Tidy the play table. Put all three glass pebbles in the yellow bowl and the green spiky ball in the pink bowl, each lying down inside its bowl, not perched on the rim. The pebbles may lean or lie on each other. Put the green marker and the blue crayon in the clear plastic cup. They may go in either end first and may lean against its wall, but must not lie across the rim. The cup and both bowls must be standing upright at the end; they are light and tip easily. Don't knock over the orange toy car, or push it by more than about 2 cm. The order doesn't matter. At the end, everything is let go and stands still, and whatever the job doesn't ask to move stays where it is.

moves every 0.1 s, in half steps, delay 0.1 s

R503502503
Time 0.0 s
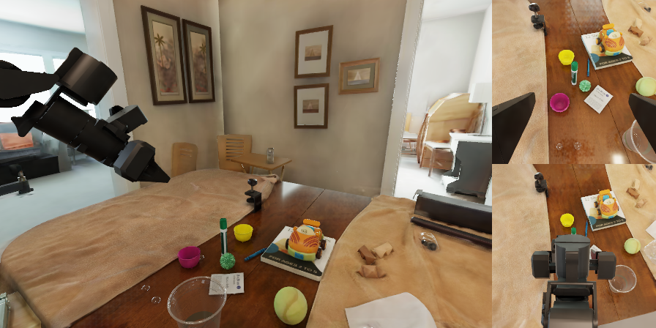C515 R456537364555566551568499427087

R512506512497500503500
R524512524493500508500
R536516536490500511500
R545530545487500515500
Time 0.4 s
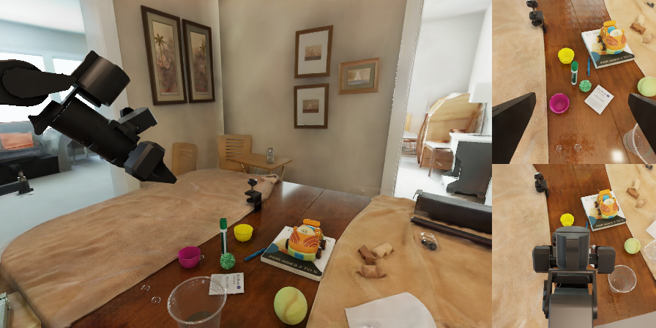C515 R459539367553570549568499427086

R554540550486500517500
R558550555484500518500
R559562557482500519500
R555574554482500519500
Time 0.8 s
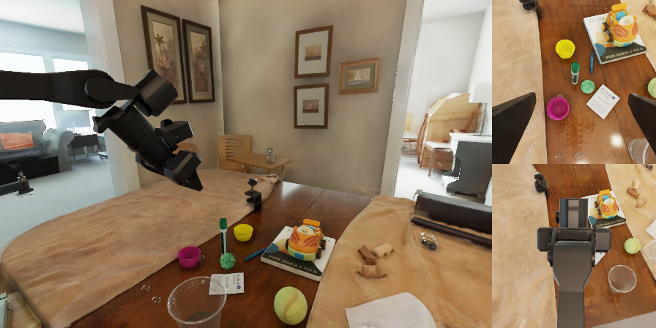C515 R470548377544580541568500427086

R552580551482500519500
R545578545484500518500
R539578537485500516500
R529570531488500512500
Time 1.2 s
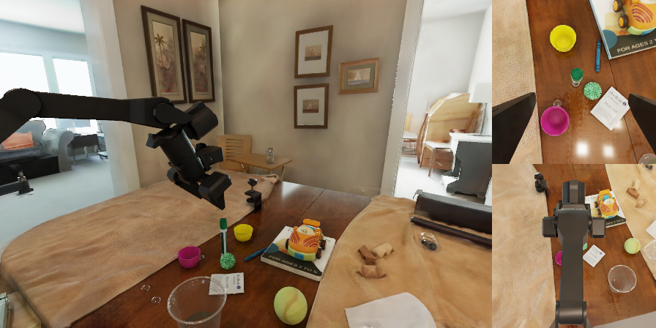C515 R478562386534589531568500427086

R521556521492502510500
R512532512496502506500
R507512501
hold
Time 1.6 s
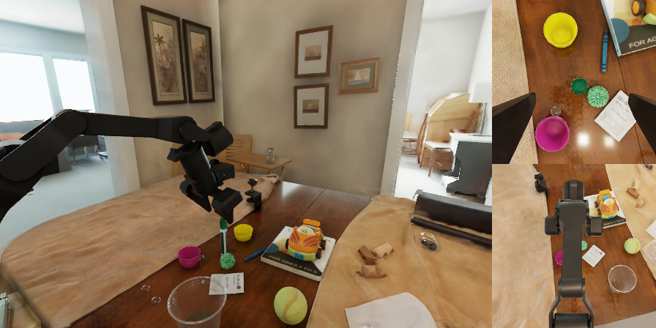C515 R482574390527593525568500426086

hold
hold
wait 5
R502512504497498499460
R503522507498498501460
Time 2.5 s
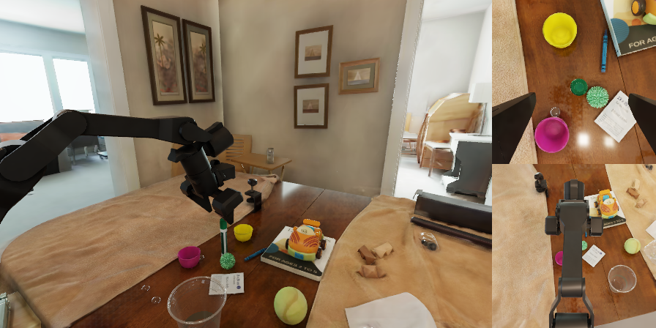C515 R483575390527593526568501426079

R506530508500500500466
R506532508500500500488
R508530507500500500508
R506528508
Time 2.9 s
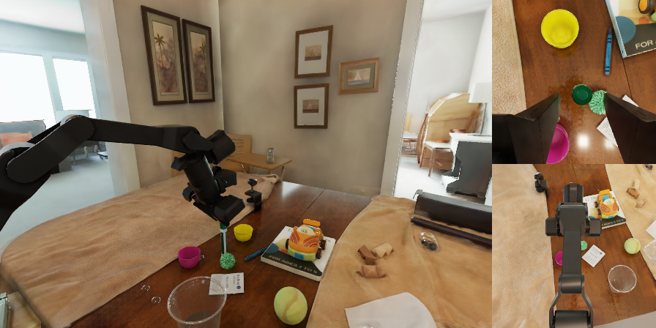C515 R484580392527593526568500427040

R503528507
R504520505
R503512503
R503506501
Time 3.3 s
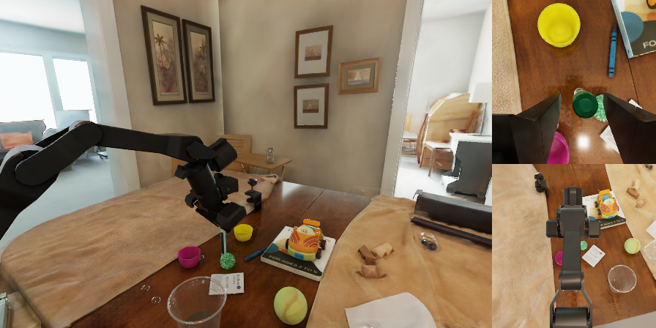C515 R484585393527593525568500427039

R501504502
R501502502500498500470
R502502499500498500470
R501500502500500500485
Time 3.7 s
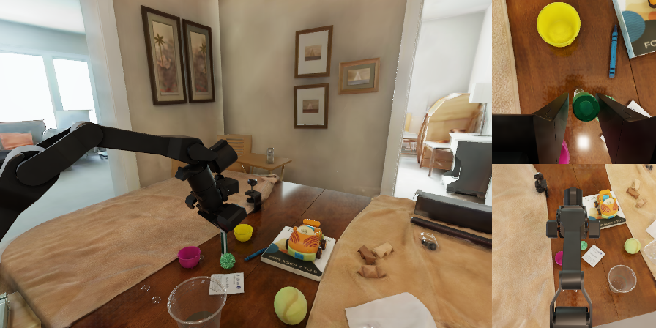C515 R485585393527593525568500427020

R501500502500500500495
R502500499500500500495
R500500500500500500495
R497490497500500500504
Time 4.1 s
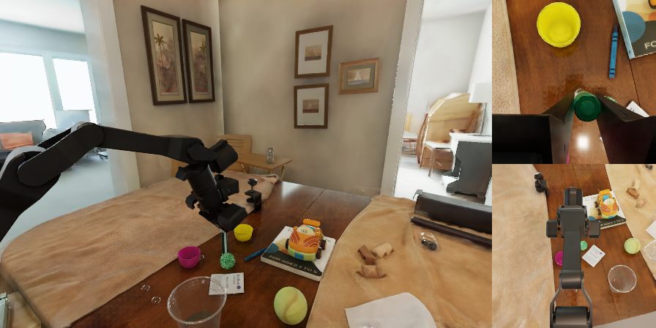C515 R485585393527593525569500427015

R493480494
R495476494
R498474496
R496462495497500499500
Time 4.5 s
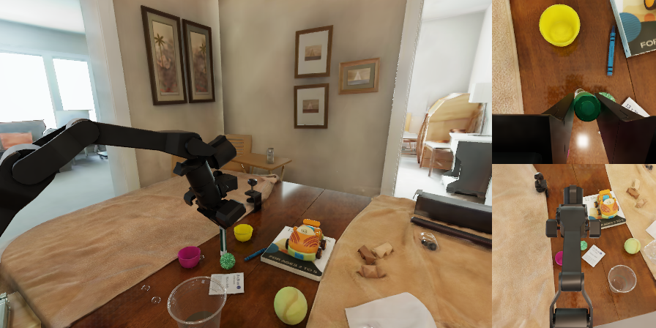C515 R484582392526593525569500427015

R496446495496502500500
R497462497
R501486497
hold
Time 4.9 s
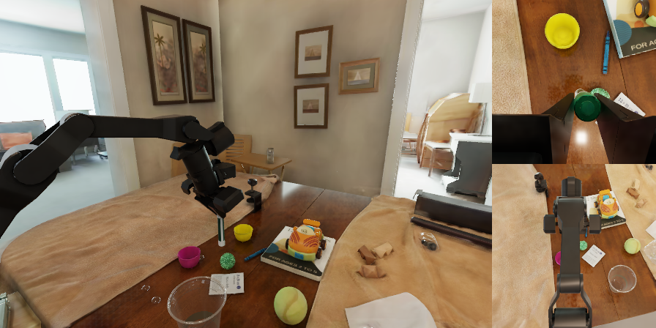C515 R483575392526594523568499427015

hold
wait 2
R507484468495500498500
R520448385487502500500
R517414297476504500500
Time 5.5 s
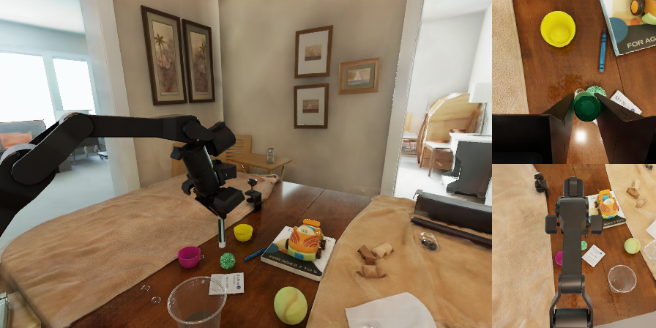C515 R484573387526594521568497427015

R497398248472506502500
R466410272474504505500
R461444347483502506500
R477478436493500503500
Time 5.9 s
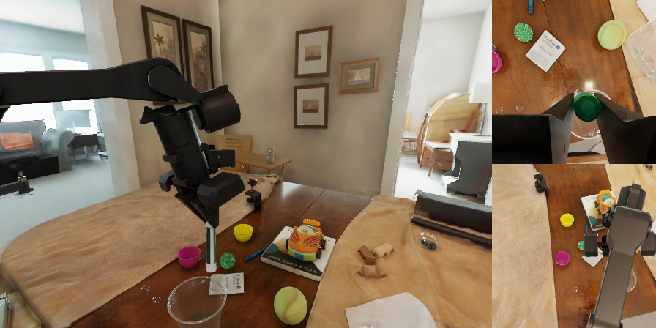C515 R484555346526596506566487426015

R494496487
hold
hold
hold
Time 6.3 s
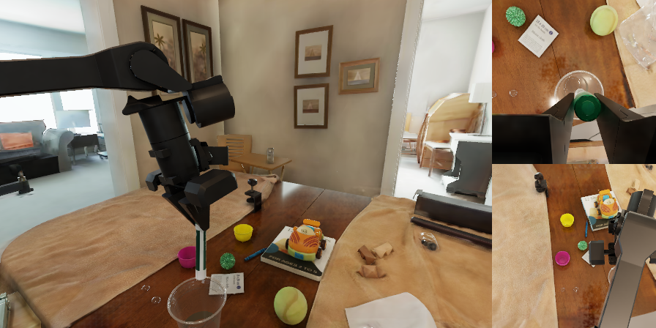C515 R481552338524597503566486427015

hold
R504510500501500502500
R509522500502502505500
R506526499501502506500
R503526497
R499526498
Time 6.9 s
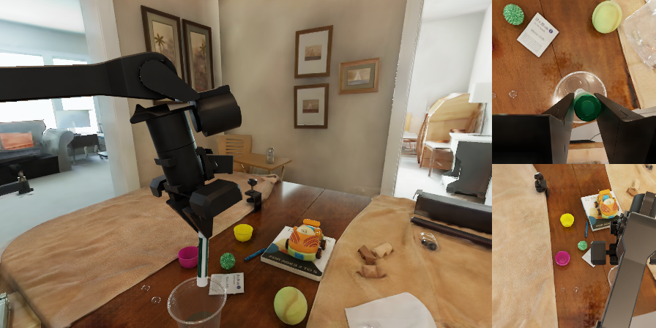C515 R482556338521598504566488426015

R498530496
R499530494
R499530494
R498530495
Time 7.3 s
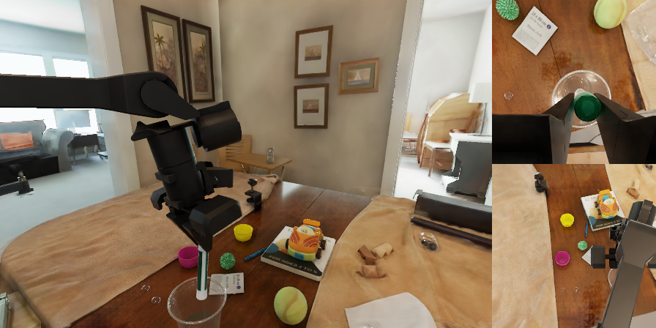C515 R482562337521598503566488425015

R499520498
R499520498
R500524496
R499530494
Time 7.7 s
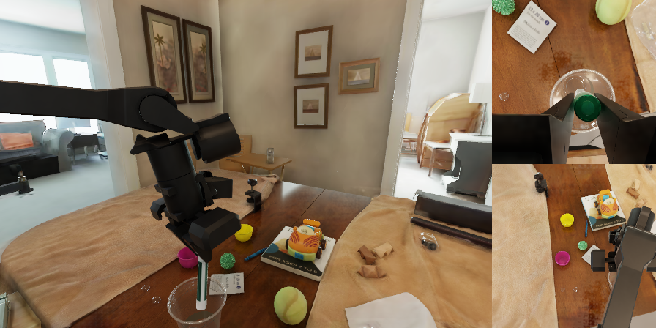C515 R482566336521598503566488425015

R499530494
R498528496
R498530496
R498520496
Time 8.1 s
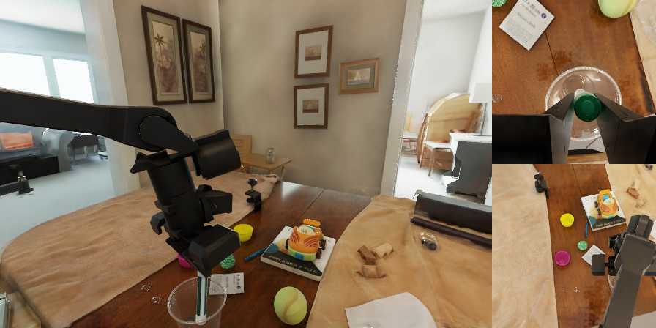C515 R481572335521598503566488425015

R498520496
R498524496
R500530496
R499530494
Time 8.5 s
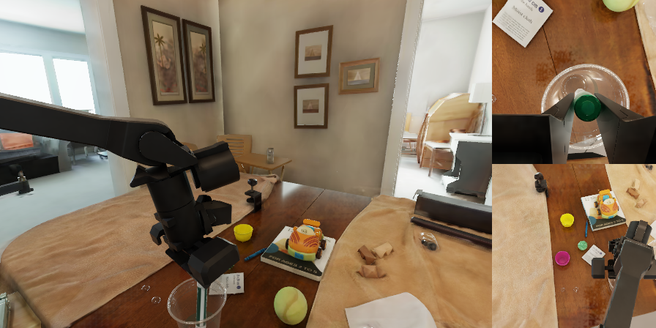C515 R481577334521598503566488425015

R498530495
R498528495
R499520498
R499514498
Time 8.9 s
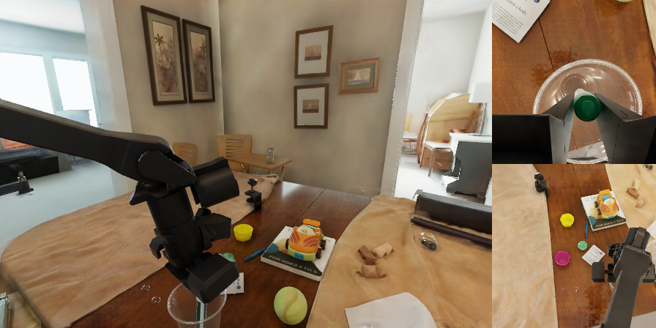C515 R481582333521598503566488425015

R499510498
R499508498
R500506500
R499504498500500500515
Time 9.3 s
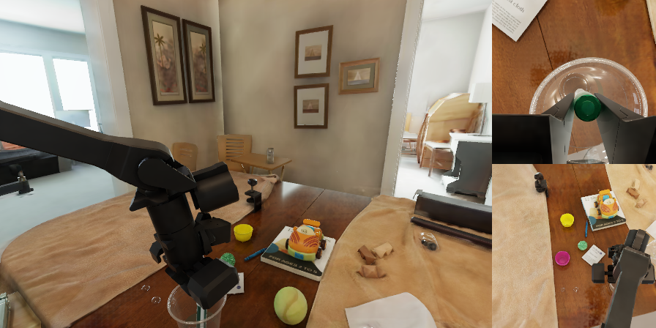C515 R481584333521598504566488425015

R498502501500498500515
R500500500500498500510
hold
hold
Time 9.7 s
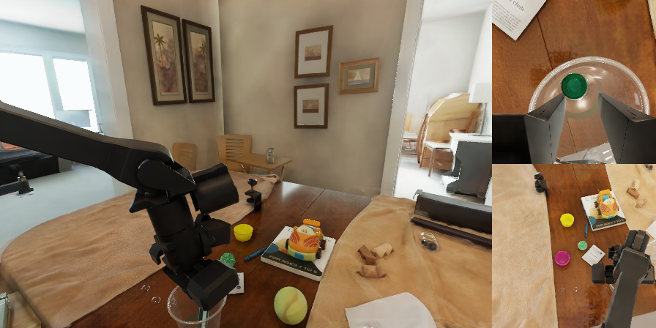C515 R480585333521598504566488426030

hold
hold
R498488501
R496476500
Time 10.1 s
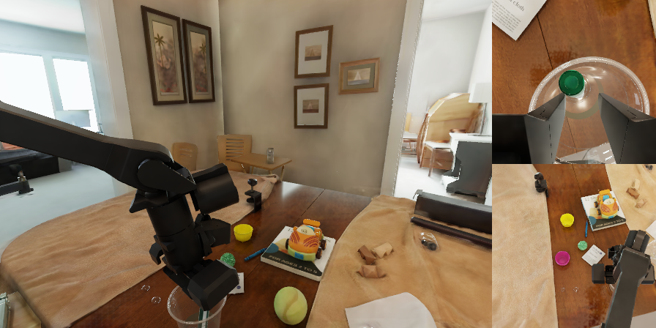C515 R480584333521598504566488426030

R496456500
R491444500
R501452502503502503523
R510468507505504506523
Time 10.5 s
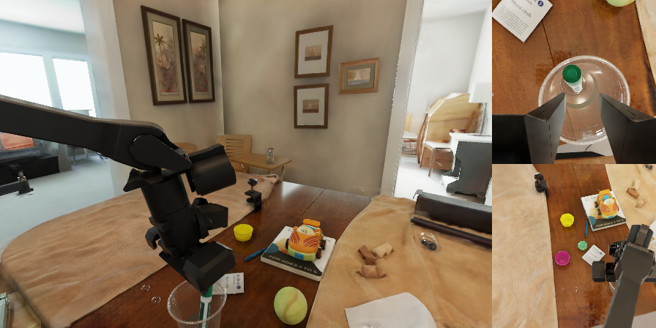C515 R480575333521598504566489426035

R509486505504502505512
R503496501
hold
hold
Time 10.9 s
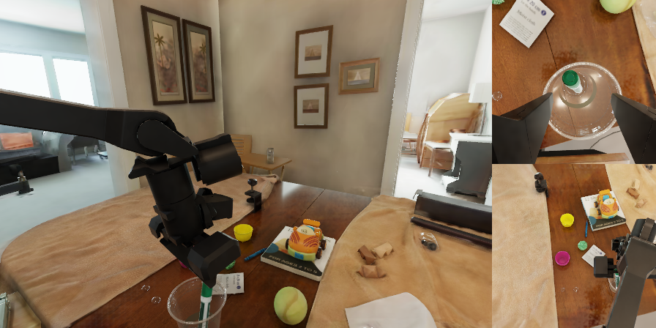C515 R481573333519598506565492425054

hold
R505504511
R516512545501502502500
R533526591503502503500
R537540628506502504500
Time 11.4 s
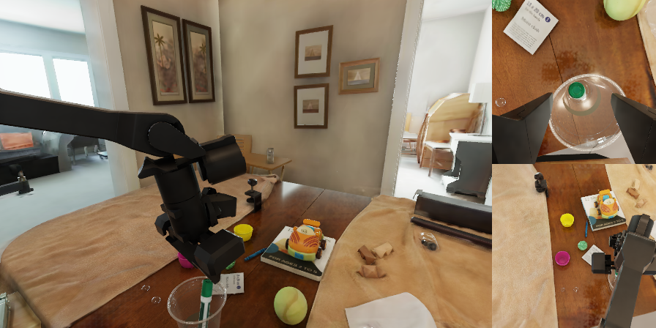C515 R483574339518598507565493425054

R531554649507502506500
R517564657507504506500
R504566648507504506500
R492558622504502505500
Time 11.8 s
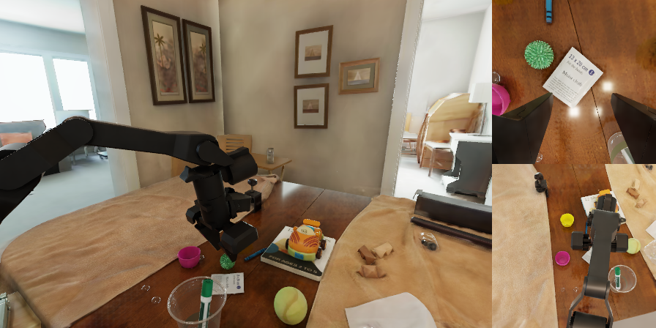C515 R488586369515598510564498423054

R493538576
R498514529
R502504504
hold
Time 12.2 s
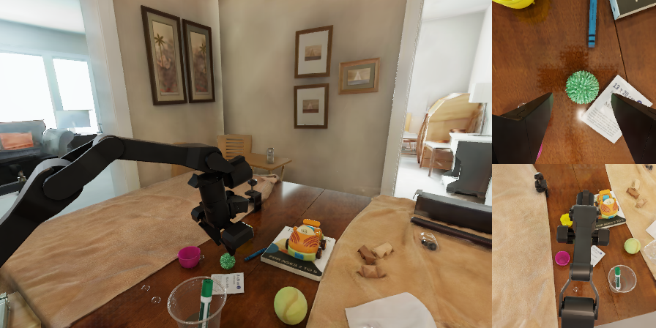C515 R486593382514598511564500423054

hold
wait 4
R501510502
R502522504
R503532501
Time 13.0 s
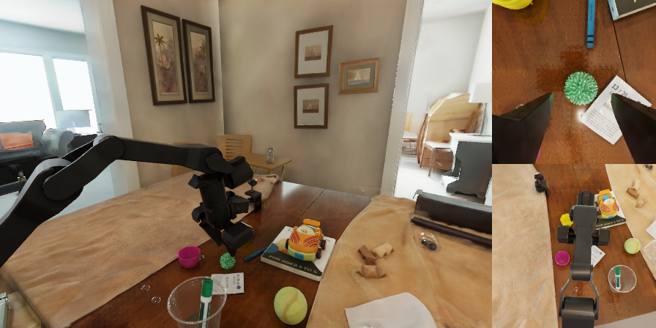C515 R486594382514598511563500423054

R503534501
R503530501
R503526501501502502500
R503520501
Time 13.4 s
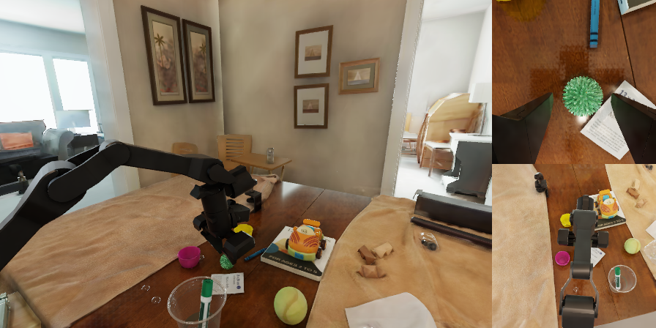C515 R487600382514598511563500423054

R502516499
R500510500
R500508500
R499504498500500500470
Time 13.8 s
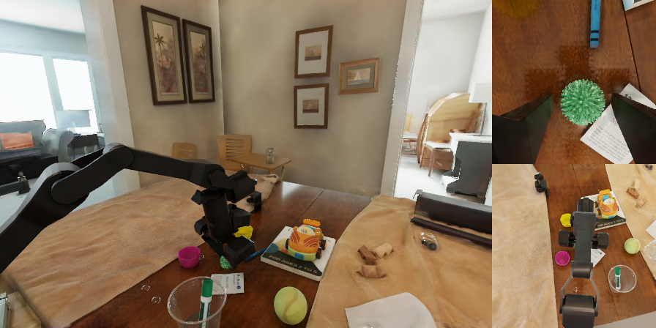C515 R487603382514598511563500422054

R500500500502500499470
R499500498500500500485
hold
hold
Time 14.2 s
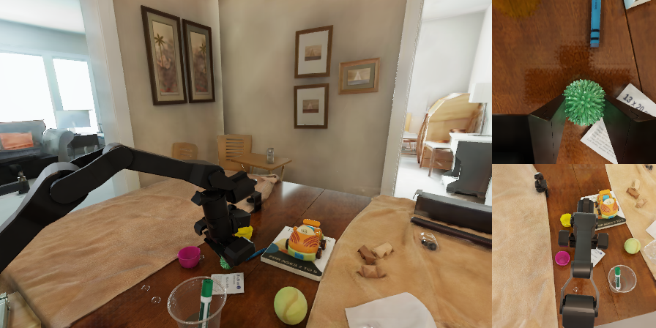C515 R487603382514598511563500422028

hold
R498490501500500500506
R497478499
R495454498
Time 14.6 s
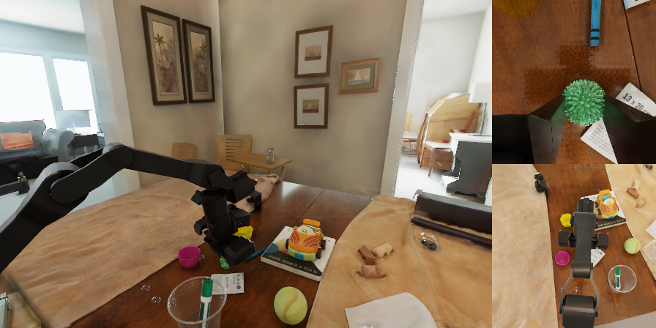C515 R487602382513599511563500422028

R495436494
R496456495
R499482498
hold
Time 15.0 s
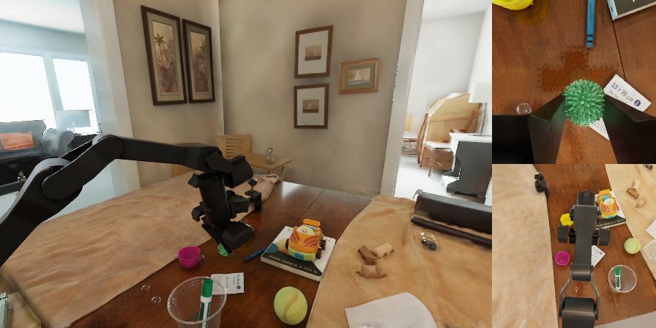C515 R486593382514598511563500422028

hold
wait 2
R448494515494490507500
R349486532482472524500
R323480531479466527500
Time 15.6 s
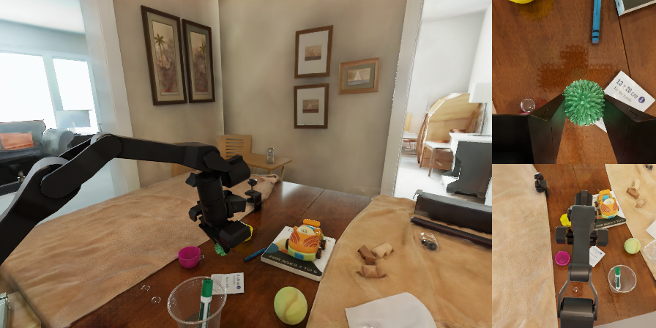C515 R484593382513599510564500423028

R398488512488480517500
R479496498
R505500498
hold
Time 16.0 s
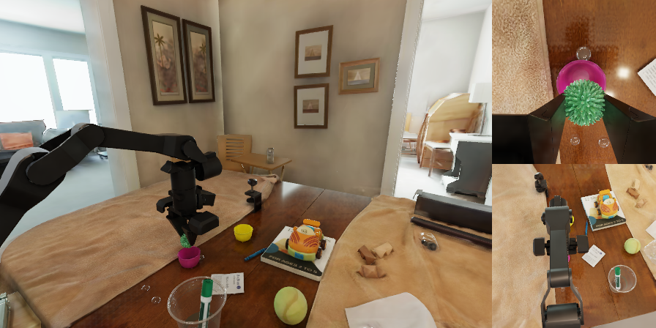C515 R461590386499600502575502433028

hold
hold
hold
R500512500
R500522500
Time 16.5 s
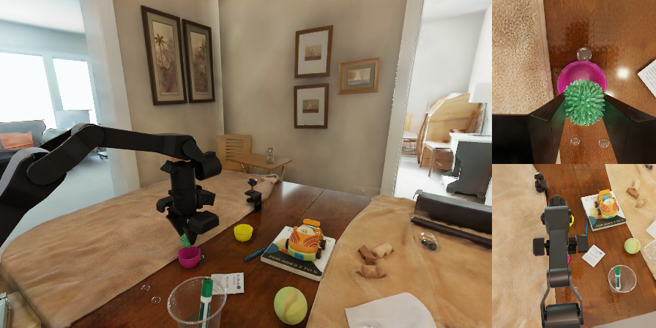C515 R461590386499600502575502434028

R500524500
R500520500
R500518500
R499516498
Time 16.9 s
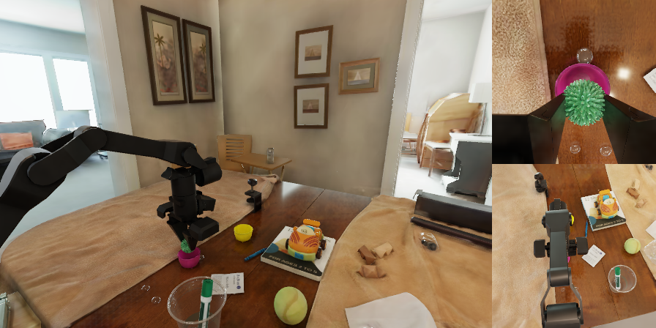C515 R461594386499600502575502434028

R497514499
R498510501
R500506500
R502502499498500501516
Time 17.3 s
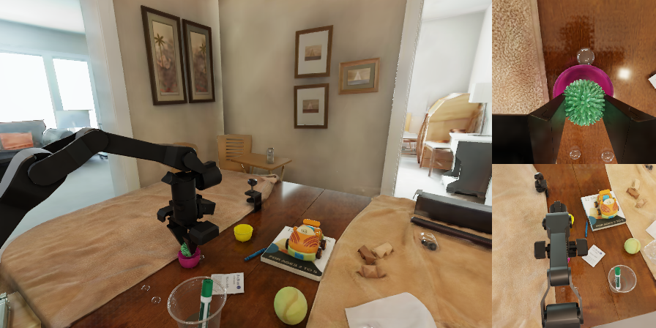C515 R461596386499600502575502434028

R501502497498500501516
R500500500498500501509
hold
hold
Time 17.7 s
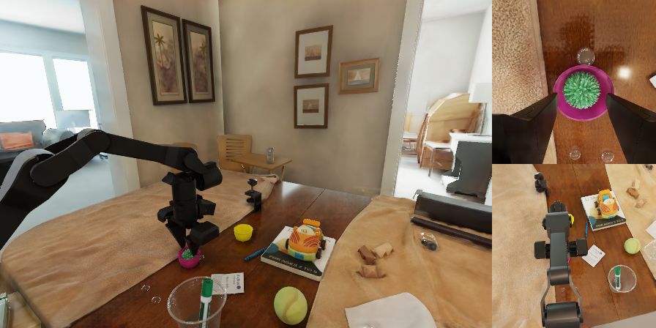C515 R461597386499600501575502434044

hold
hold
R500488500
R497476499
R501468497502500499489
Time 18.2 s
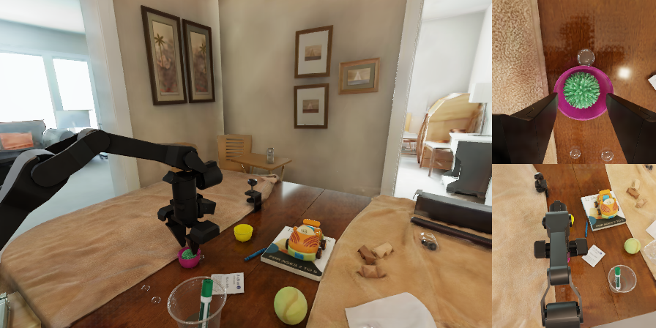C515 R461595386499600501575502434044

R499466498502500499489
R501480502
R502492499
hold
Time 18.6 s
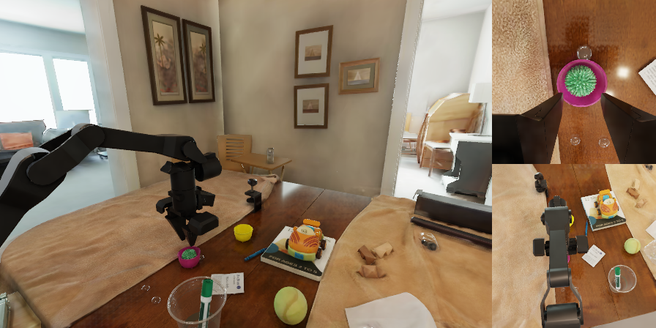C515 R461590386499600501575502434034

hold
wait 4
R508506507500504500500
R516510515499506498500
R522514519499506498500
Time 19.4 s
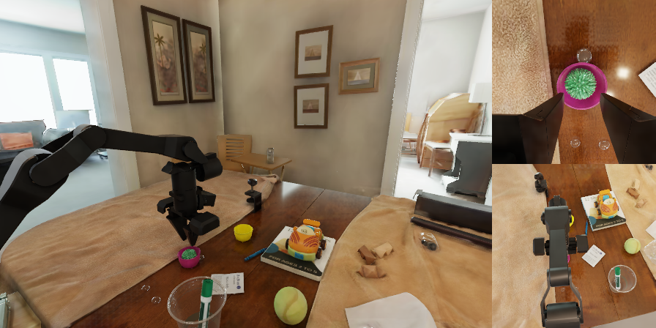C515 R462591387499600502574502433033

R524510518501508497500
R523510516501508497500
R521512517501508497500
R521512517501506497500
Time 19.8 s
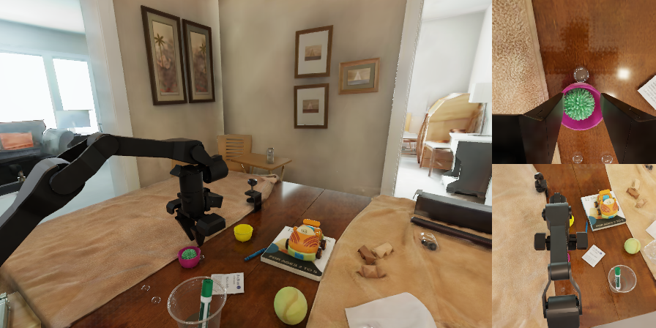C515 R466593390500600502571501430033

R514518511
R508526507
R504530505
R504530505498500501500
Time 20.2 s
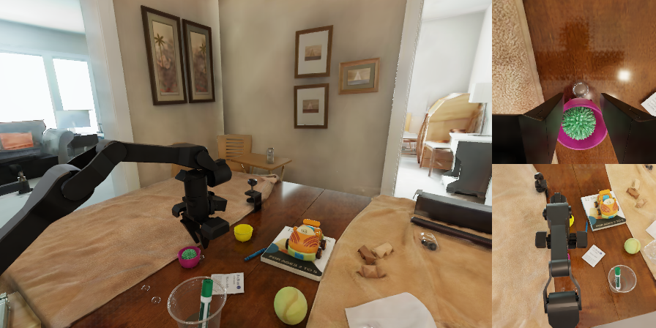C515 R468598392502600502569500428033

R503528503
R504528505498500501500
R504520500
R501516502
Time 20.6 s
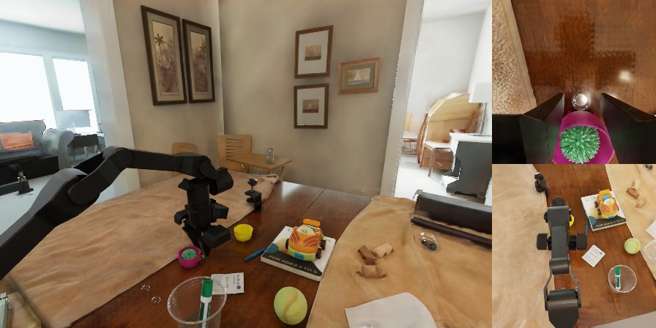C515 R469603393501600501569500428033

R500514500
R498510495
R494504492
R493502494
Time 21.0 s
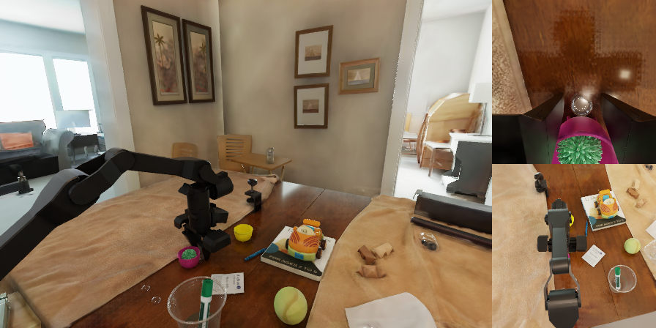C515 R468606392500600500569500428033

R497502497
R499500498500500500477
R500500500500502500477
R500500500500502500490
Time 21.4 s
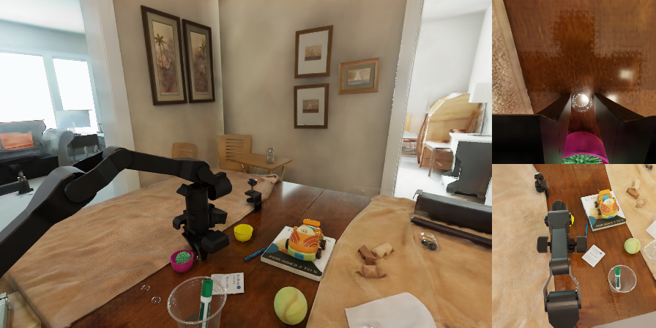C515 R468606392501600500569500428018

R501500502500500500495
R500500500500500500495
R502500499500500500495
R503492503500500500505
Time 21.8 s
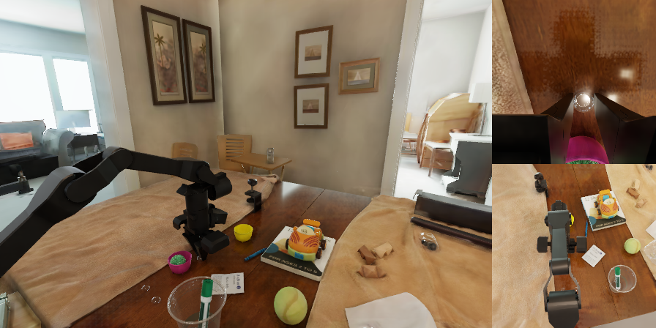C515 R468606392501600500569500427016

R505484506
R510476507505500496500
R510472508507500492500
R507460506505500496500
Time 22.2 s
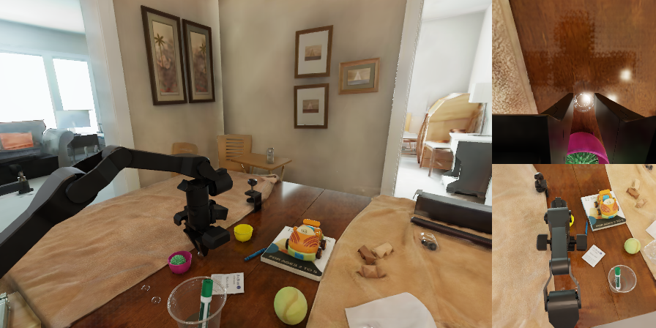C515 R469603392501600501569500427016

R504446505
R503464501
R499490498
hold
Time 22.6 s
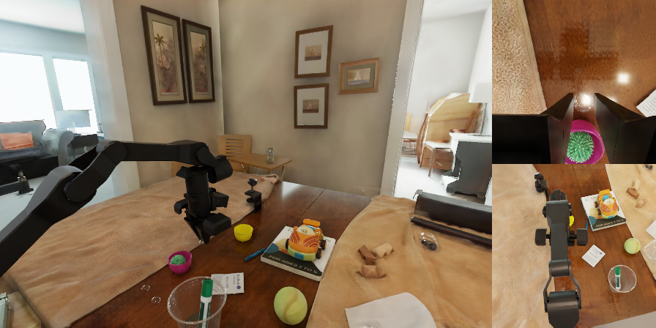C515 R470595394504600503569500427016

hold
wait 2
R507502506503500497500
R528500522512502488500
R555500543520504477500
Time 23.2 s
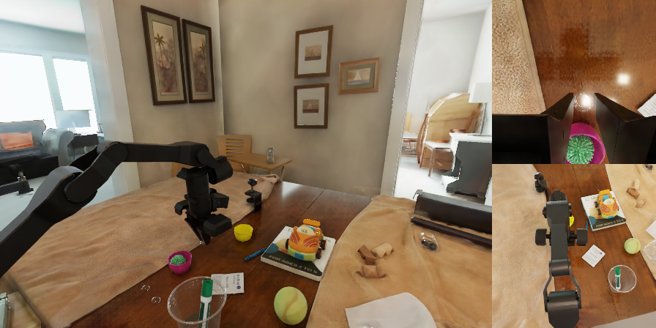C515 R471596395505600505569500427016

R575494563527504468500
R586486568530506464500
R588478567532508463500
R579472558531508466500
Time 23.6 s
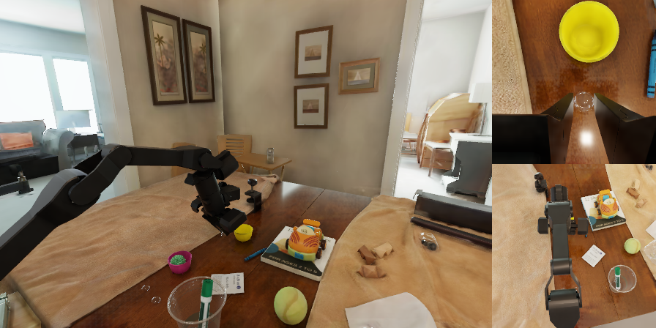C515 R486595407527594523567499425016

R563470546527506472500
R537482527517504484500
R514494511506502493500
R503504501
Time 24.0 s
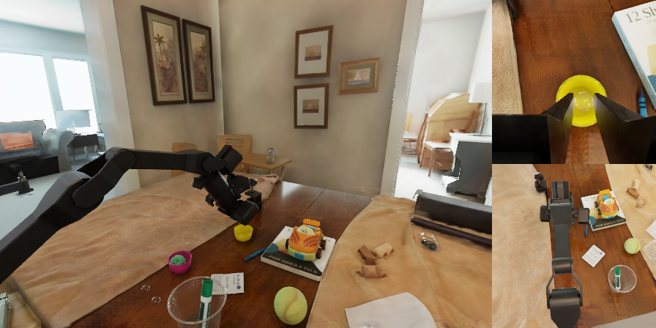C515 R497591415542584535564500423016

hold
hold
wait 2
R503512501
R505520502
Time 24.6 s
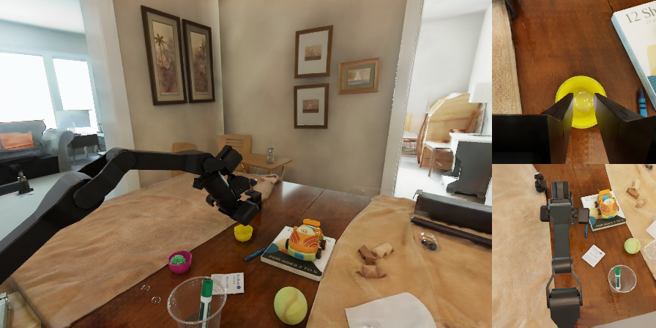C515 R497591415542584535564500423016

R505528502
R503528503
R503522501
R503522501
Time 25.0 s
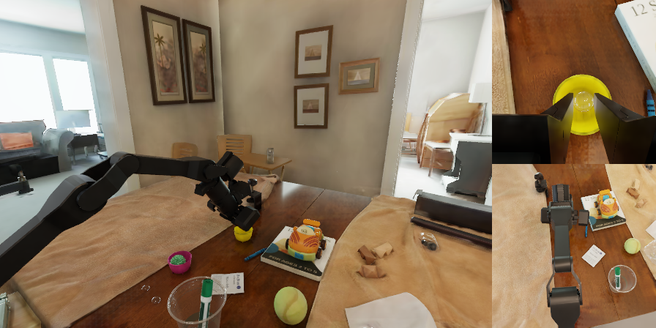C515 R498596416542584535564500423016

R503512501
R503508501
R503510501
R503508501
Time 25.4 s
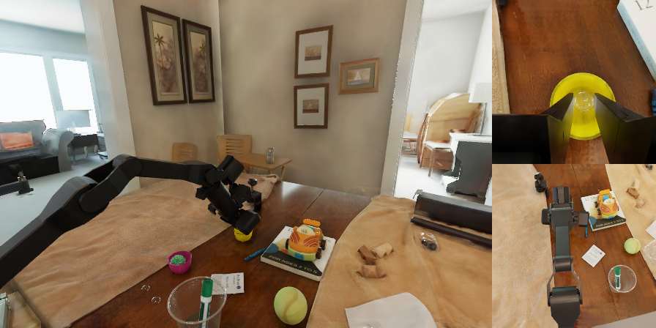C515 R498598416543584535563500423016

R499506503
R501502502501500502514
R500498500501500502511
R500500500500500500506
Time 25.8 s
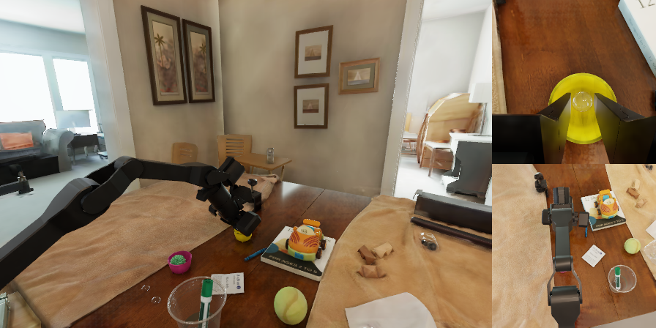C515 R498599416542584535563500423025

hold
hold
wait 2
R497486499
R496478495
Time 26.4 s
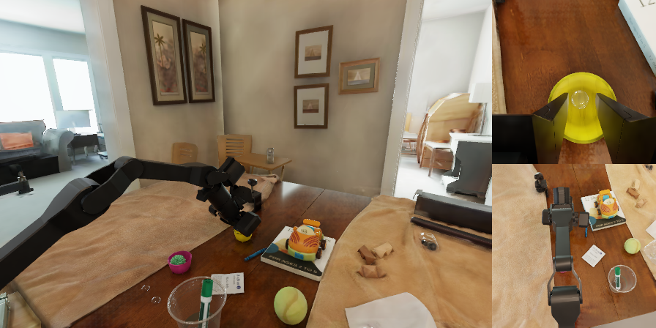C515 R498599416542584534563500423025

R493470494500500500506
R492466493500500500506
R496482495
R497494499
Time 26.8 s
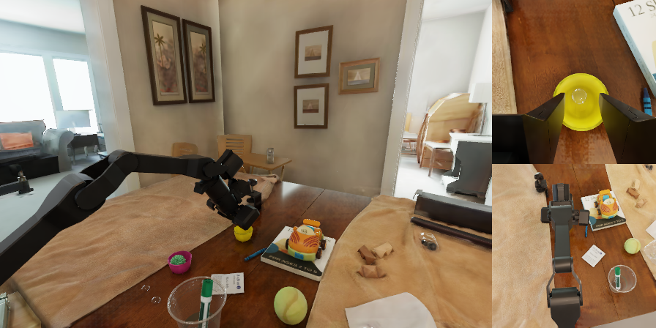C515 R497593415542584535563500423031

hold
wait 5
R497498497
R491494491
R482488490502498499500
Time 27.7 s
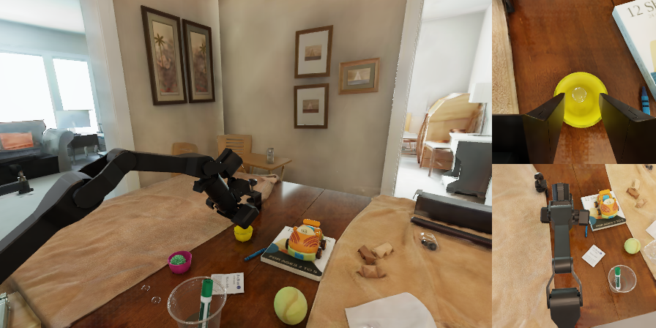C515 R496593414542584534563500423031

R474488487
R471486485502496499500
R466488478
R461486472501496497500
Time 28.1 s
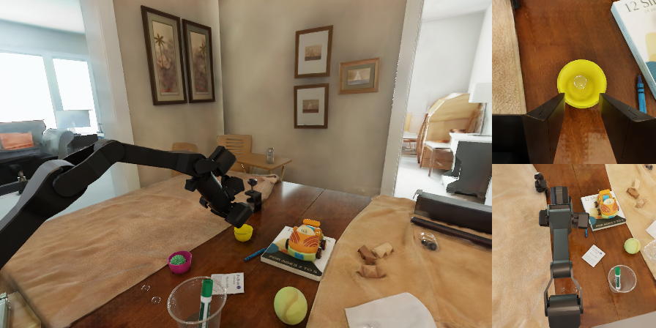C515 R492590411542583536564500423031

R454488466
R448490462502494499500
R445492457
R443496451501496497500
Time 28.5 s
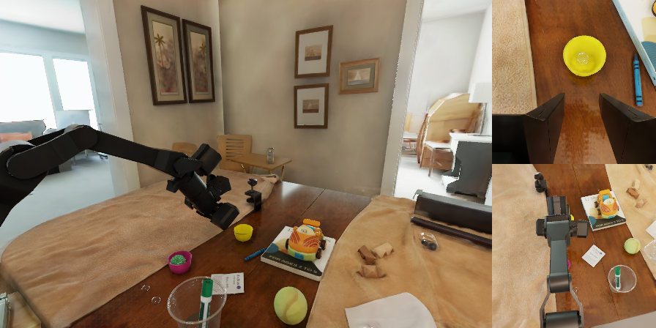C515 R482587404542583538566500425031

R437502450503496497500
R434504447503494497500
R437510443
R438514442502496499500
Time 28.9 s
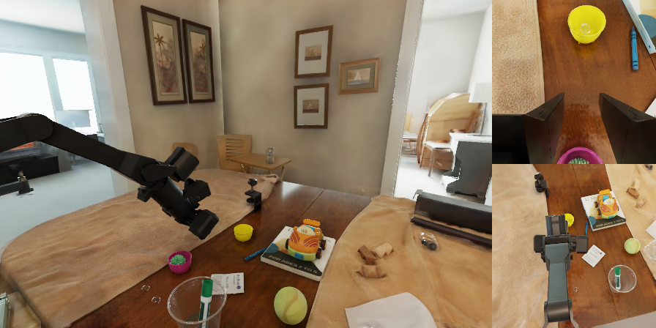C515 R472587395542581540568501427031

R437516445502494499500
R440518446
R446520450501496497500
R452520454
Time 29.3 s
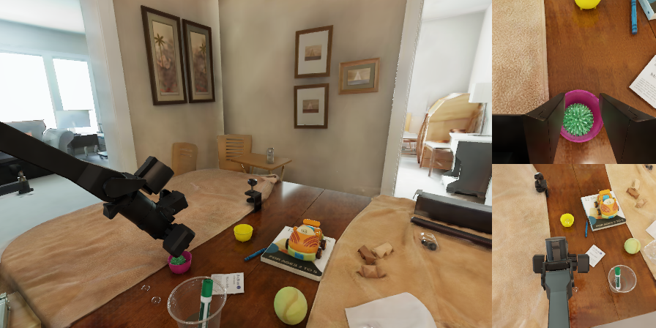C515 R458590382542580542570501429031

R458518460
R467516467502498499500
R476512476
R486506484
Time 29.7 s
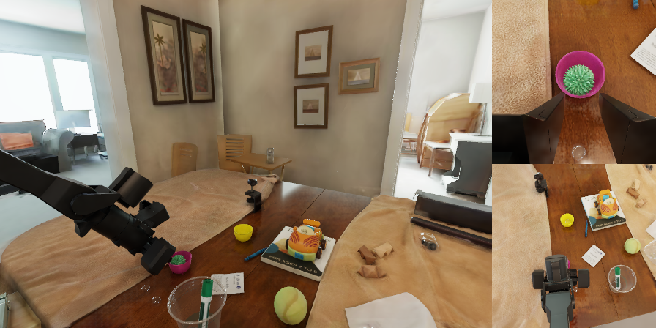C515 R451593374542580543571500430031

R493502494
hold
hold
hold
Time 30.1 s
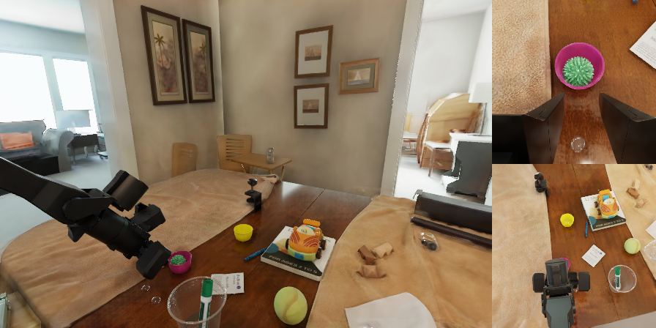C515 R450593373542579544571501430031

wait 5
R503512503
R505522506
R503530507500502500500
R503530507500504500500
R503530507
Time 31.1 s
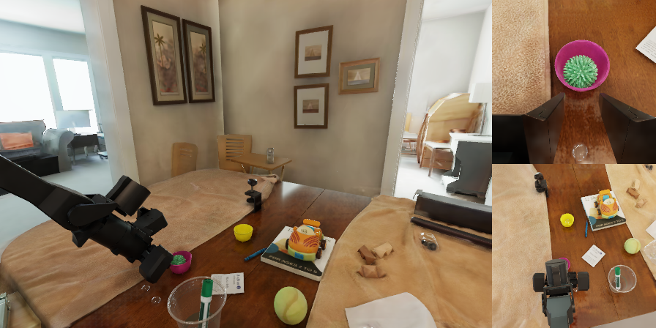C515 R450597374543579544571501430031

R505530506500504500500
R503520503
R507516506
R511516510
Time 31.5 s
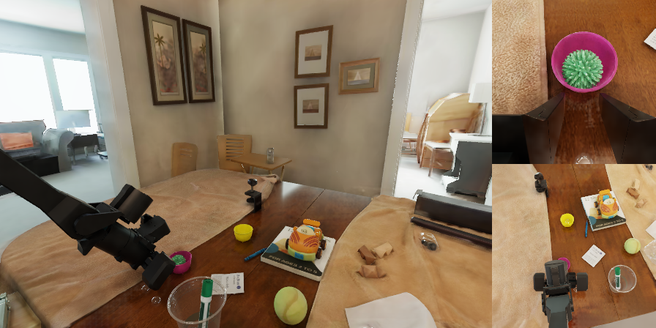C515 R451601376544579543570501428031

R513510514
R514502511
R512500512
R514500511
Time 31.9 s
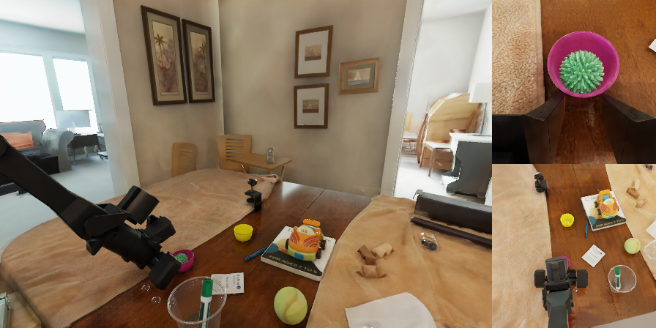C515 R454603378544579543569501428031

R512500512
R511502510
R511500510
R509500511
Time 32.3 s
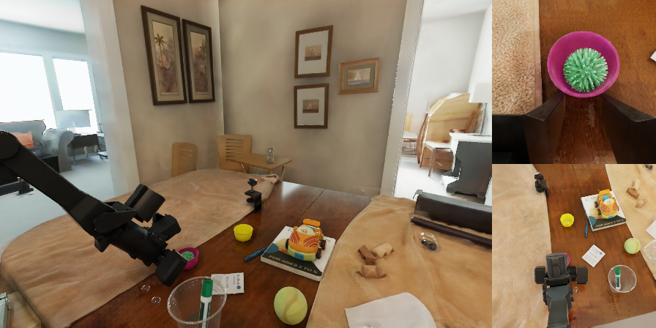C515 R456603380544579543569501428031

R497496499
R487494486
R484496485
R484496485497500503500
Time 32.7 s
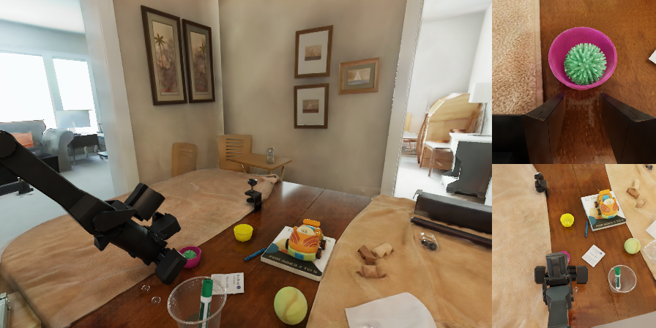C515 R456602380544579543569501428031

R481492482495498504500
R479492479494496505500
R479492479494496505500
R479492479494496505500
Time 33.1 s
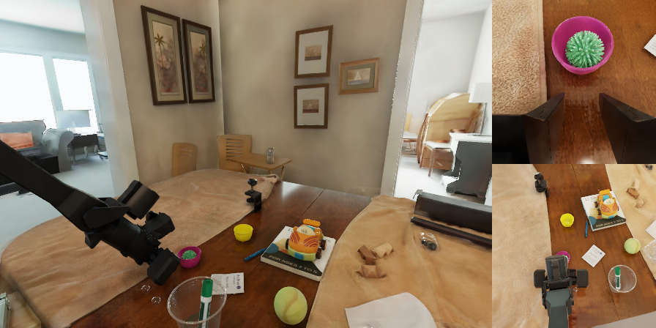C515 R452600376541581541570500429031

R479494479495496504500
R483492482495496504500
R485496487
R487496486497498503500
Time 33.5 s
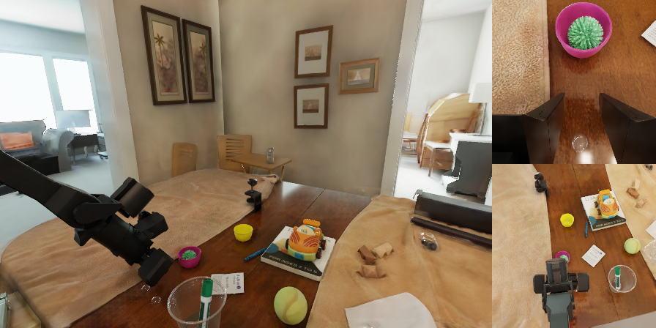C515 R449599373538584540572500431031

R487496486497498503500
R484498485495498504500
R488494488
R491496489496498502500
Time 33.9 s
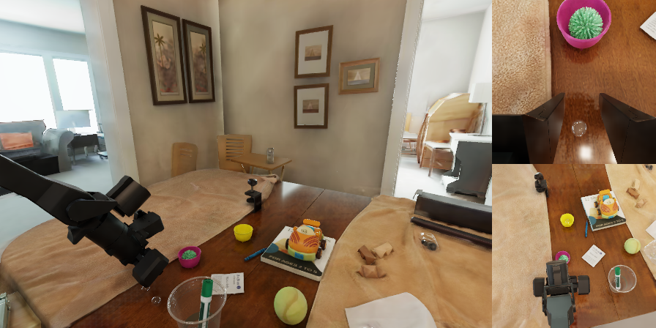C515 R446597370536585539573501431031

R491496491
R491498491496498502500
R491498491
R492498493497500503500
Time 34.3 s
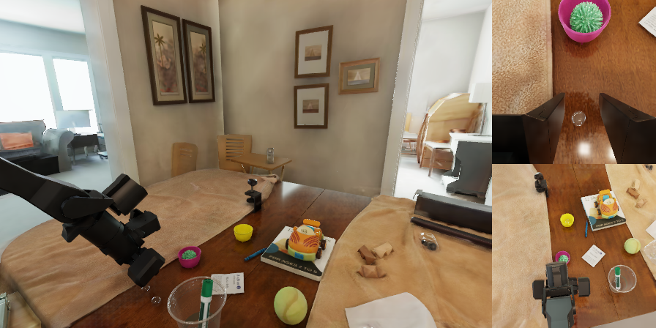C515 R445596368535586538574500432031

R492498493
R493496494499498503500
R495498494
R495498494498498501500
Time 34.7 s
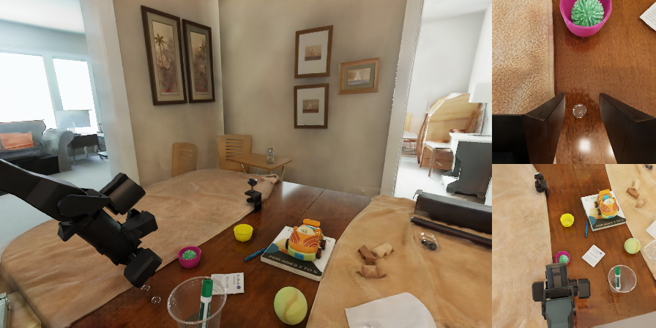C515 R443596367533587537574501433031

R492498493
R492498493496500502500
R492496493
R495498494497500503500
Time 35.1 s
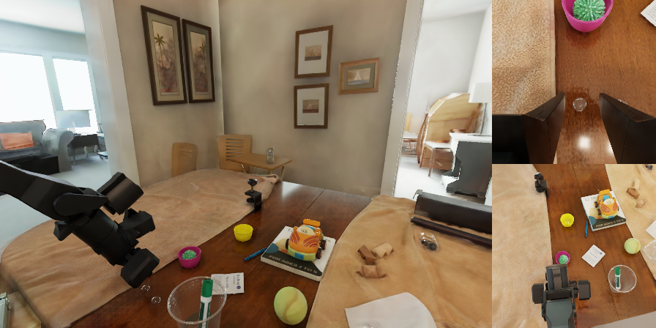C515 R442595366532588536575500434031

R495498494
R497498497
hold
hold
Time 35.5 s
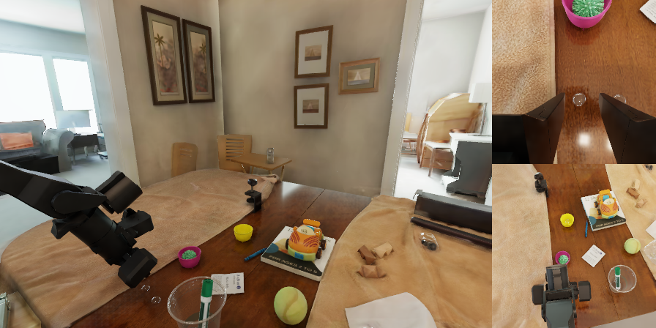C515 R441595365531588535575500434031

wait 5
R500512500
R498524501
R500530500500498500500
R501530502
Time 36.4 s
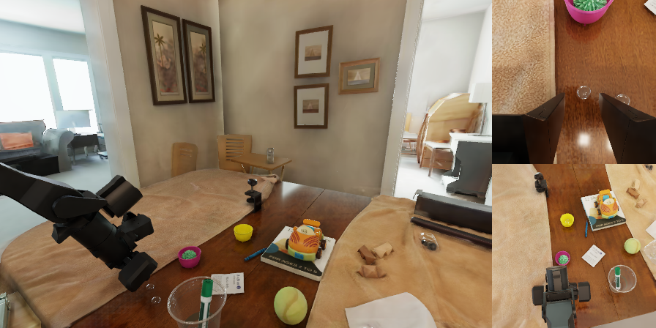C515 R441598365531588535575500434031

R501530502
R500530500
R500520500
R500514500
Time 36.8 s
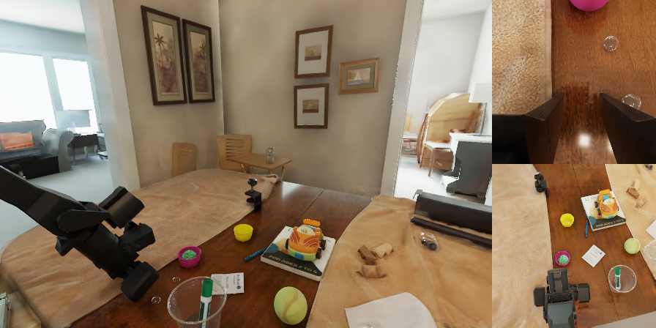C515 R441603365531588536575500434031

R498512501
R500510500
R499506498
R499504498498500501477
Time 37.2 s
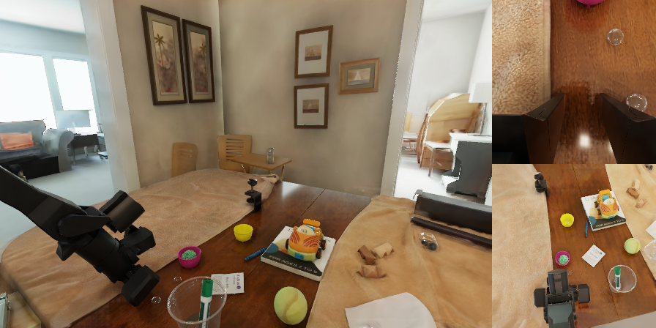C515 R441605365531588536575500434031

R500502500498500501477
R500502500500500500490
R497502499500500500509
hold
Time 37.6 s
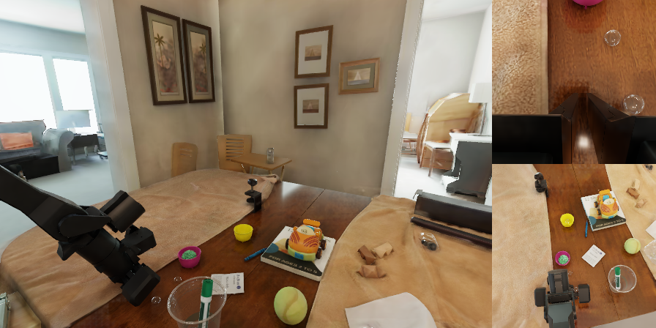C515 R442605365532588535575500434007

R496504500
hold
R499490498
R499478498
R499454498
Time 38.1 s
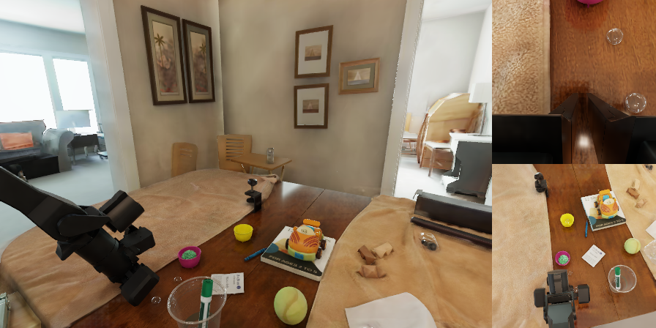C515 R441605365531589535575500434007

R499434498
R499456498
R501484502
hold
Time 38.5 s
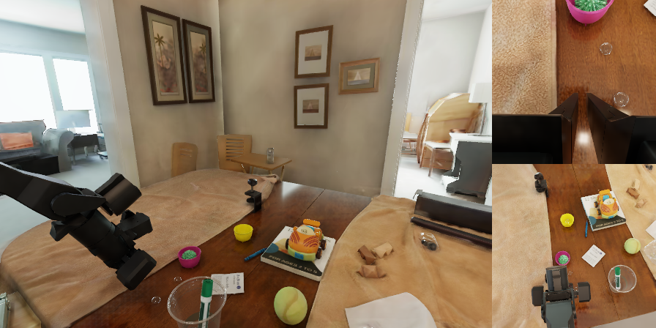C515 R440596365530589535575500434007

hold
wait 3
R512498503494502507523
R521500508488502512523
R527498510484502514511
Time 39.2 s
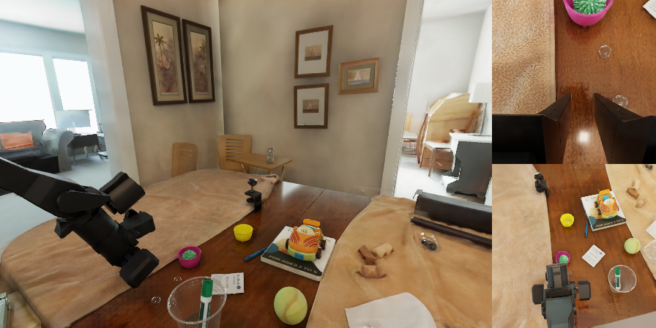C515 R442596365528590533575501434026

R516500506489502509500
R516498506491502509500
R520500506489504509500
R523500507487504510500
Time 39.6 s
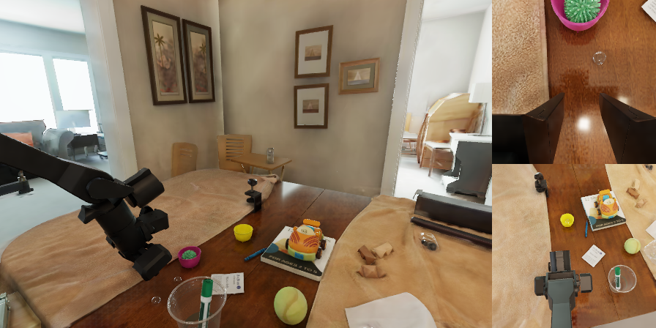C515 R446596367522594525574501432031

R519500507489502509500
R516498506492502510500
R514498507493502508500
R516498506493502508500
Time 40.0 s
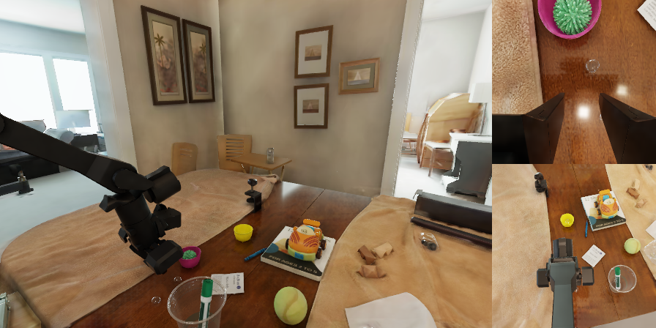C515 R450596368516597517572501431031

R513500505493502508500
R511498504492500506500
R508500503494500505500
R508500503495500504500
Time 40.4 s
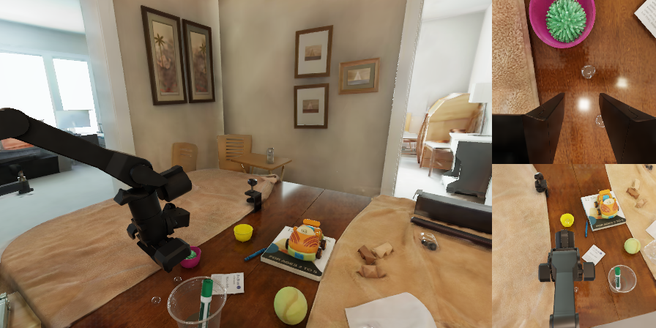C515 R452596369512599513571501430031

R508500503495500504500
R508500503495502504500
R508498503495502504500
R508500503495502504500
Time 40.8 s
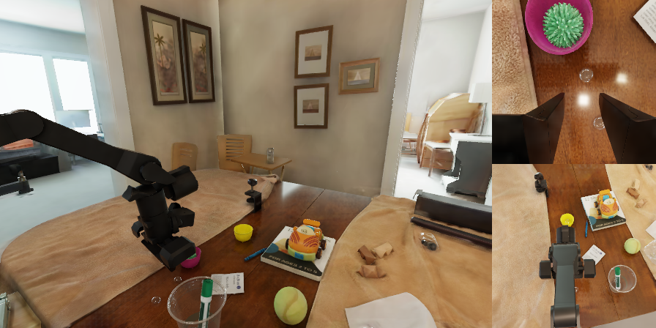C515 R454596370508599509571500430031

R510500502495502504500
R508498503495500504500
R508498503495500504500
R508500503495500504500
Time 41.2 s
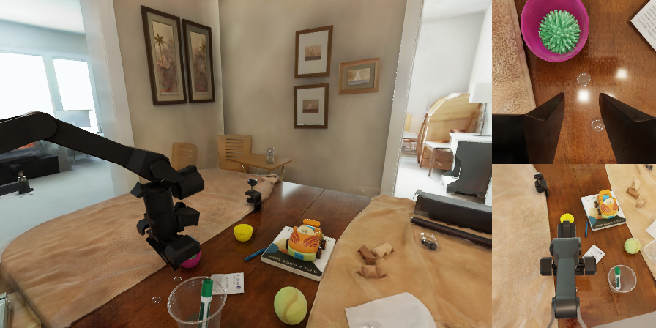C515 R455596370505600506571500429031

R506500504495502504500
R508500503495502504500
R505500502
hold
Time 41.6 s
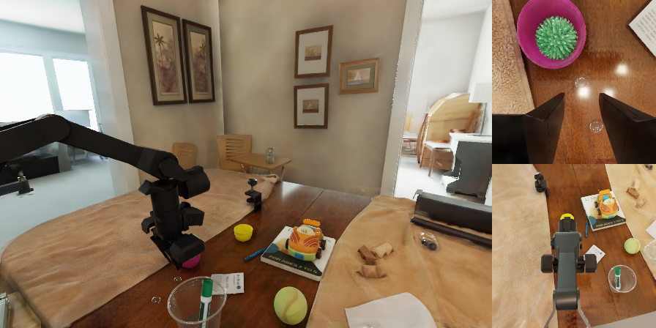C515 R457596371503600503570500429031

hold
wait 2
R500510500
R500522500
R499530498
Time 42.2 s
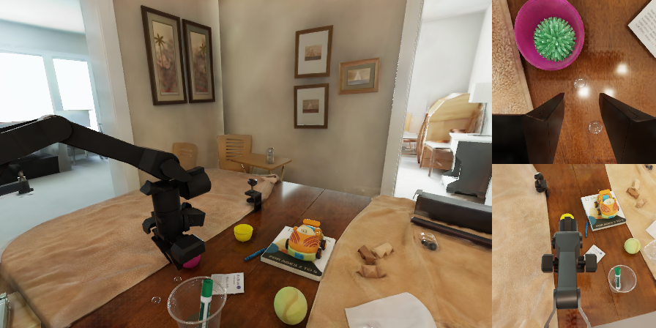C515 R457597371502600503570500429031

R499532498
R502532499
R500532500
R499522498
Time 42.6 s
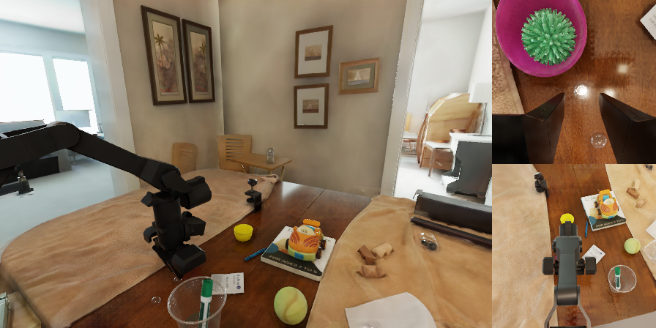C515 R457603371502600503570500429031

R499514498
R500510500
R500508500
R500506500
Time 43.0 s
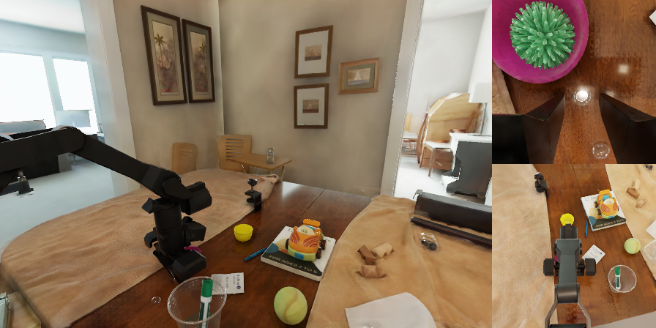C515 R457606371502600503570500428031

R498504501498500501477
R500502500498500501477
R497502499498498501491
hold
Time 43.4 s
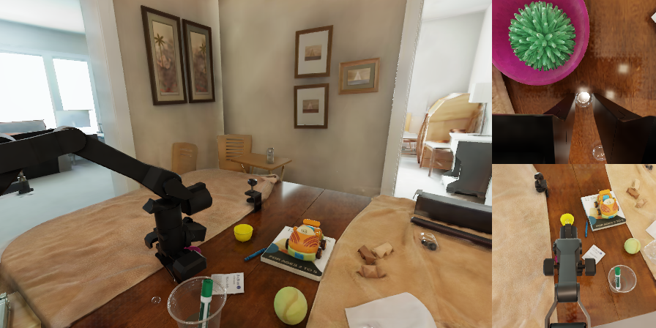C515 R457606371502600502570500428013

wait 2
R499490498500500500505
R499476498
R500452500
R500434500
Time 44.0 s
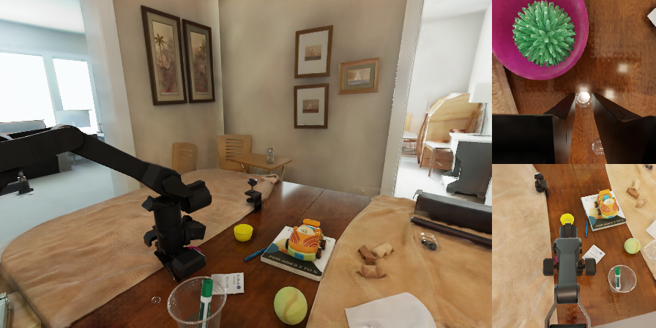C515 R457605371502600502570500429013

R503436501505500496500
R504450500508500494500
R503474501505500496500
R501490502
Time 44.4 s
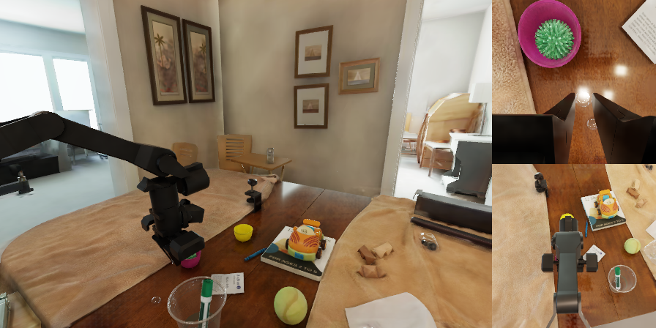C515 R457593371505600504570500428013

hold
hold
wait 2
R513498514505500496500
R543500546512500488500
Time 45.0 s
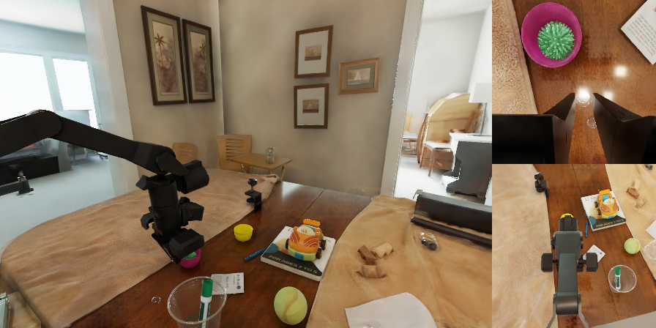C515 R458592371505600505570500429013

R579502587523498478500
R610500619532498470500
R622496636537498465500
R619492635537498465500
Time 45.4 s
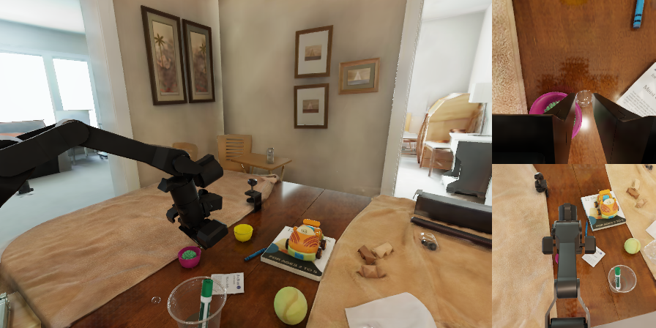C515 R475594389521595521570501429013

R605488619535496466500
R582488592530498473500
R550494556517498484500
R519496522506500493500
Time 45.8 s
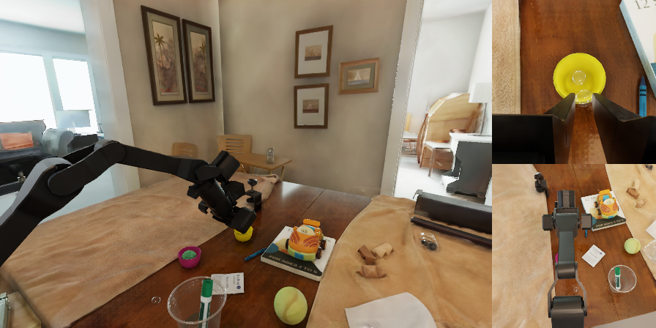C515 R494593411539582542572502430013

R502500505
R500500500
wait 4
R504510505
R510518508
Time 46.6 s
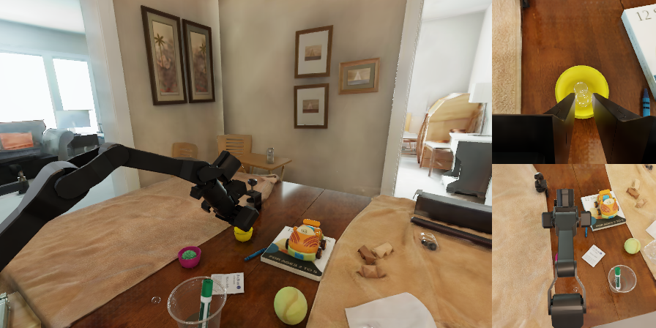C515 R495593413540581543572501431013

R511522510
R509518511
R509518509
R505512506
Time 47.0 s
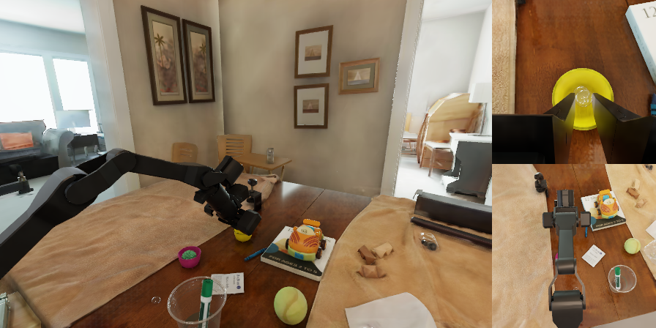C515 R497597415540581543572501431013

R505508502
R504506505
R502506504
R502504504
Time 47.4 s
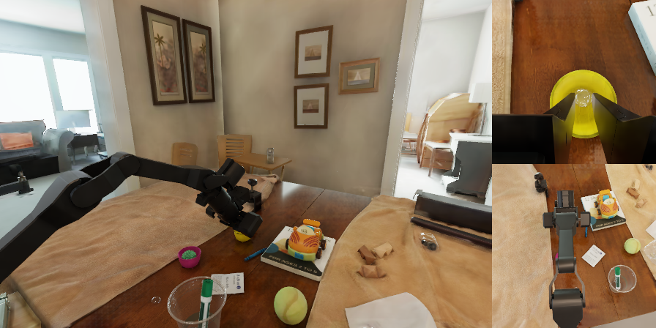C515 R497599416540581543572501431013

R501502502500500500514
R501500502502500499511
R500500500501500502506
hold
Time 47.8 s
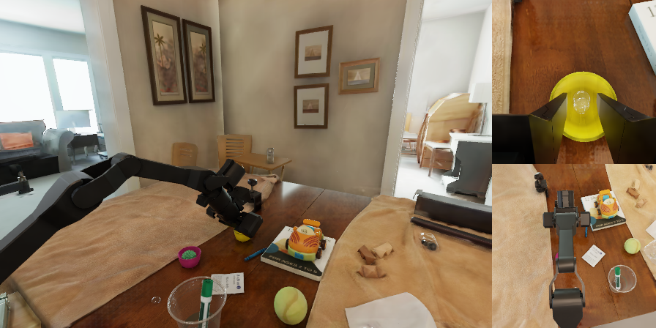C515 R498599416540581543572501431024

hold
hold
hold
R496490495
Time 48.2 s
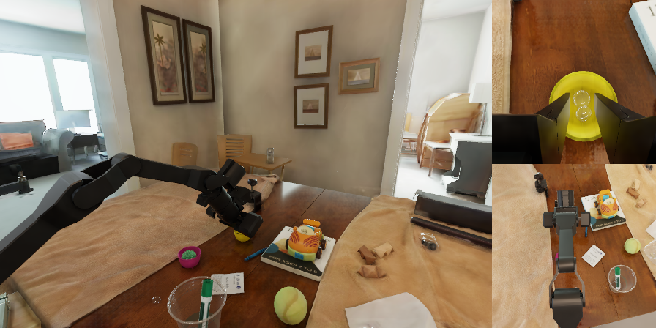C515 R498599416540581543572501431022

R492480488
R486472484500500500511
R484466483500500500511
R490478492
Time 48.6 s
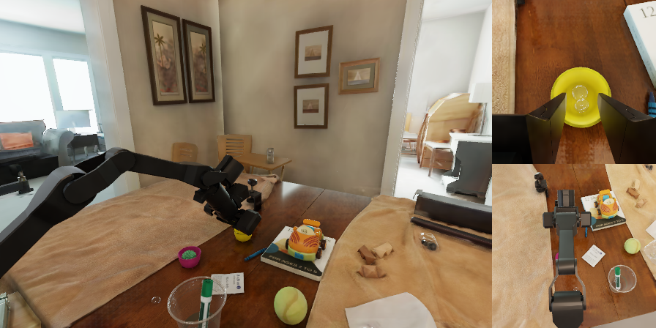C515 R496595414540581543572502430032

R497492497
hold
hold
hold
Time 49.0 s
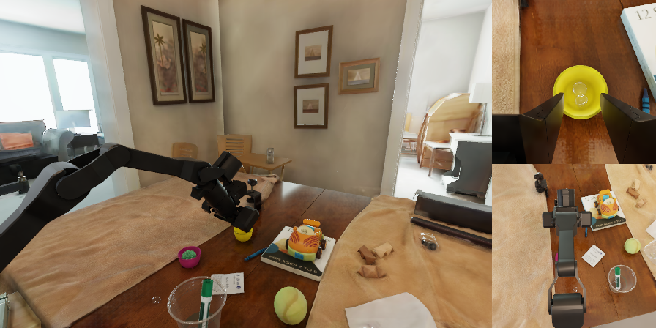C515 R495593413540581543572502430033

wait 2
R492502488496500502500
R473508455488502512500
R440516413476504524500
R413518373465506534500
R386516348457504541500
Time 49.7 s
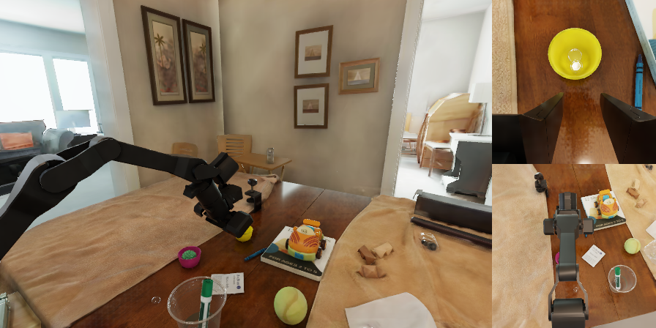C515 R489594405533587536571501430033

R370508335456504544500
R362502332456506544500
R369496349461506540500
R393488382470504531500
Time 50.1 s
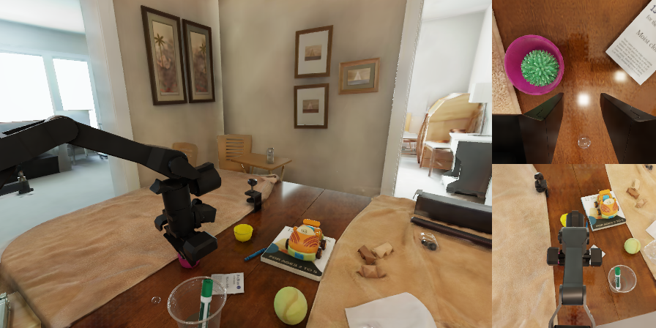C515 R461594369503600504567500426033

R432492428482502519500
R473496470493500508500
R495498494
hold
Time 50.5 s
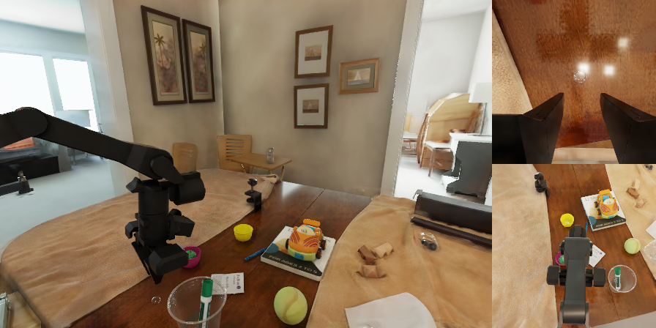C515 R450592356492599493566500425033

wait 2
R500512500
R501524502
R500526500
R497524499
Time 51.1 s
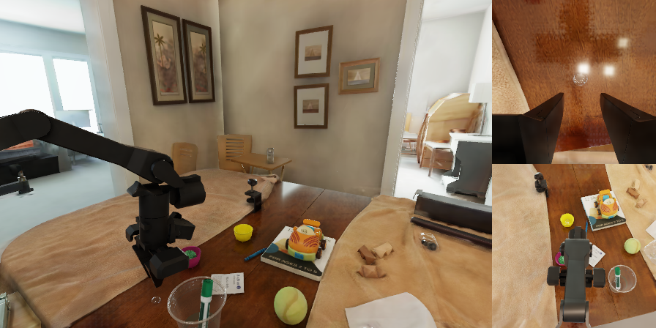C515 R450594356492599493566500425033

R497528497
R499530498
R499532498
R500530500
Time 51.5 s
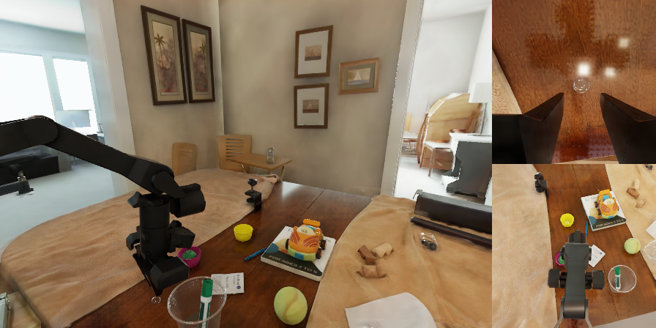C515 R450600356492599493566500425033

R497532499
R497520499
R499514498
R500510500
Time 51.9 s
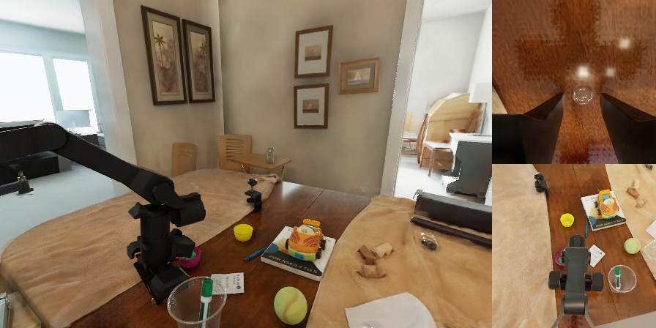C515 R449605356492599493567500425033

R499508498
R499506498
R499504498500500500477
R499502498500500500477
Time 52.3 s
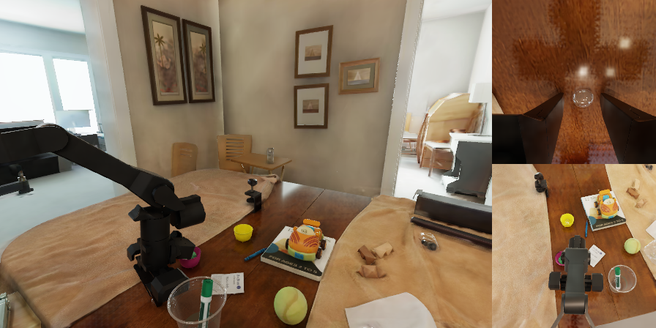C515 R449606356492599493567500425027

R497504499500500500489
R499502498498500501495
R501502497498500501495
R499502498500500500495
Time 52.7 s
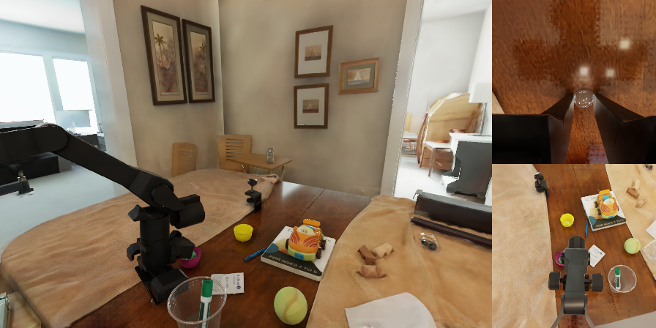C515 R449606356492599493567500426015

R499490498500502500505
R500478500
R503454501
R502436504
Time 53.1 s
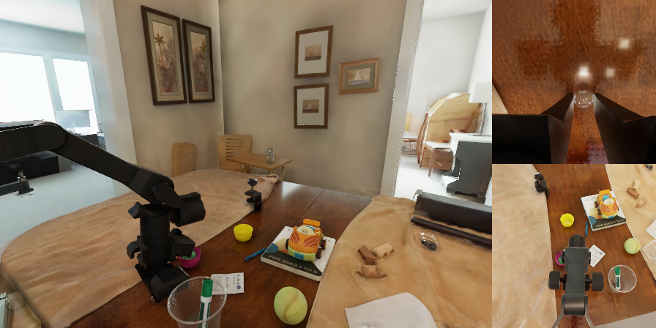C515 R450603356492599493567500425015

R503442503503500497500
R501456502506498493500
R501478502505498496500
R500492500
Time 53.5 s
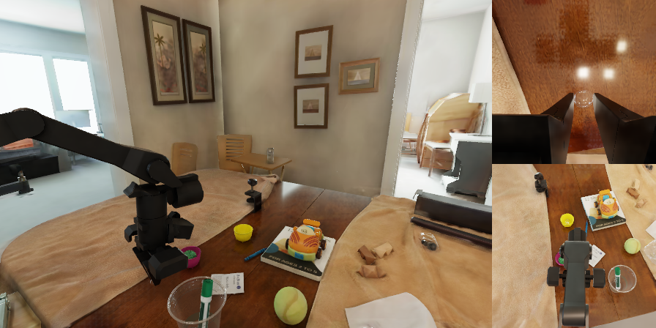C515 R450593356494600495567500425015

hold
hold
hold
R513500514505500496500
R547502549511500486500
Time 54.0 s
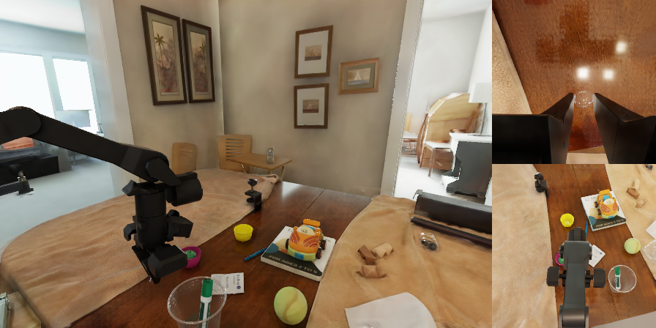C515 R450593356495600495567500426015

R587504594523498474500
R622504636532496463500
R637498660538496458500
R637490668542494457500
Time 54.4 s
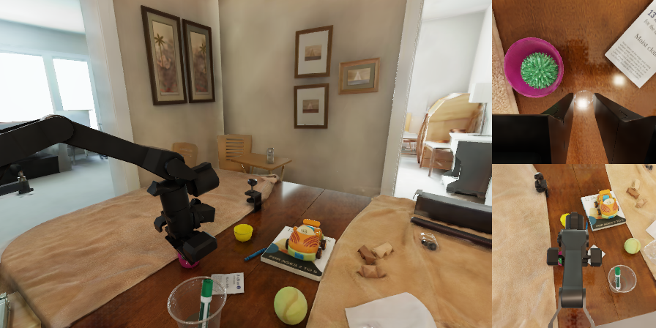C515 R469595377514598512568500427015

R625482663542494457500
R602480640538496463500
R572482610531498471500
R543486566520498482500
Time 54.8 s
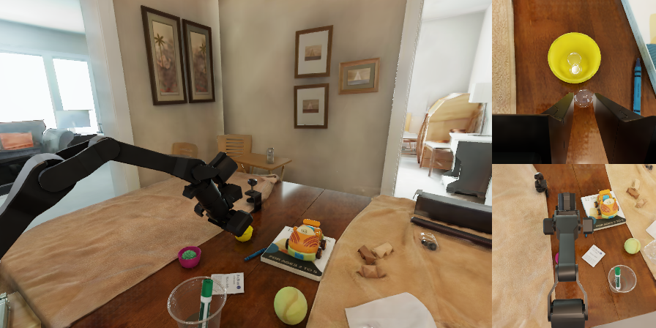C515 R492594408538584538571500430015

R517494527507498492500
R502498505
hold
hold
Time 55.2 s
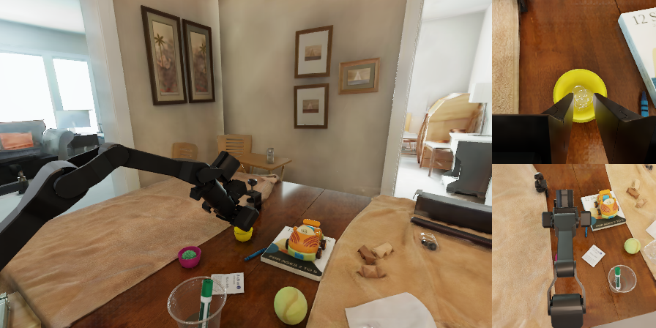C515 R496593413542580543571500430015

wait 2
R503508503
R505518506
R507522506
R507518506
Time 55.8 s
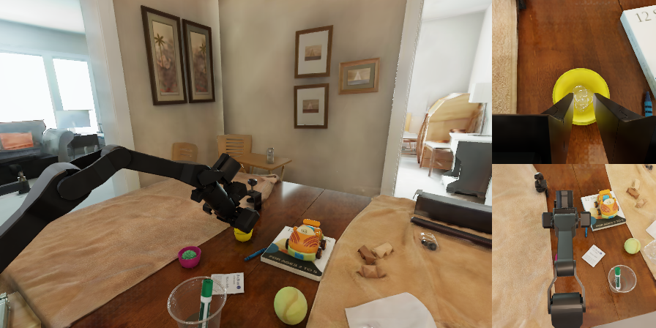C515 R496594414542580543571500430015

R505514506
R502512505
R504510505
R502506505
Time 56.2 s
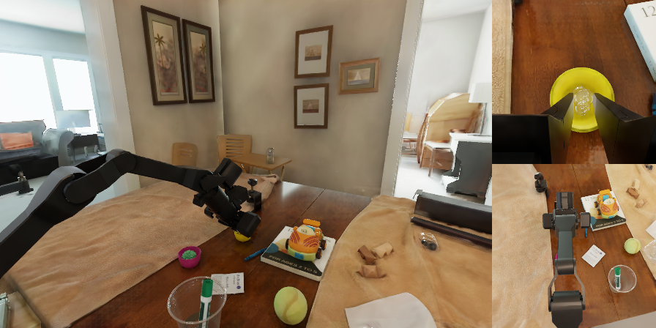C515 R497598415542580543571500430015

R502504504
R503500501501502502514
R499500503501500502511
R501500502500500500506
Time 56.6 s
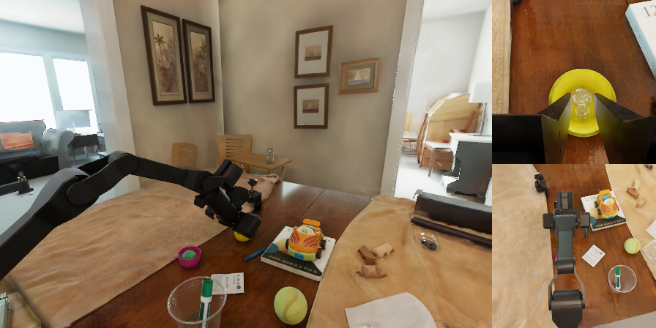C515 R497599415542580543571500430024

hold
hold
hold
hold
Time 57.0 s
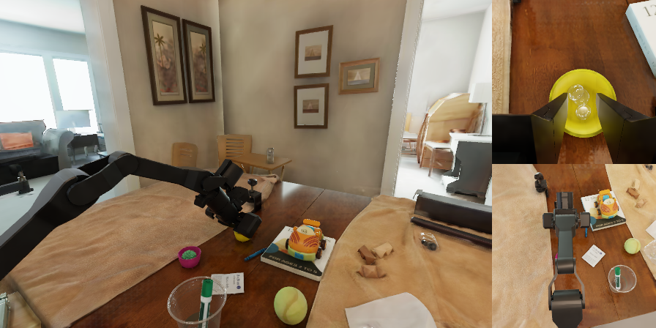C515 R497599415542580543571500430026

R498490495
R490480493
R489470490
R491466489
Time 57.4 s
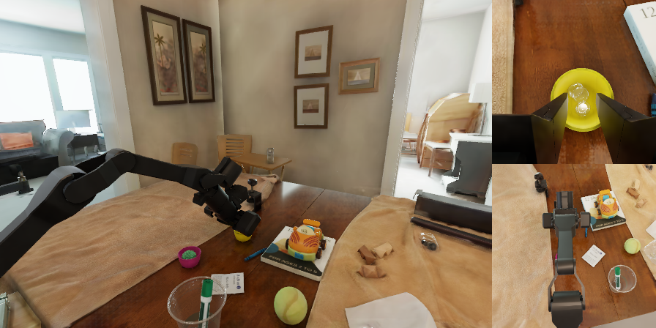C515 R496596415542580543571500430026

R492482493
R497496497
hold
hold
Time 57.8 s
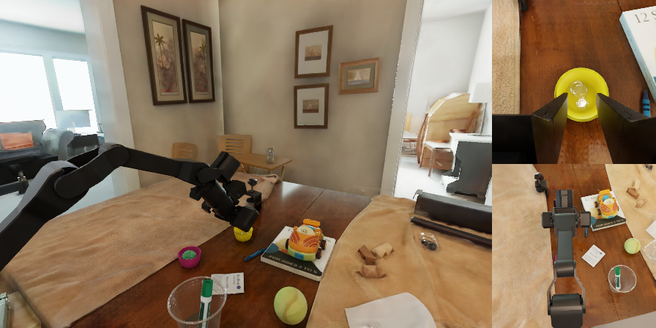C515 R495593413542580543571500430026

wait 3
R503500497
R513500485505502496500
R522504470509506491500
R528504456512508488500
R528504445513508485500
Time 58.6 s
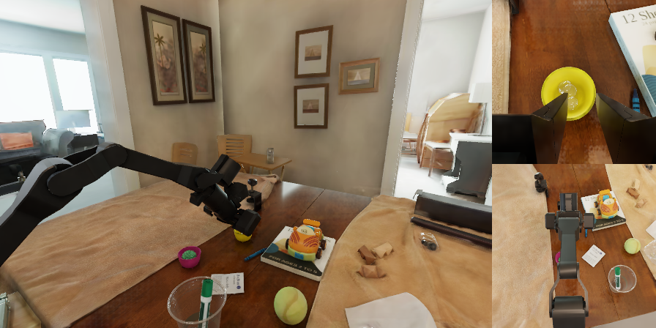C515 R498594409546577545569501428026

R524502438515510484500
R519498436515510484500
R509498439513508485500
R504498450509506487500
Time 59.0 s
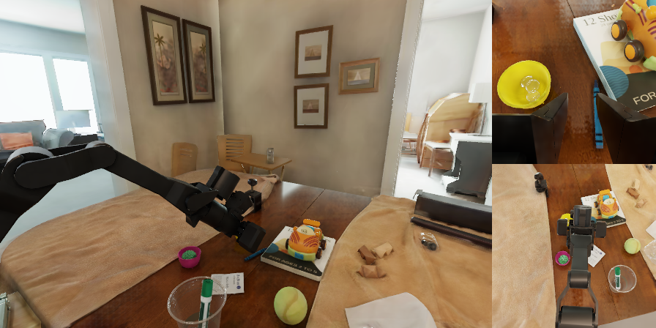C515 R503594397557567548564501423026

R498500468505504491500
R499498487
hold
hold
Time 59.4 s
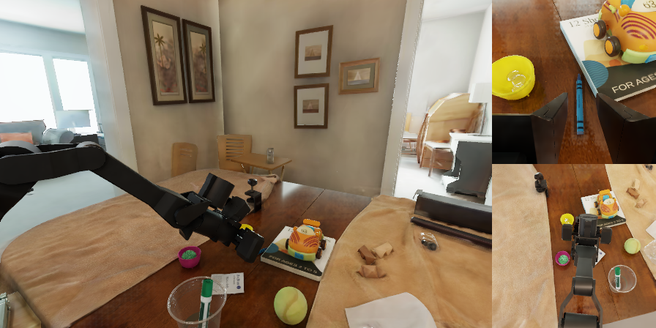C515 R503593392561562549562501422026

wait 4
R500514500
R501524502
R500532500
R501530502
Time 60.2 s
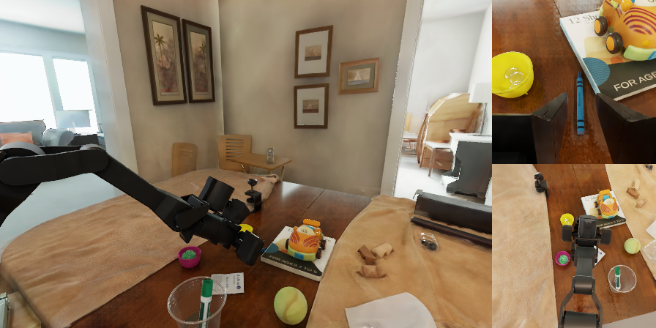C515 R503596392561562549562501422026

R500528500
R500530500
R500528500
R500520500
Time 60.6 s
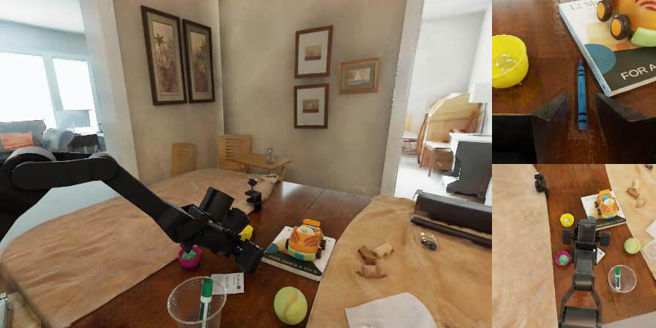C515 R503602392561562549562501422026

R500512500
R500510500
R501506502
R500506500
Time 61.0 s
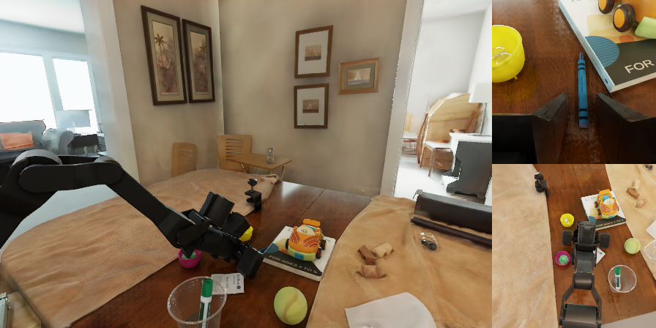C515 R503604392561562549562501422026

R500504500501498502474
R501504497501500502474
R501504497500500500488
R500504500500500500495
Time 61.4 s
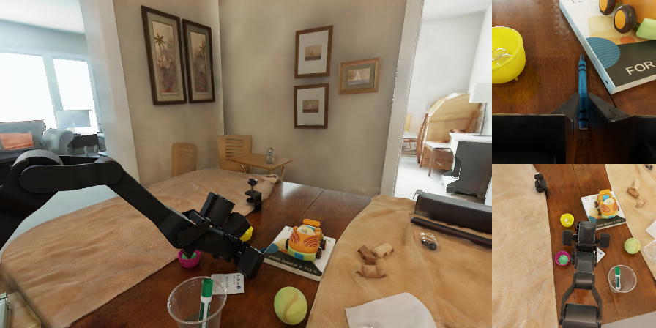C515 R503604392561561550563501422005

R499504498500500500495
R499502498500500500495
R499490498
R499480498
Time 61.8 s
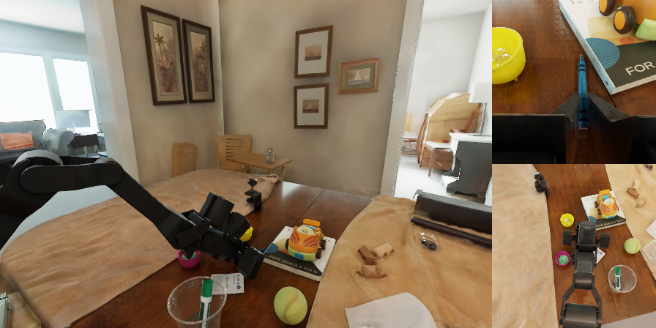C515 R503604392561561551563501422005

R498454501
R501432502
R503446501
R499480503
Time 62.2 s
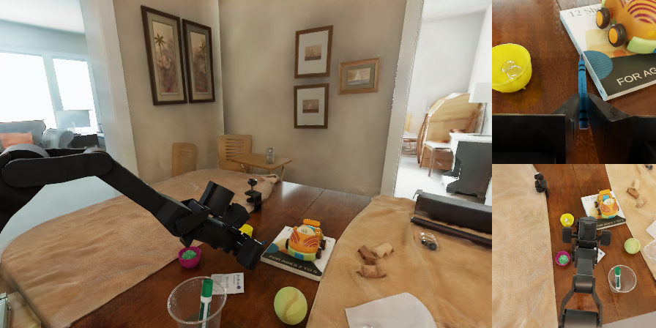C515 R503597392561562550563501422005

R502496499
R501496502
R501496502
R503492501
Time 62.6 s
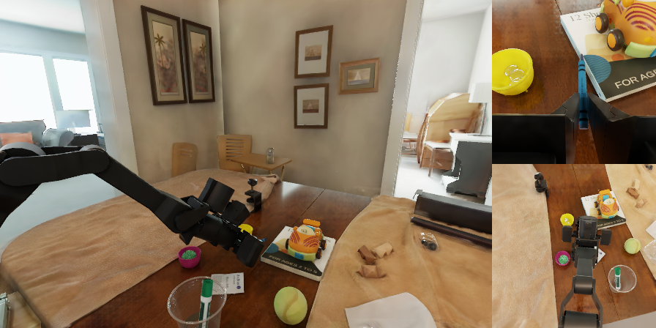C515 R503596392561562550563501422005

R501492502
R500496500
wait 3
R501500497498500501495
R505496487491498500495
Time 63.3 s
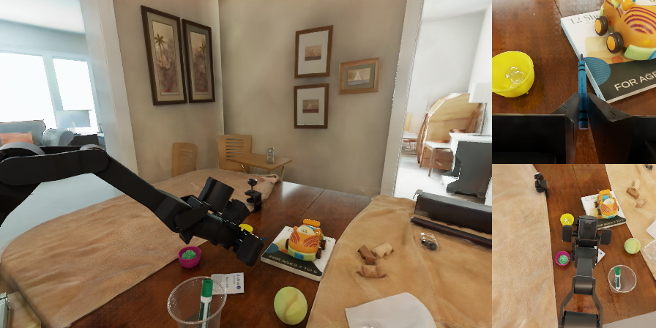C515 R503595392561562550563501422005

R507490477483498497495
R508486461473496495495
R508480450467494495495
R507476439461490496495
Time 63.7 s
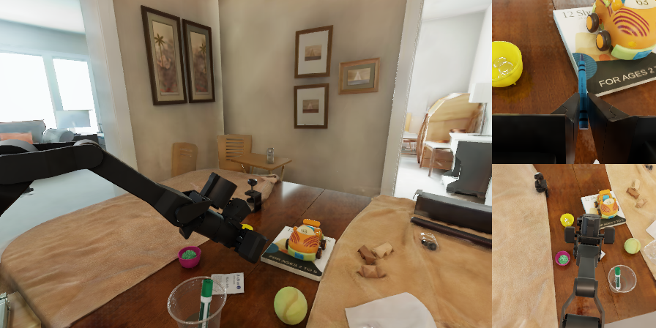C515 R504593386561567543565489425005

R504472428454488497495
R497466418450486496495
R491460409447484500495
R483458405444480503495
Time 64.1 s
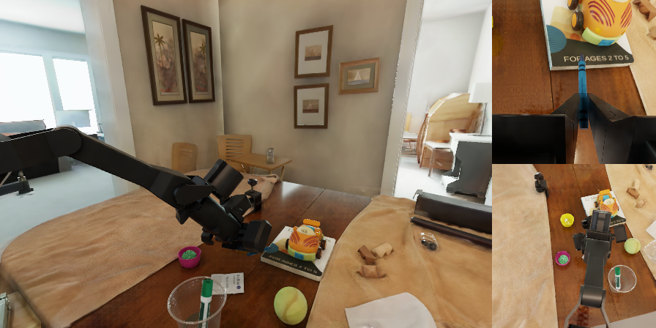C515 R504587372559576526571466439005

R476452399443478506495
R467450399443476511495
R459448396445474514495
R453446398448472515495
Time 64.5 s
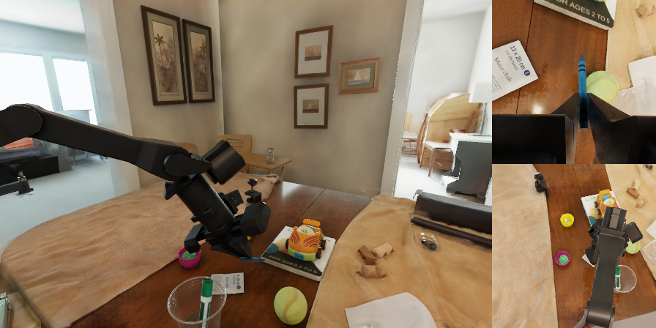C515 R501578354553584507580453463005

R451446402449472519495
R447448408455474521495
R444450416459474521495
R446454426465476520495
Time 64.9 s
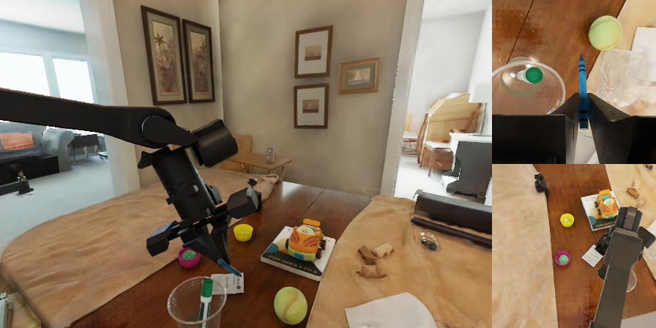C515 R490566333541590485591458500005

R451460437471478518495
R457468449476482515495
R468476464483486512495
R481486478491494509495
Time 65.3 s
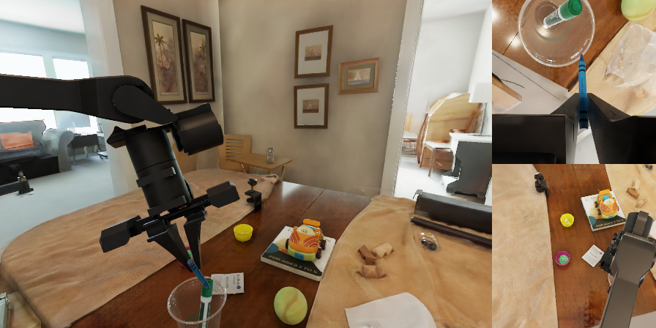C515 R482559322534591475593470519005

R492494493495498504495
R499496498
hold
hold
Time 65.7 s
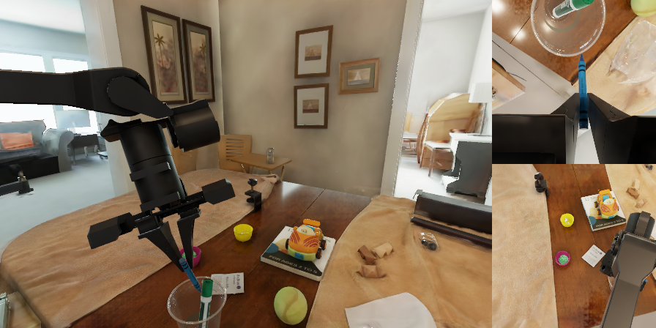C515 R479557319532591472594474523005

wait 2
R504512498500498504495
R508522498499498507495
R508522498499498507495
R503524503
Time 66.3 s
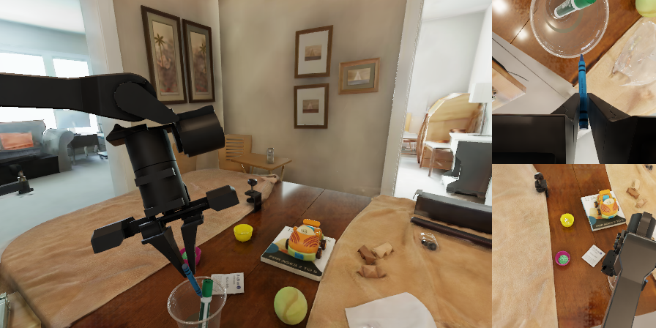C515 R480559319529591472594477523005

R502526505
R503530507
R503530507
R503530507
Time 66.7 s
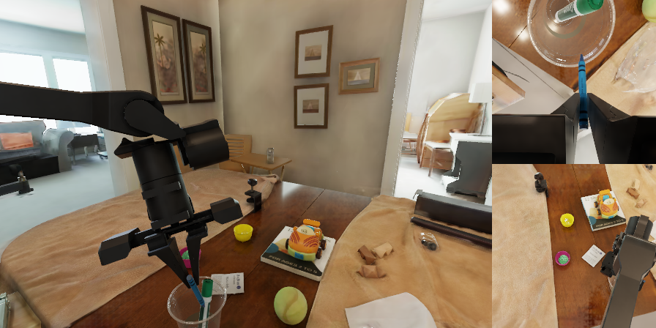C515 R481564320529592472594478524005

R503530507
R502520504
R502518504
R502524504
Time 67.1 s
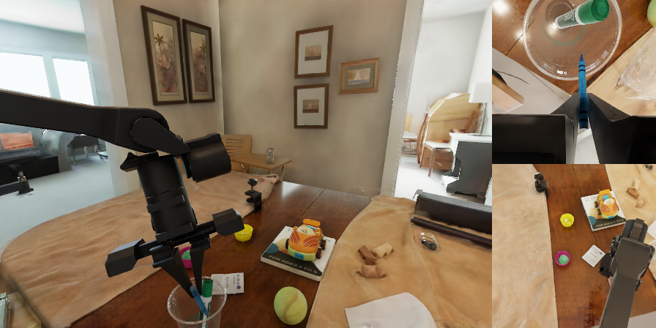C515 R481569321529592472594478524005

R502530505
R501530506
R502526505
R502528505
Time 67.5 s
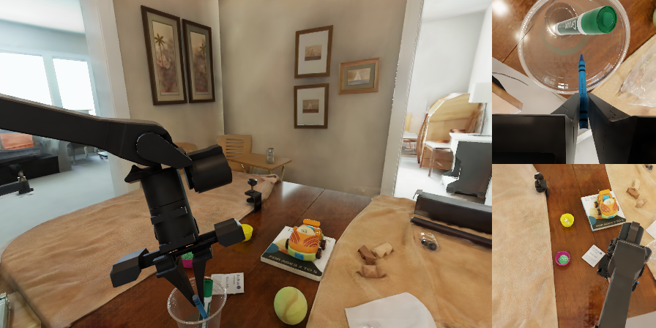C515 R482575322529592472594478524005

R502520505
R502518504
R502518504
R502520504
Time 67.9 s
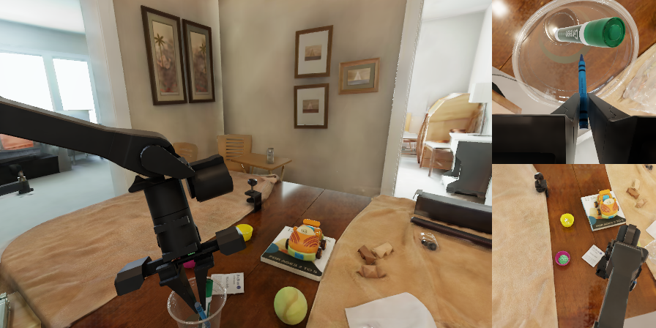C515 R482579323529592472594478524005

R502516504
R502514504
R501514502
R501512502
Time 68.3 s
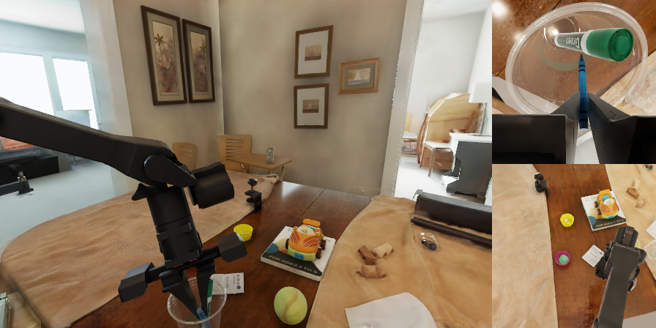C515 R482582324529592472594478524005

R499512503
R499512503
R499512503
R501510502
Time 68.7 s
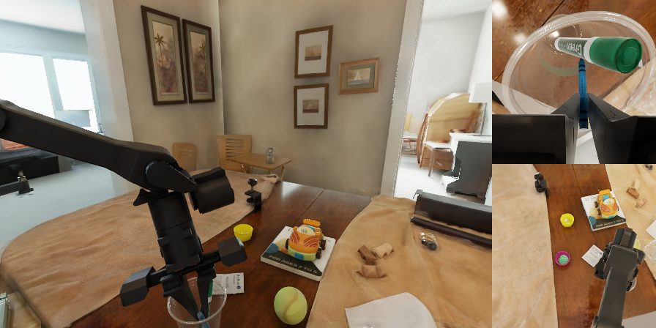C515 R482584324529592472594478524005

R501510502
R501510502
R502508504
R501510502
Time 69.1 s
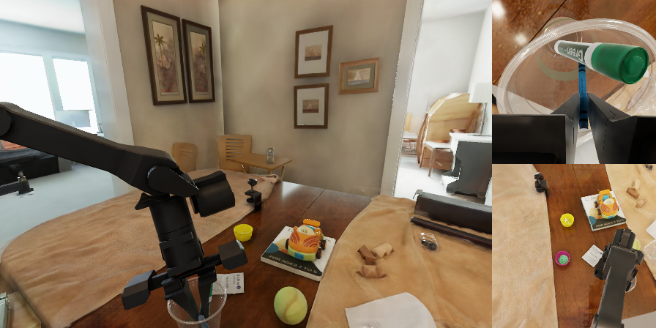C515 R482586324529592472594478524005

R500510500
R499510503
R501510502
R501506502
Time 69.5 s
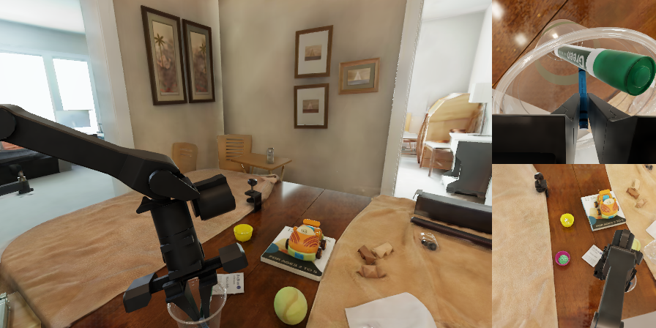C515 R482588325529592472594478524005

hold
hold
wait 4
R500500500502500499514
R500498500502500499511
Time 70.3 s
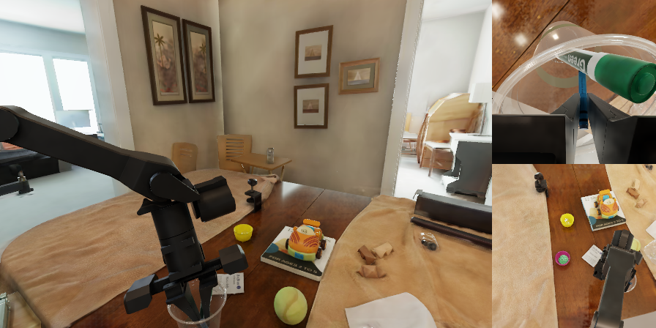C515 R482588325529592472594478524005

R500500500500500500510
hold
hold
hold
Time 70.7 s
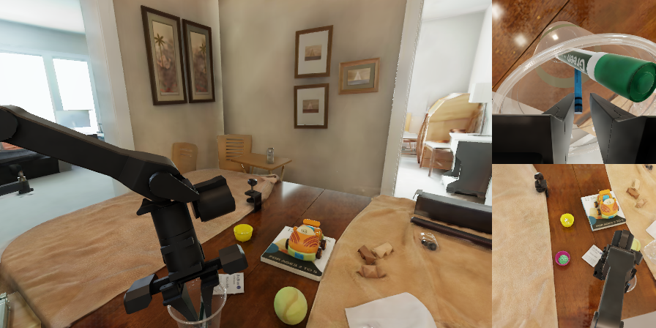C515 R482588325529592472594478524014

hold
R498490496
R498476495
R496440486
R493410481
R476396482500498500540
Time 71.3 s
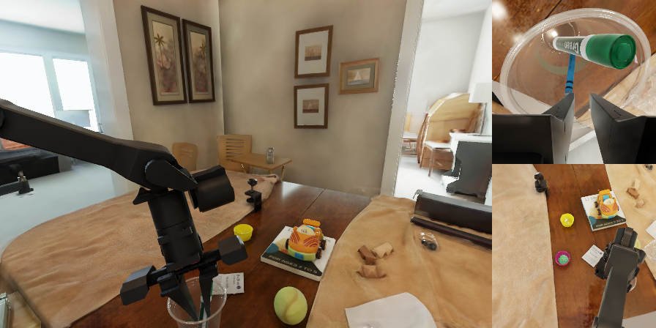C515 R482581323529592472595477524014

R459398488500500500540
R456394490500500500540
R456394490500500500535
R473436493500500500522
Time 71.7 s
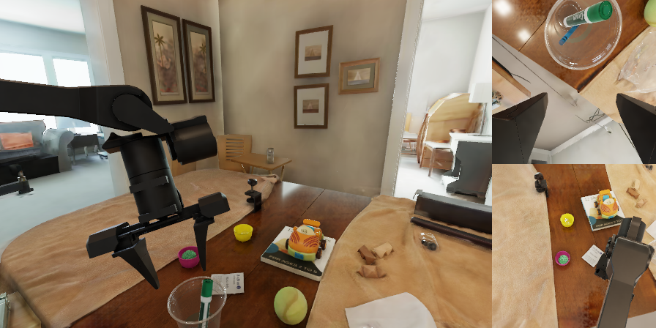C515 R475559321529592472594478524072

R491478500
hold
hold
hold
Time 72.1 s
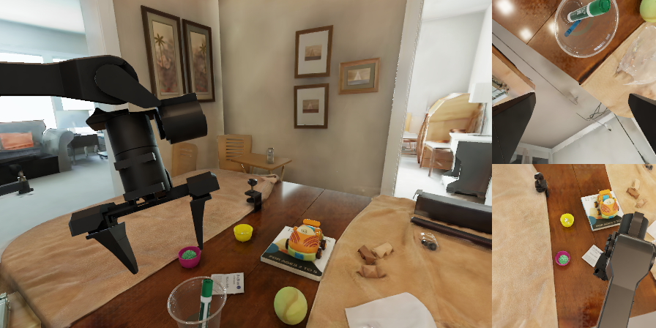C515 R473554320529592472594478524086

hold
hold
hold
hold
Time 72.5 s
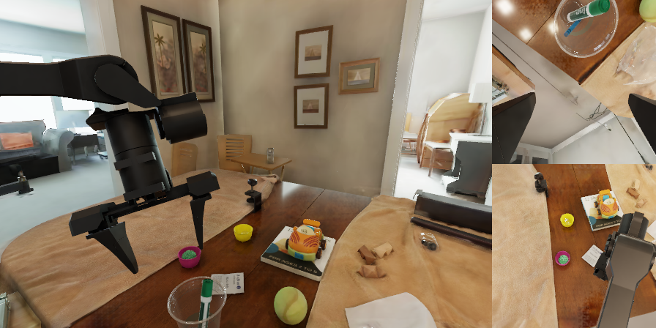C515 R473554320529592472594477524086

hold
hold
hold
hold
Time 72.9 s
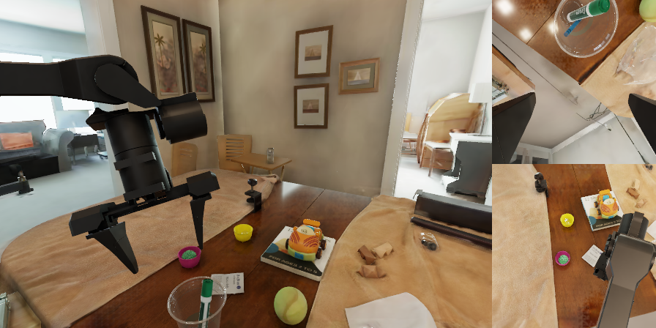C515 R473554320529592472594477524086

hold
hold
hold
hold
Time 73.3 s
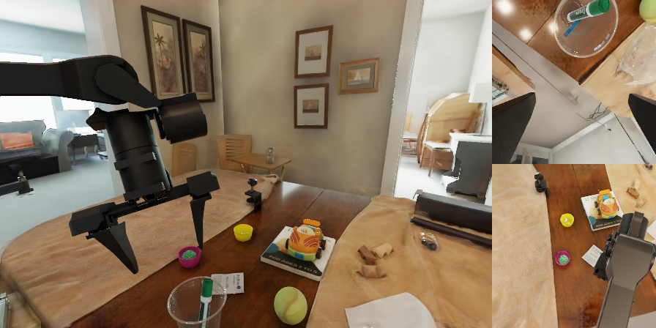C515 R473554320529592472594477524086

done
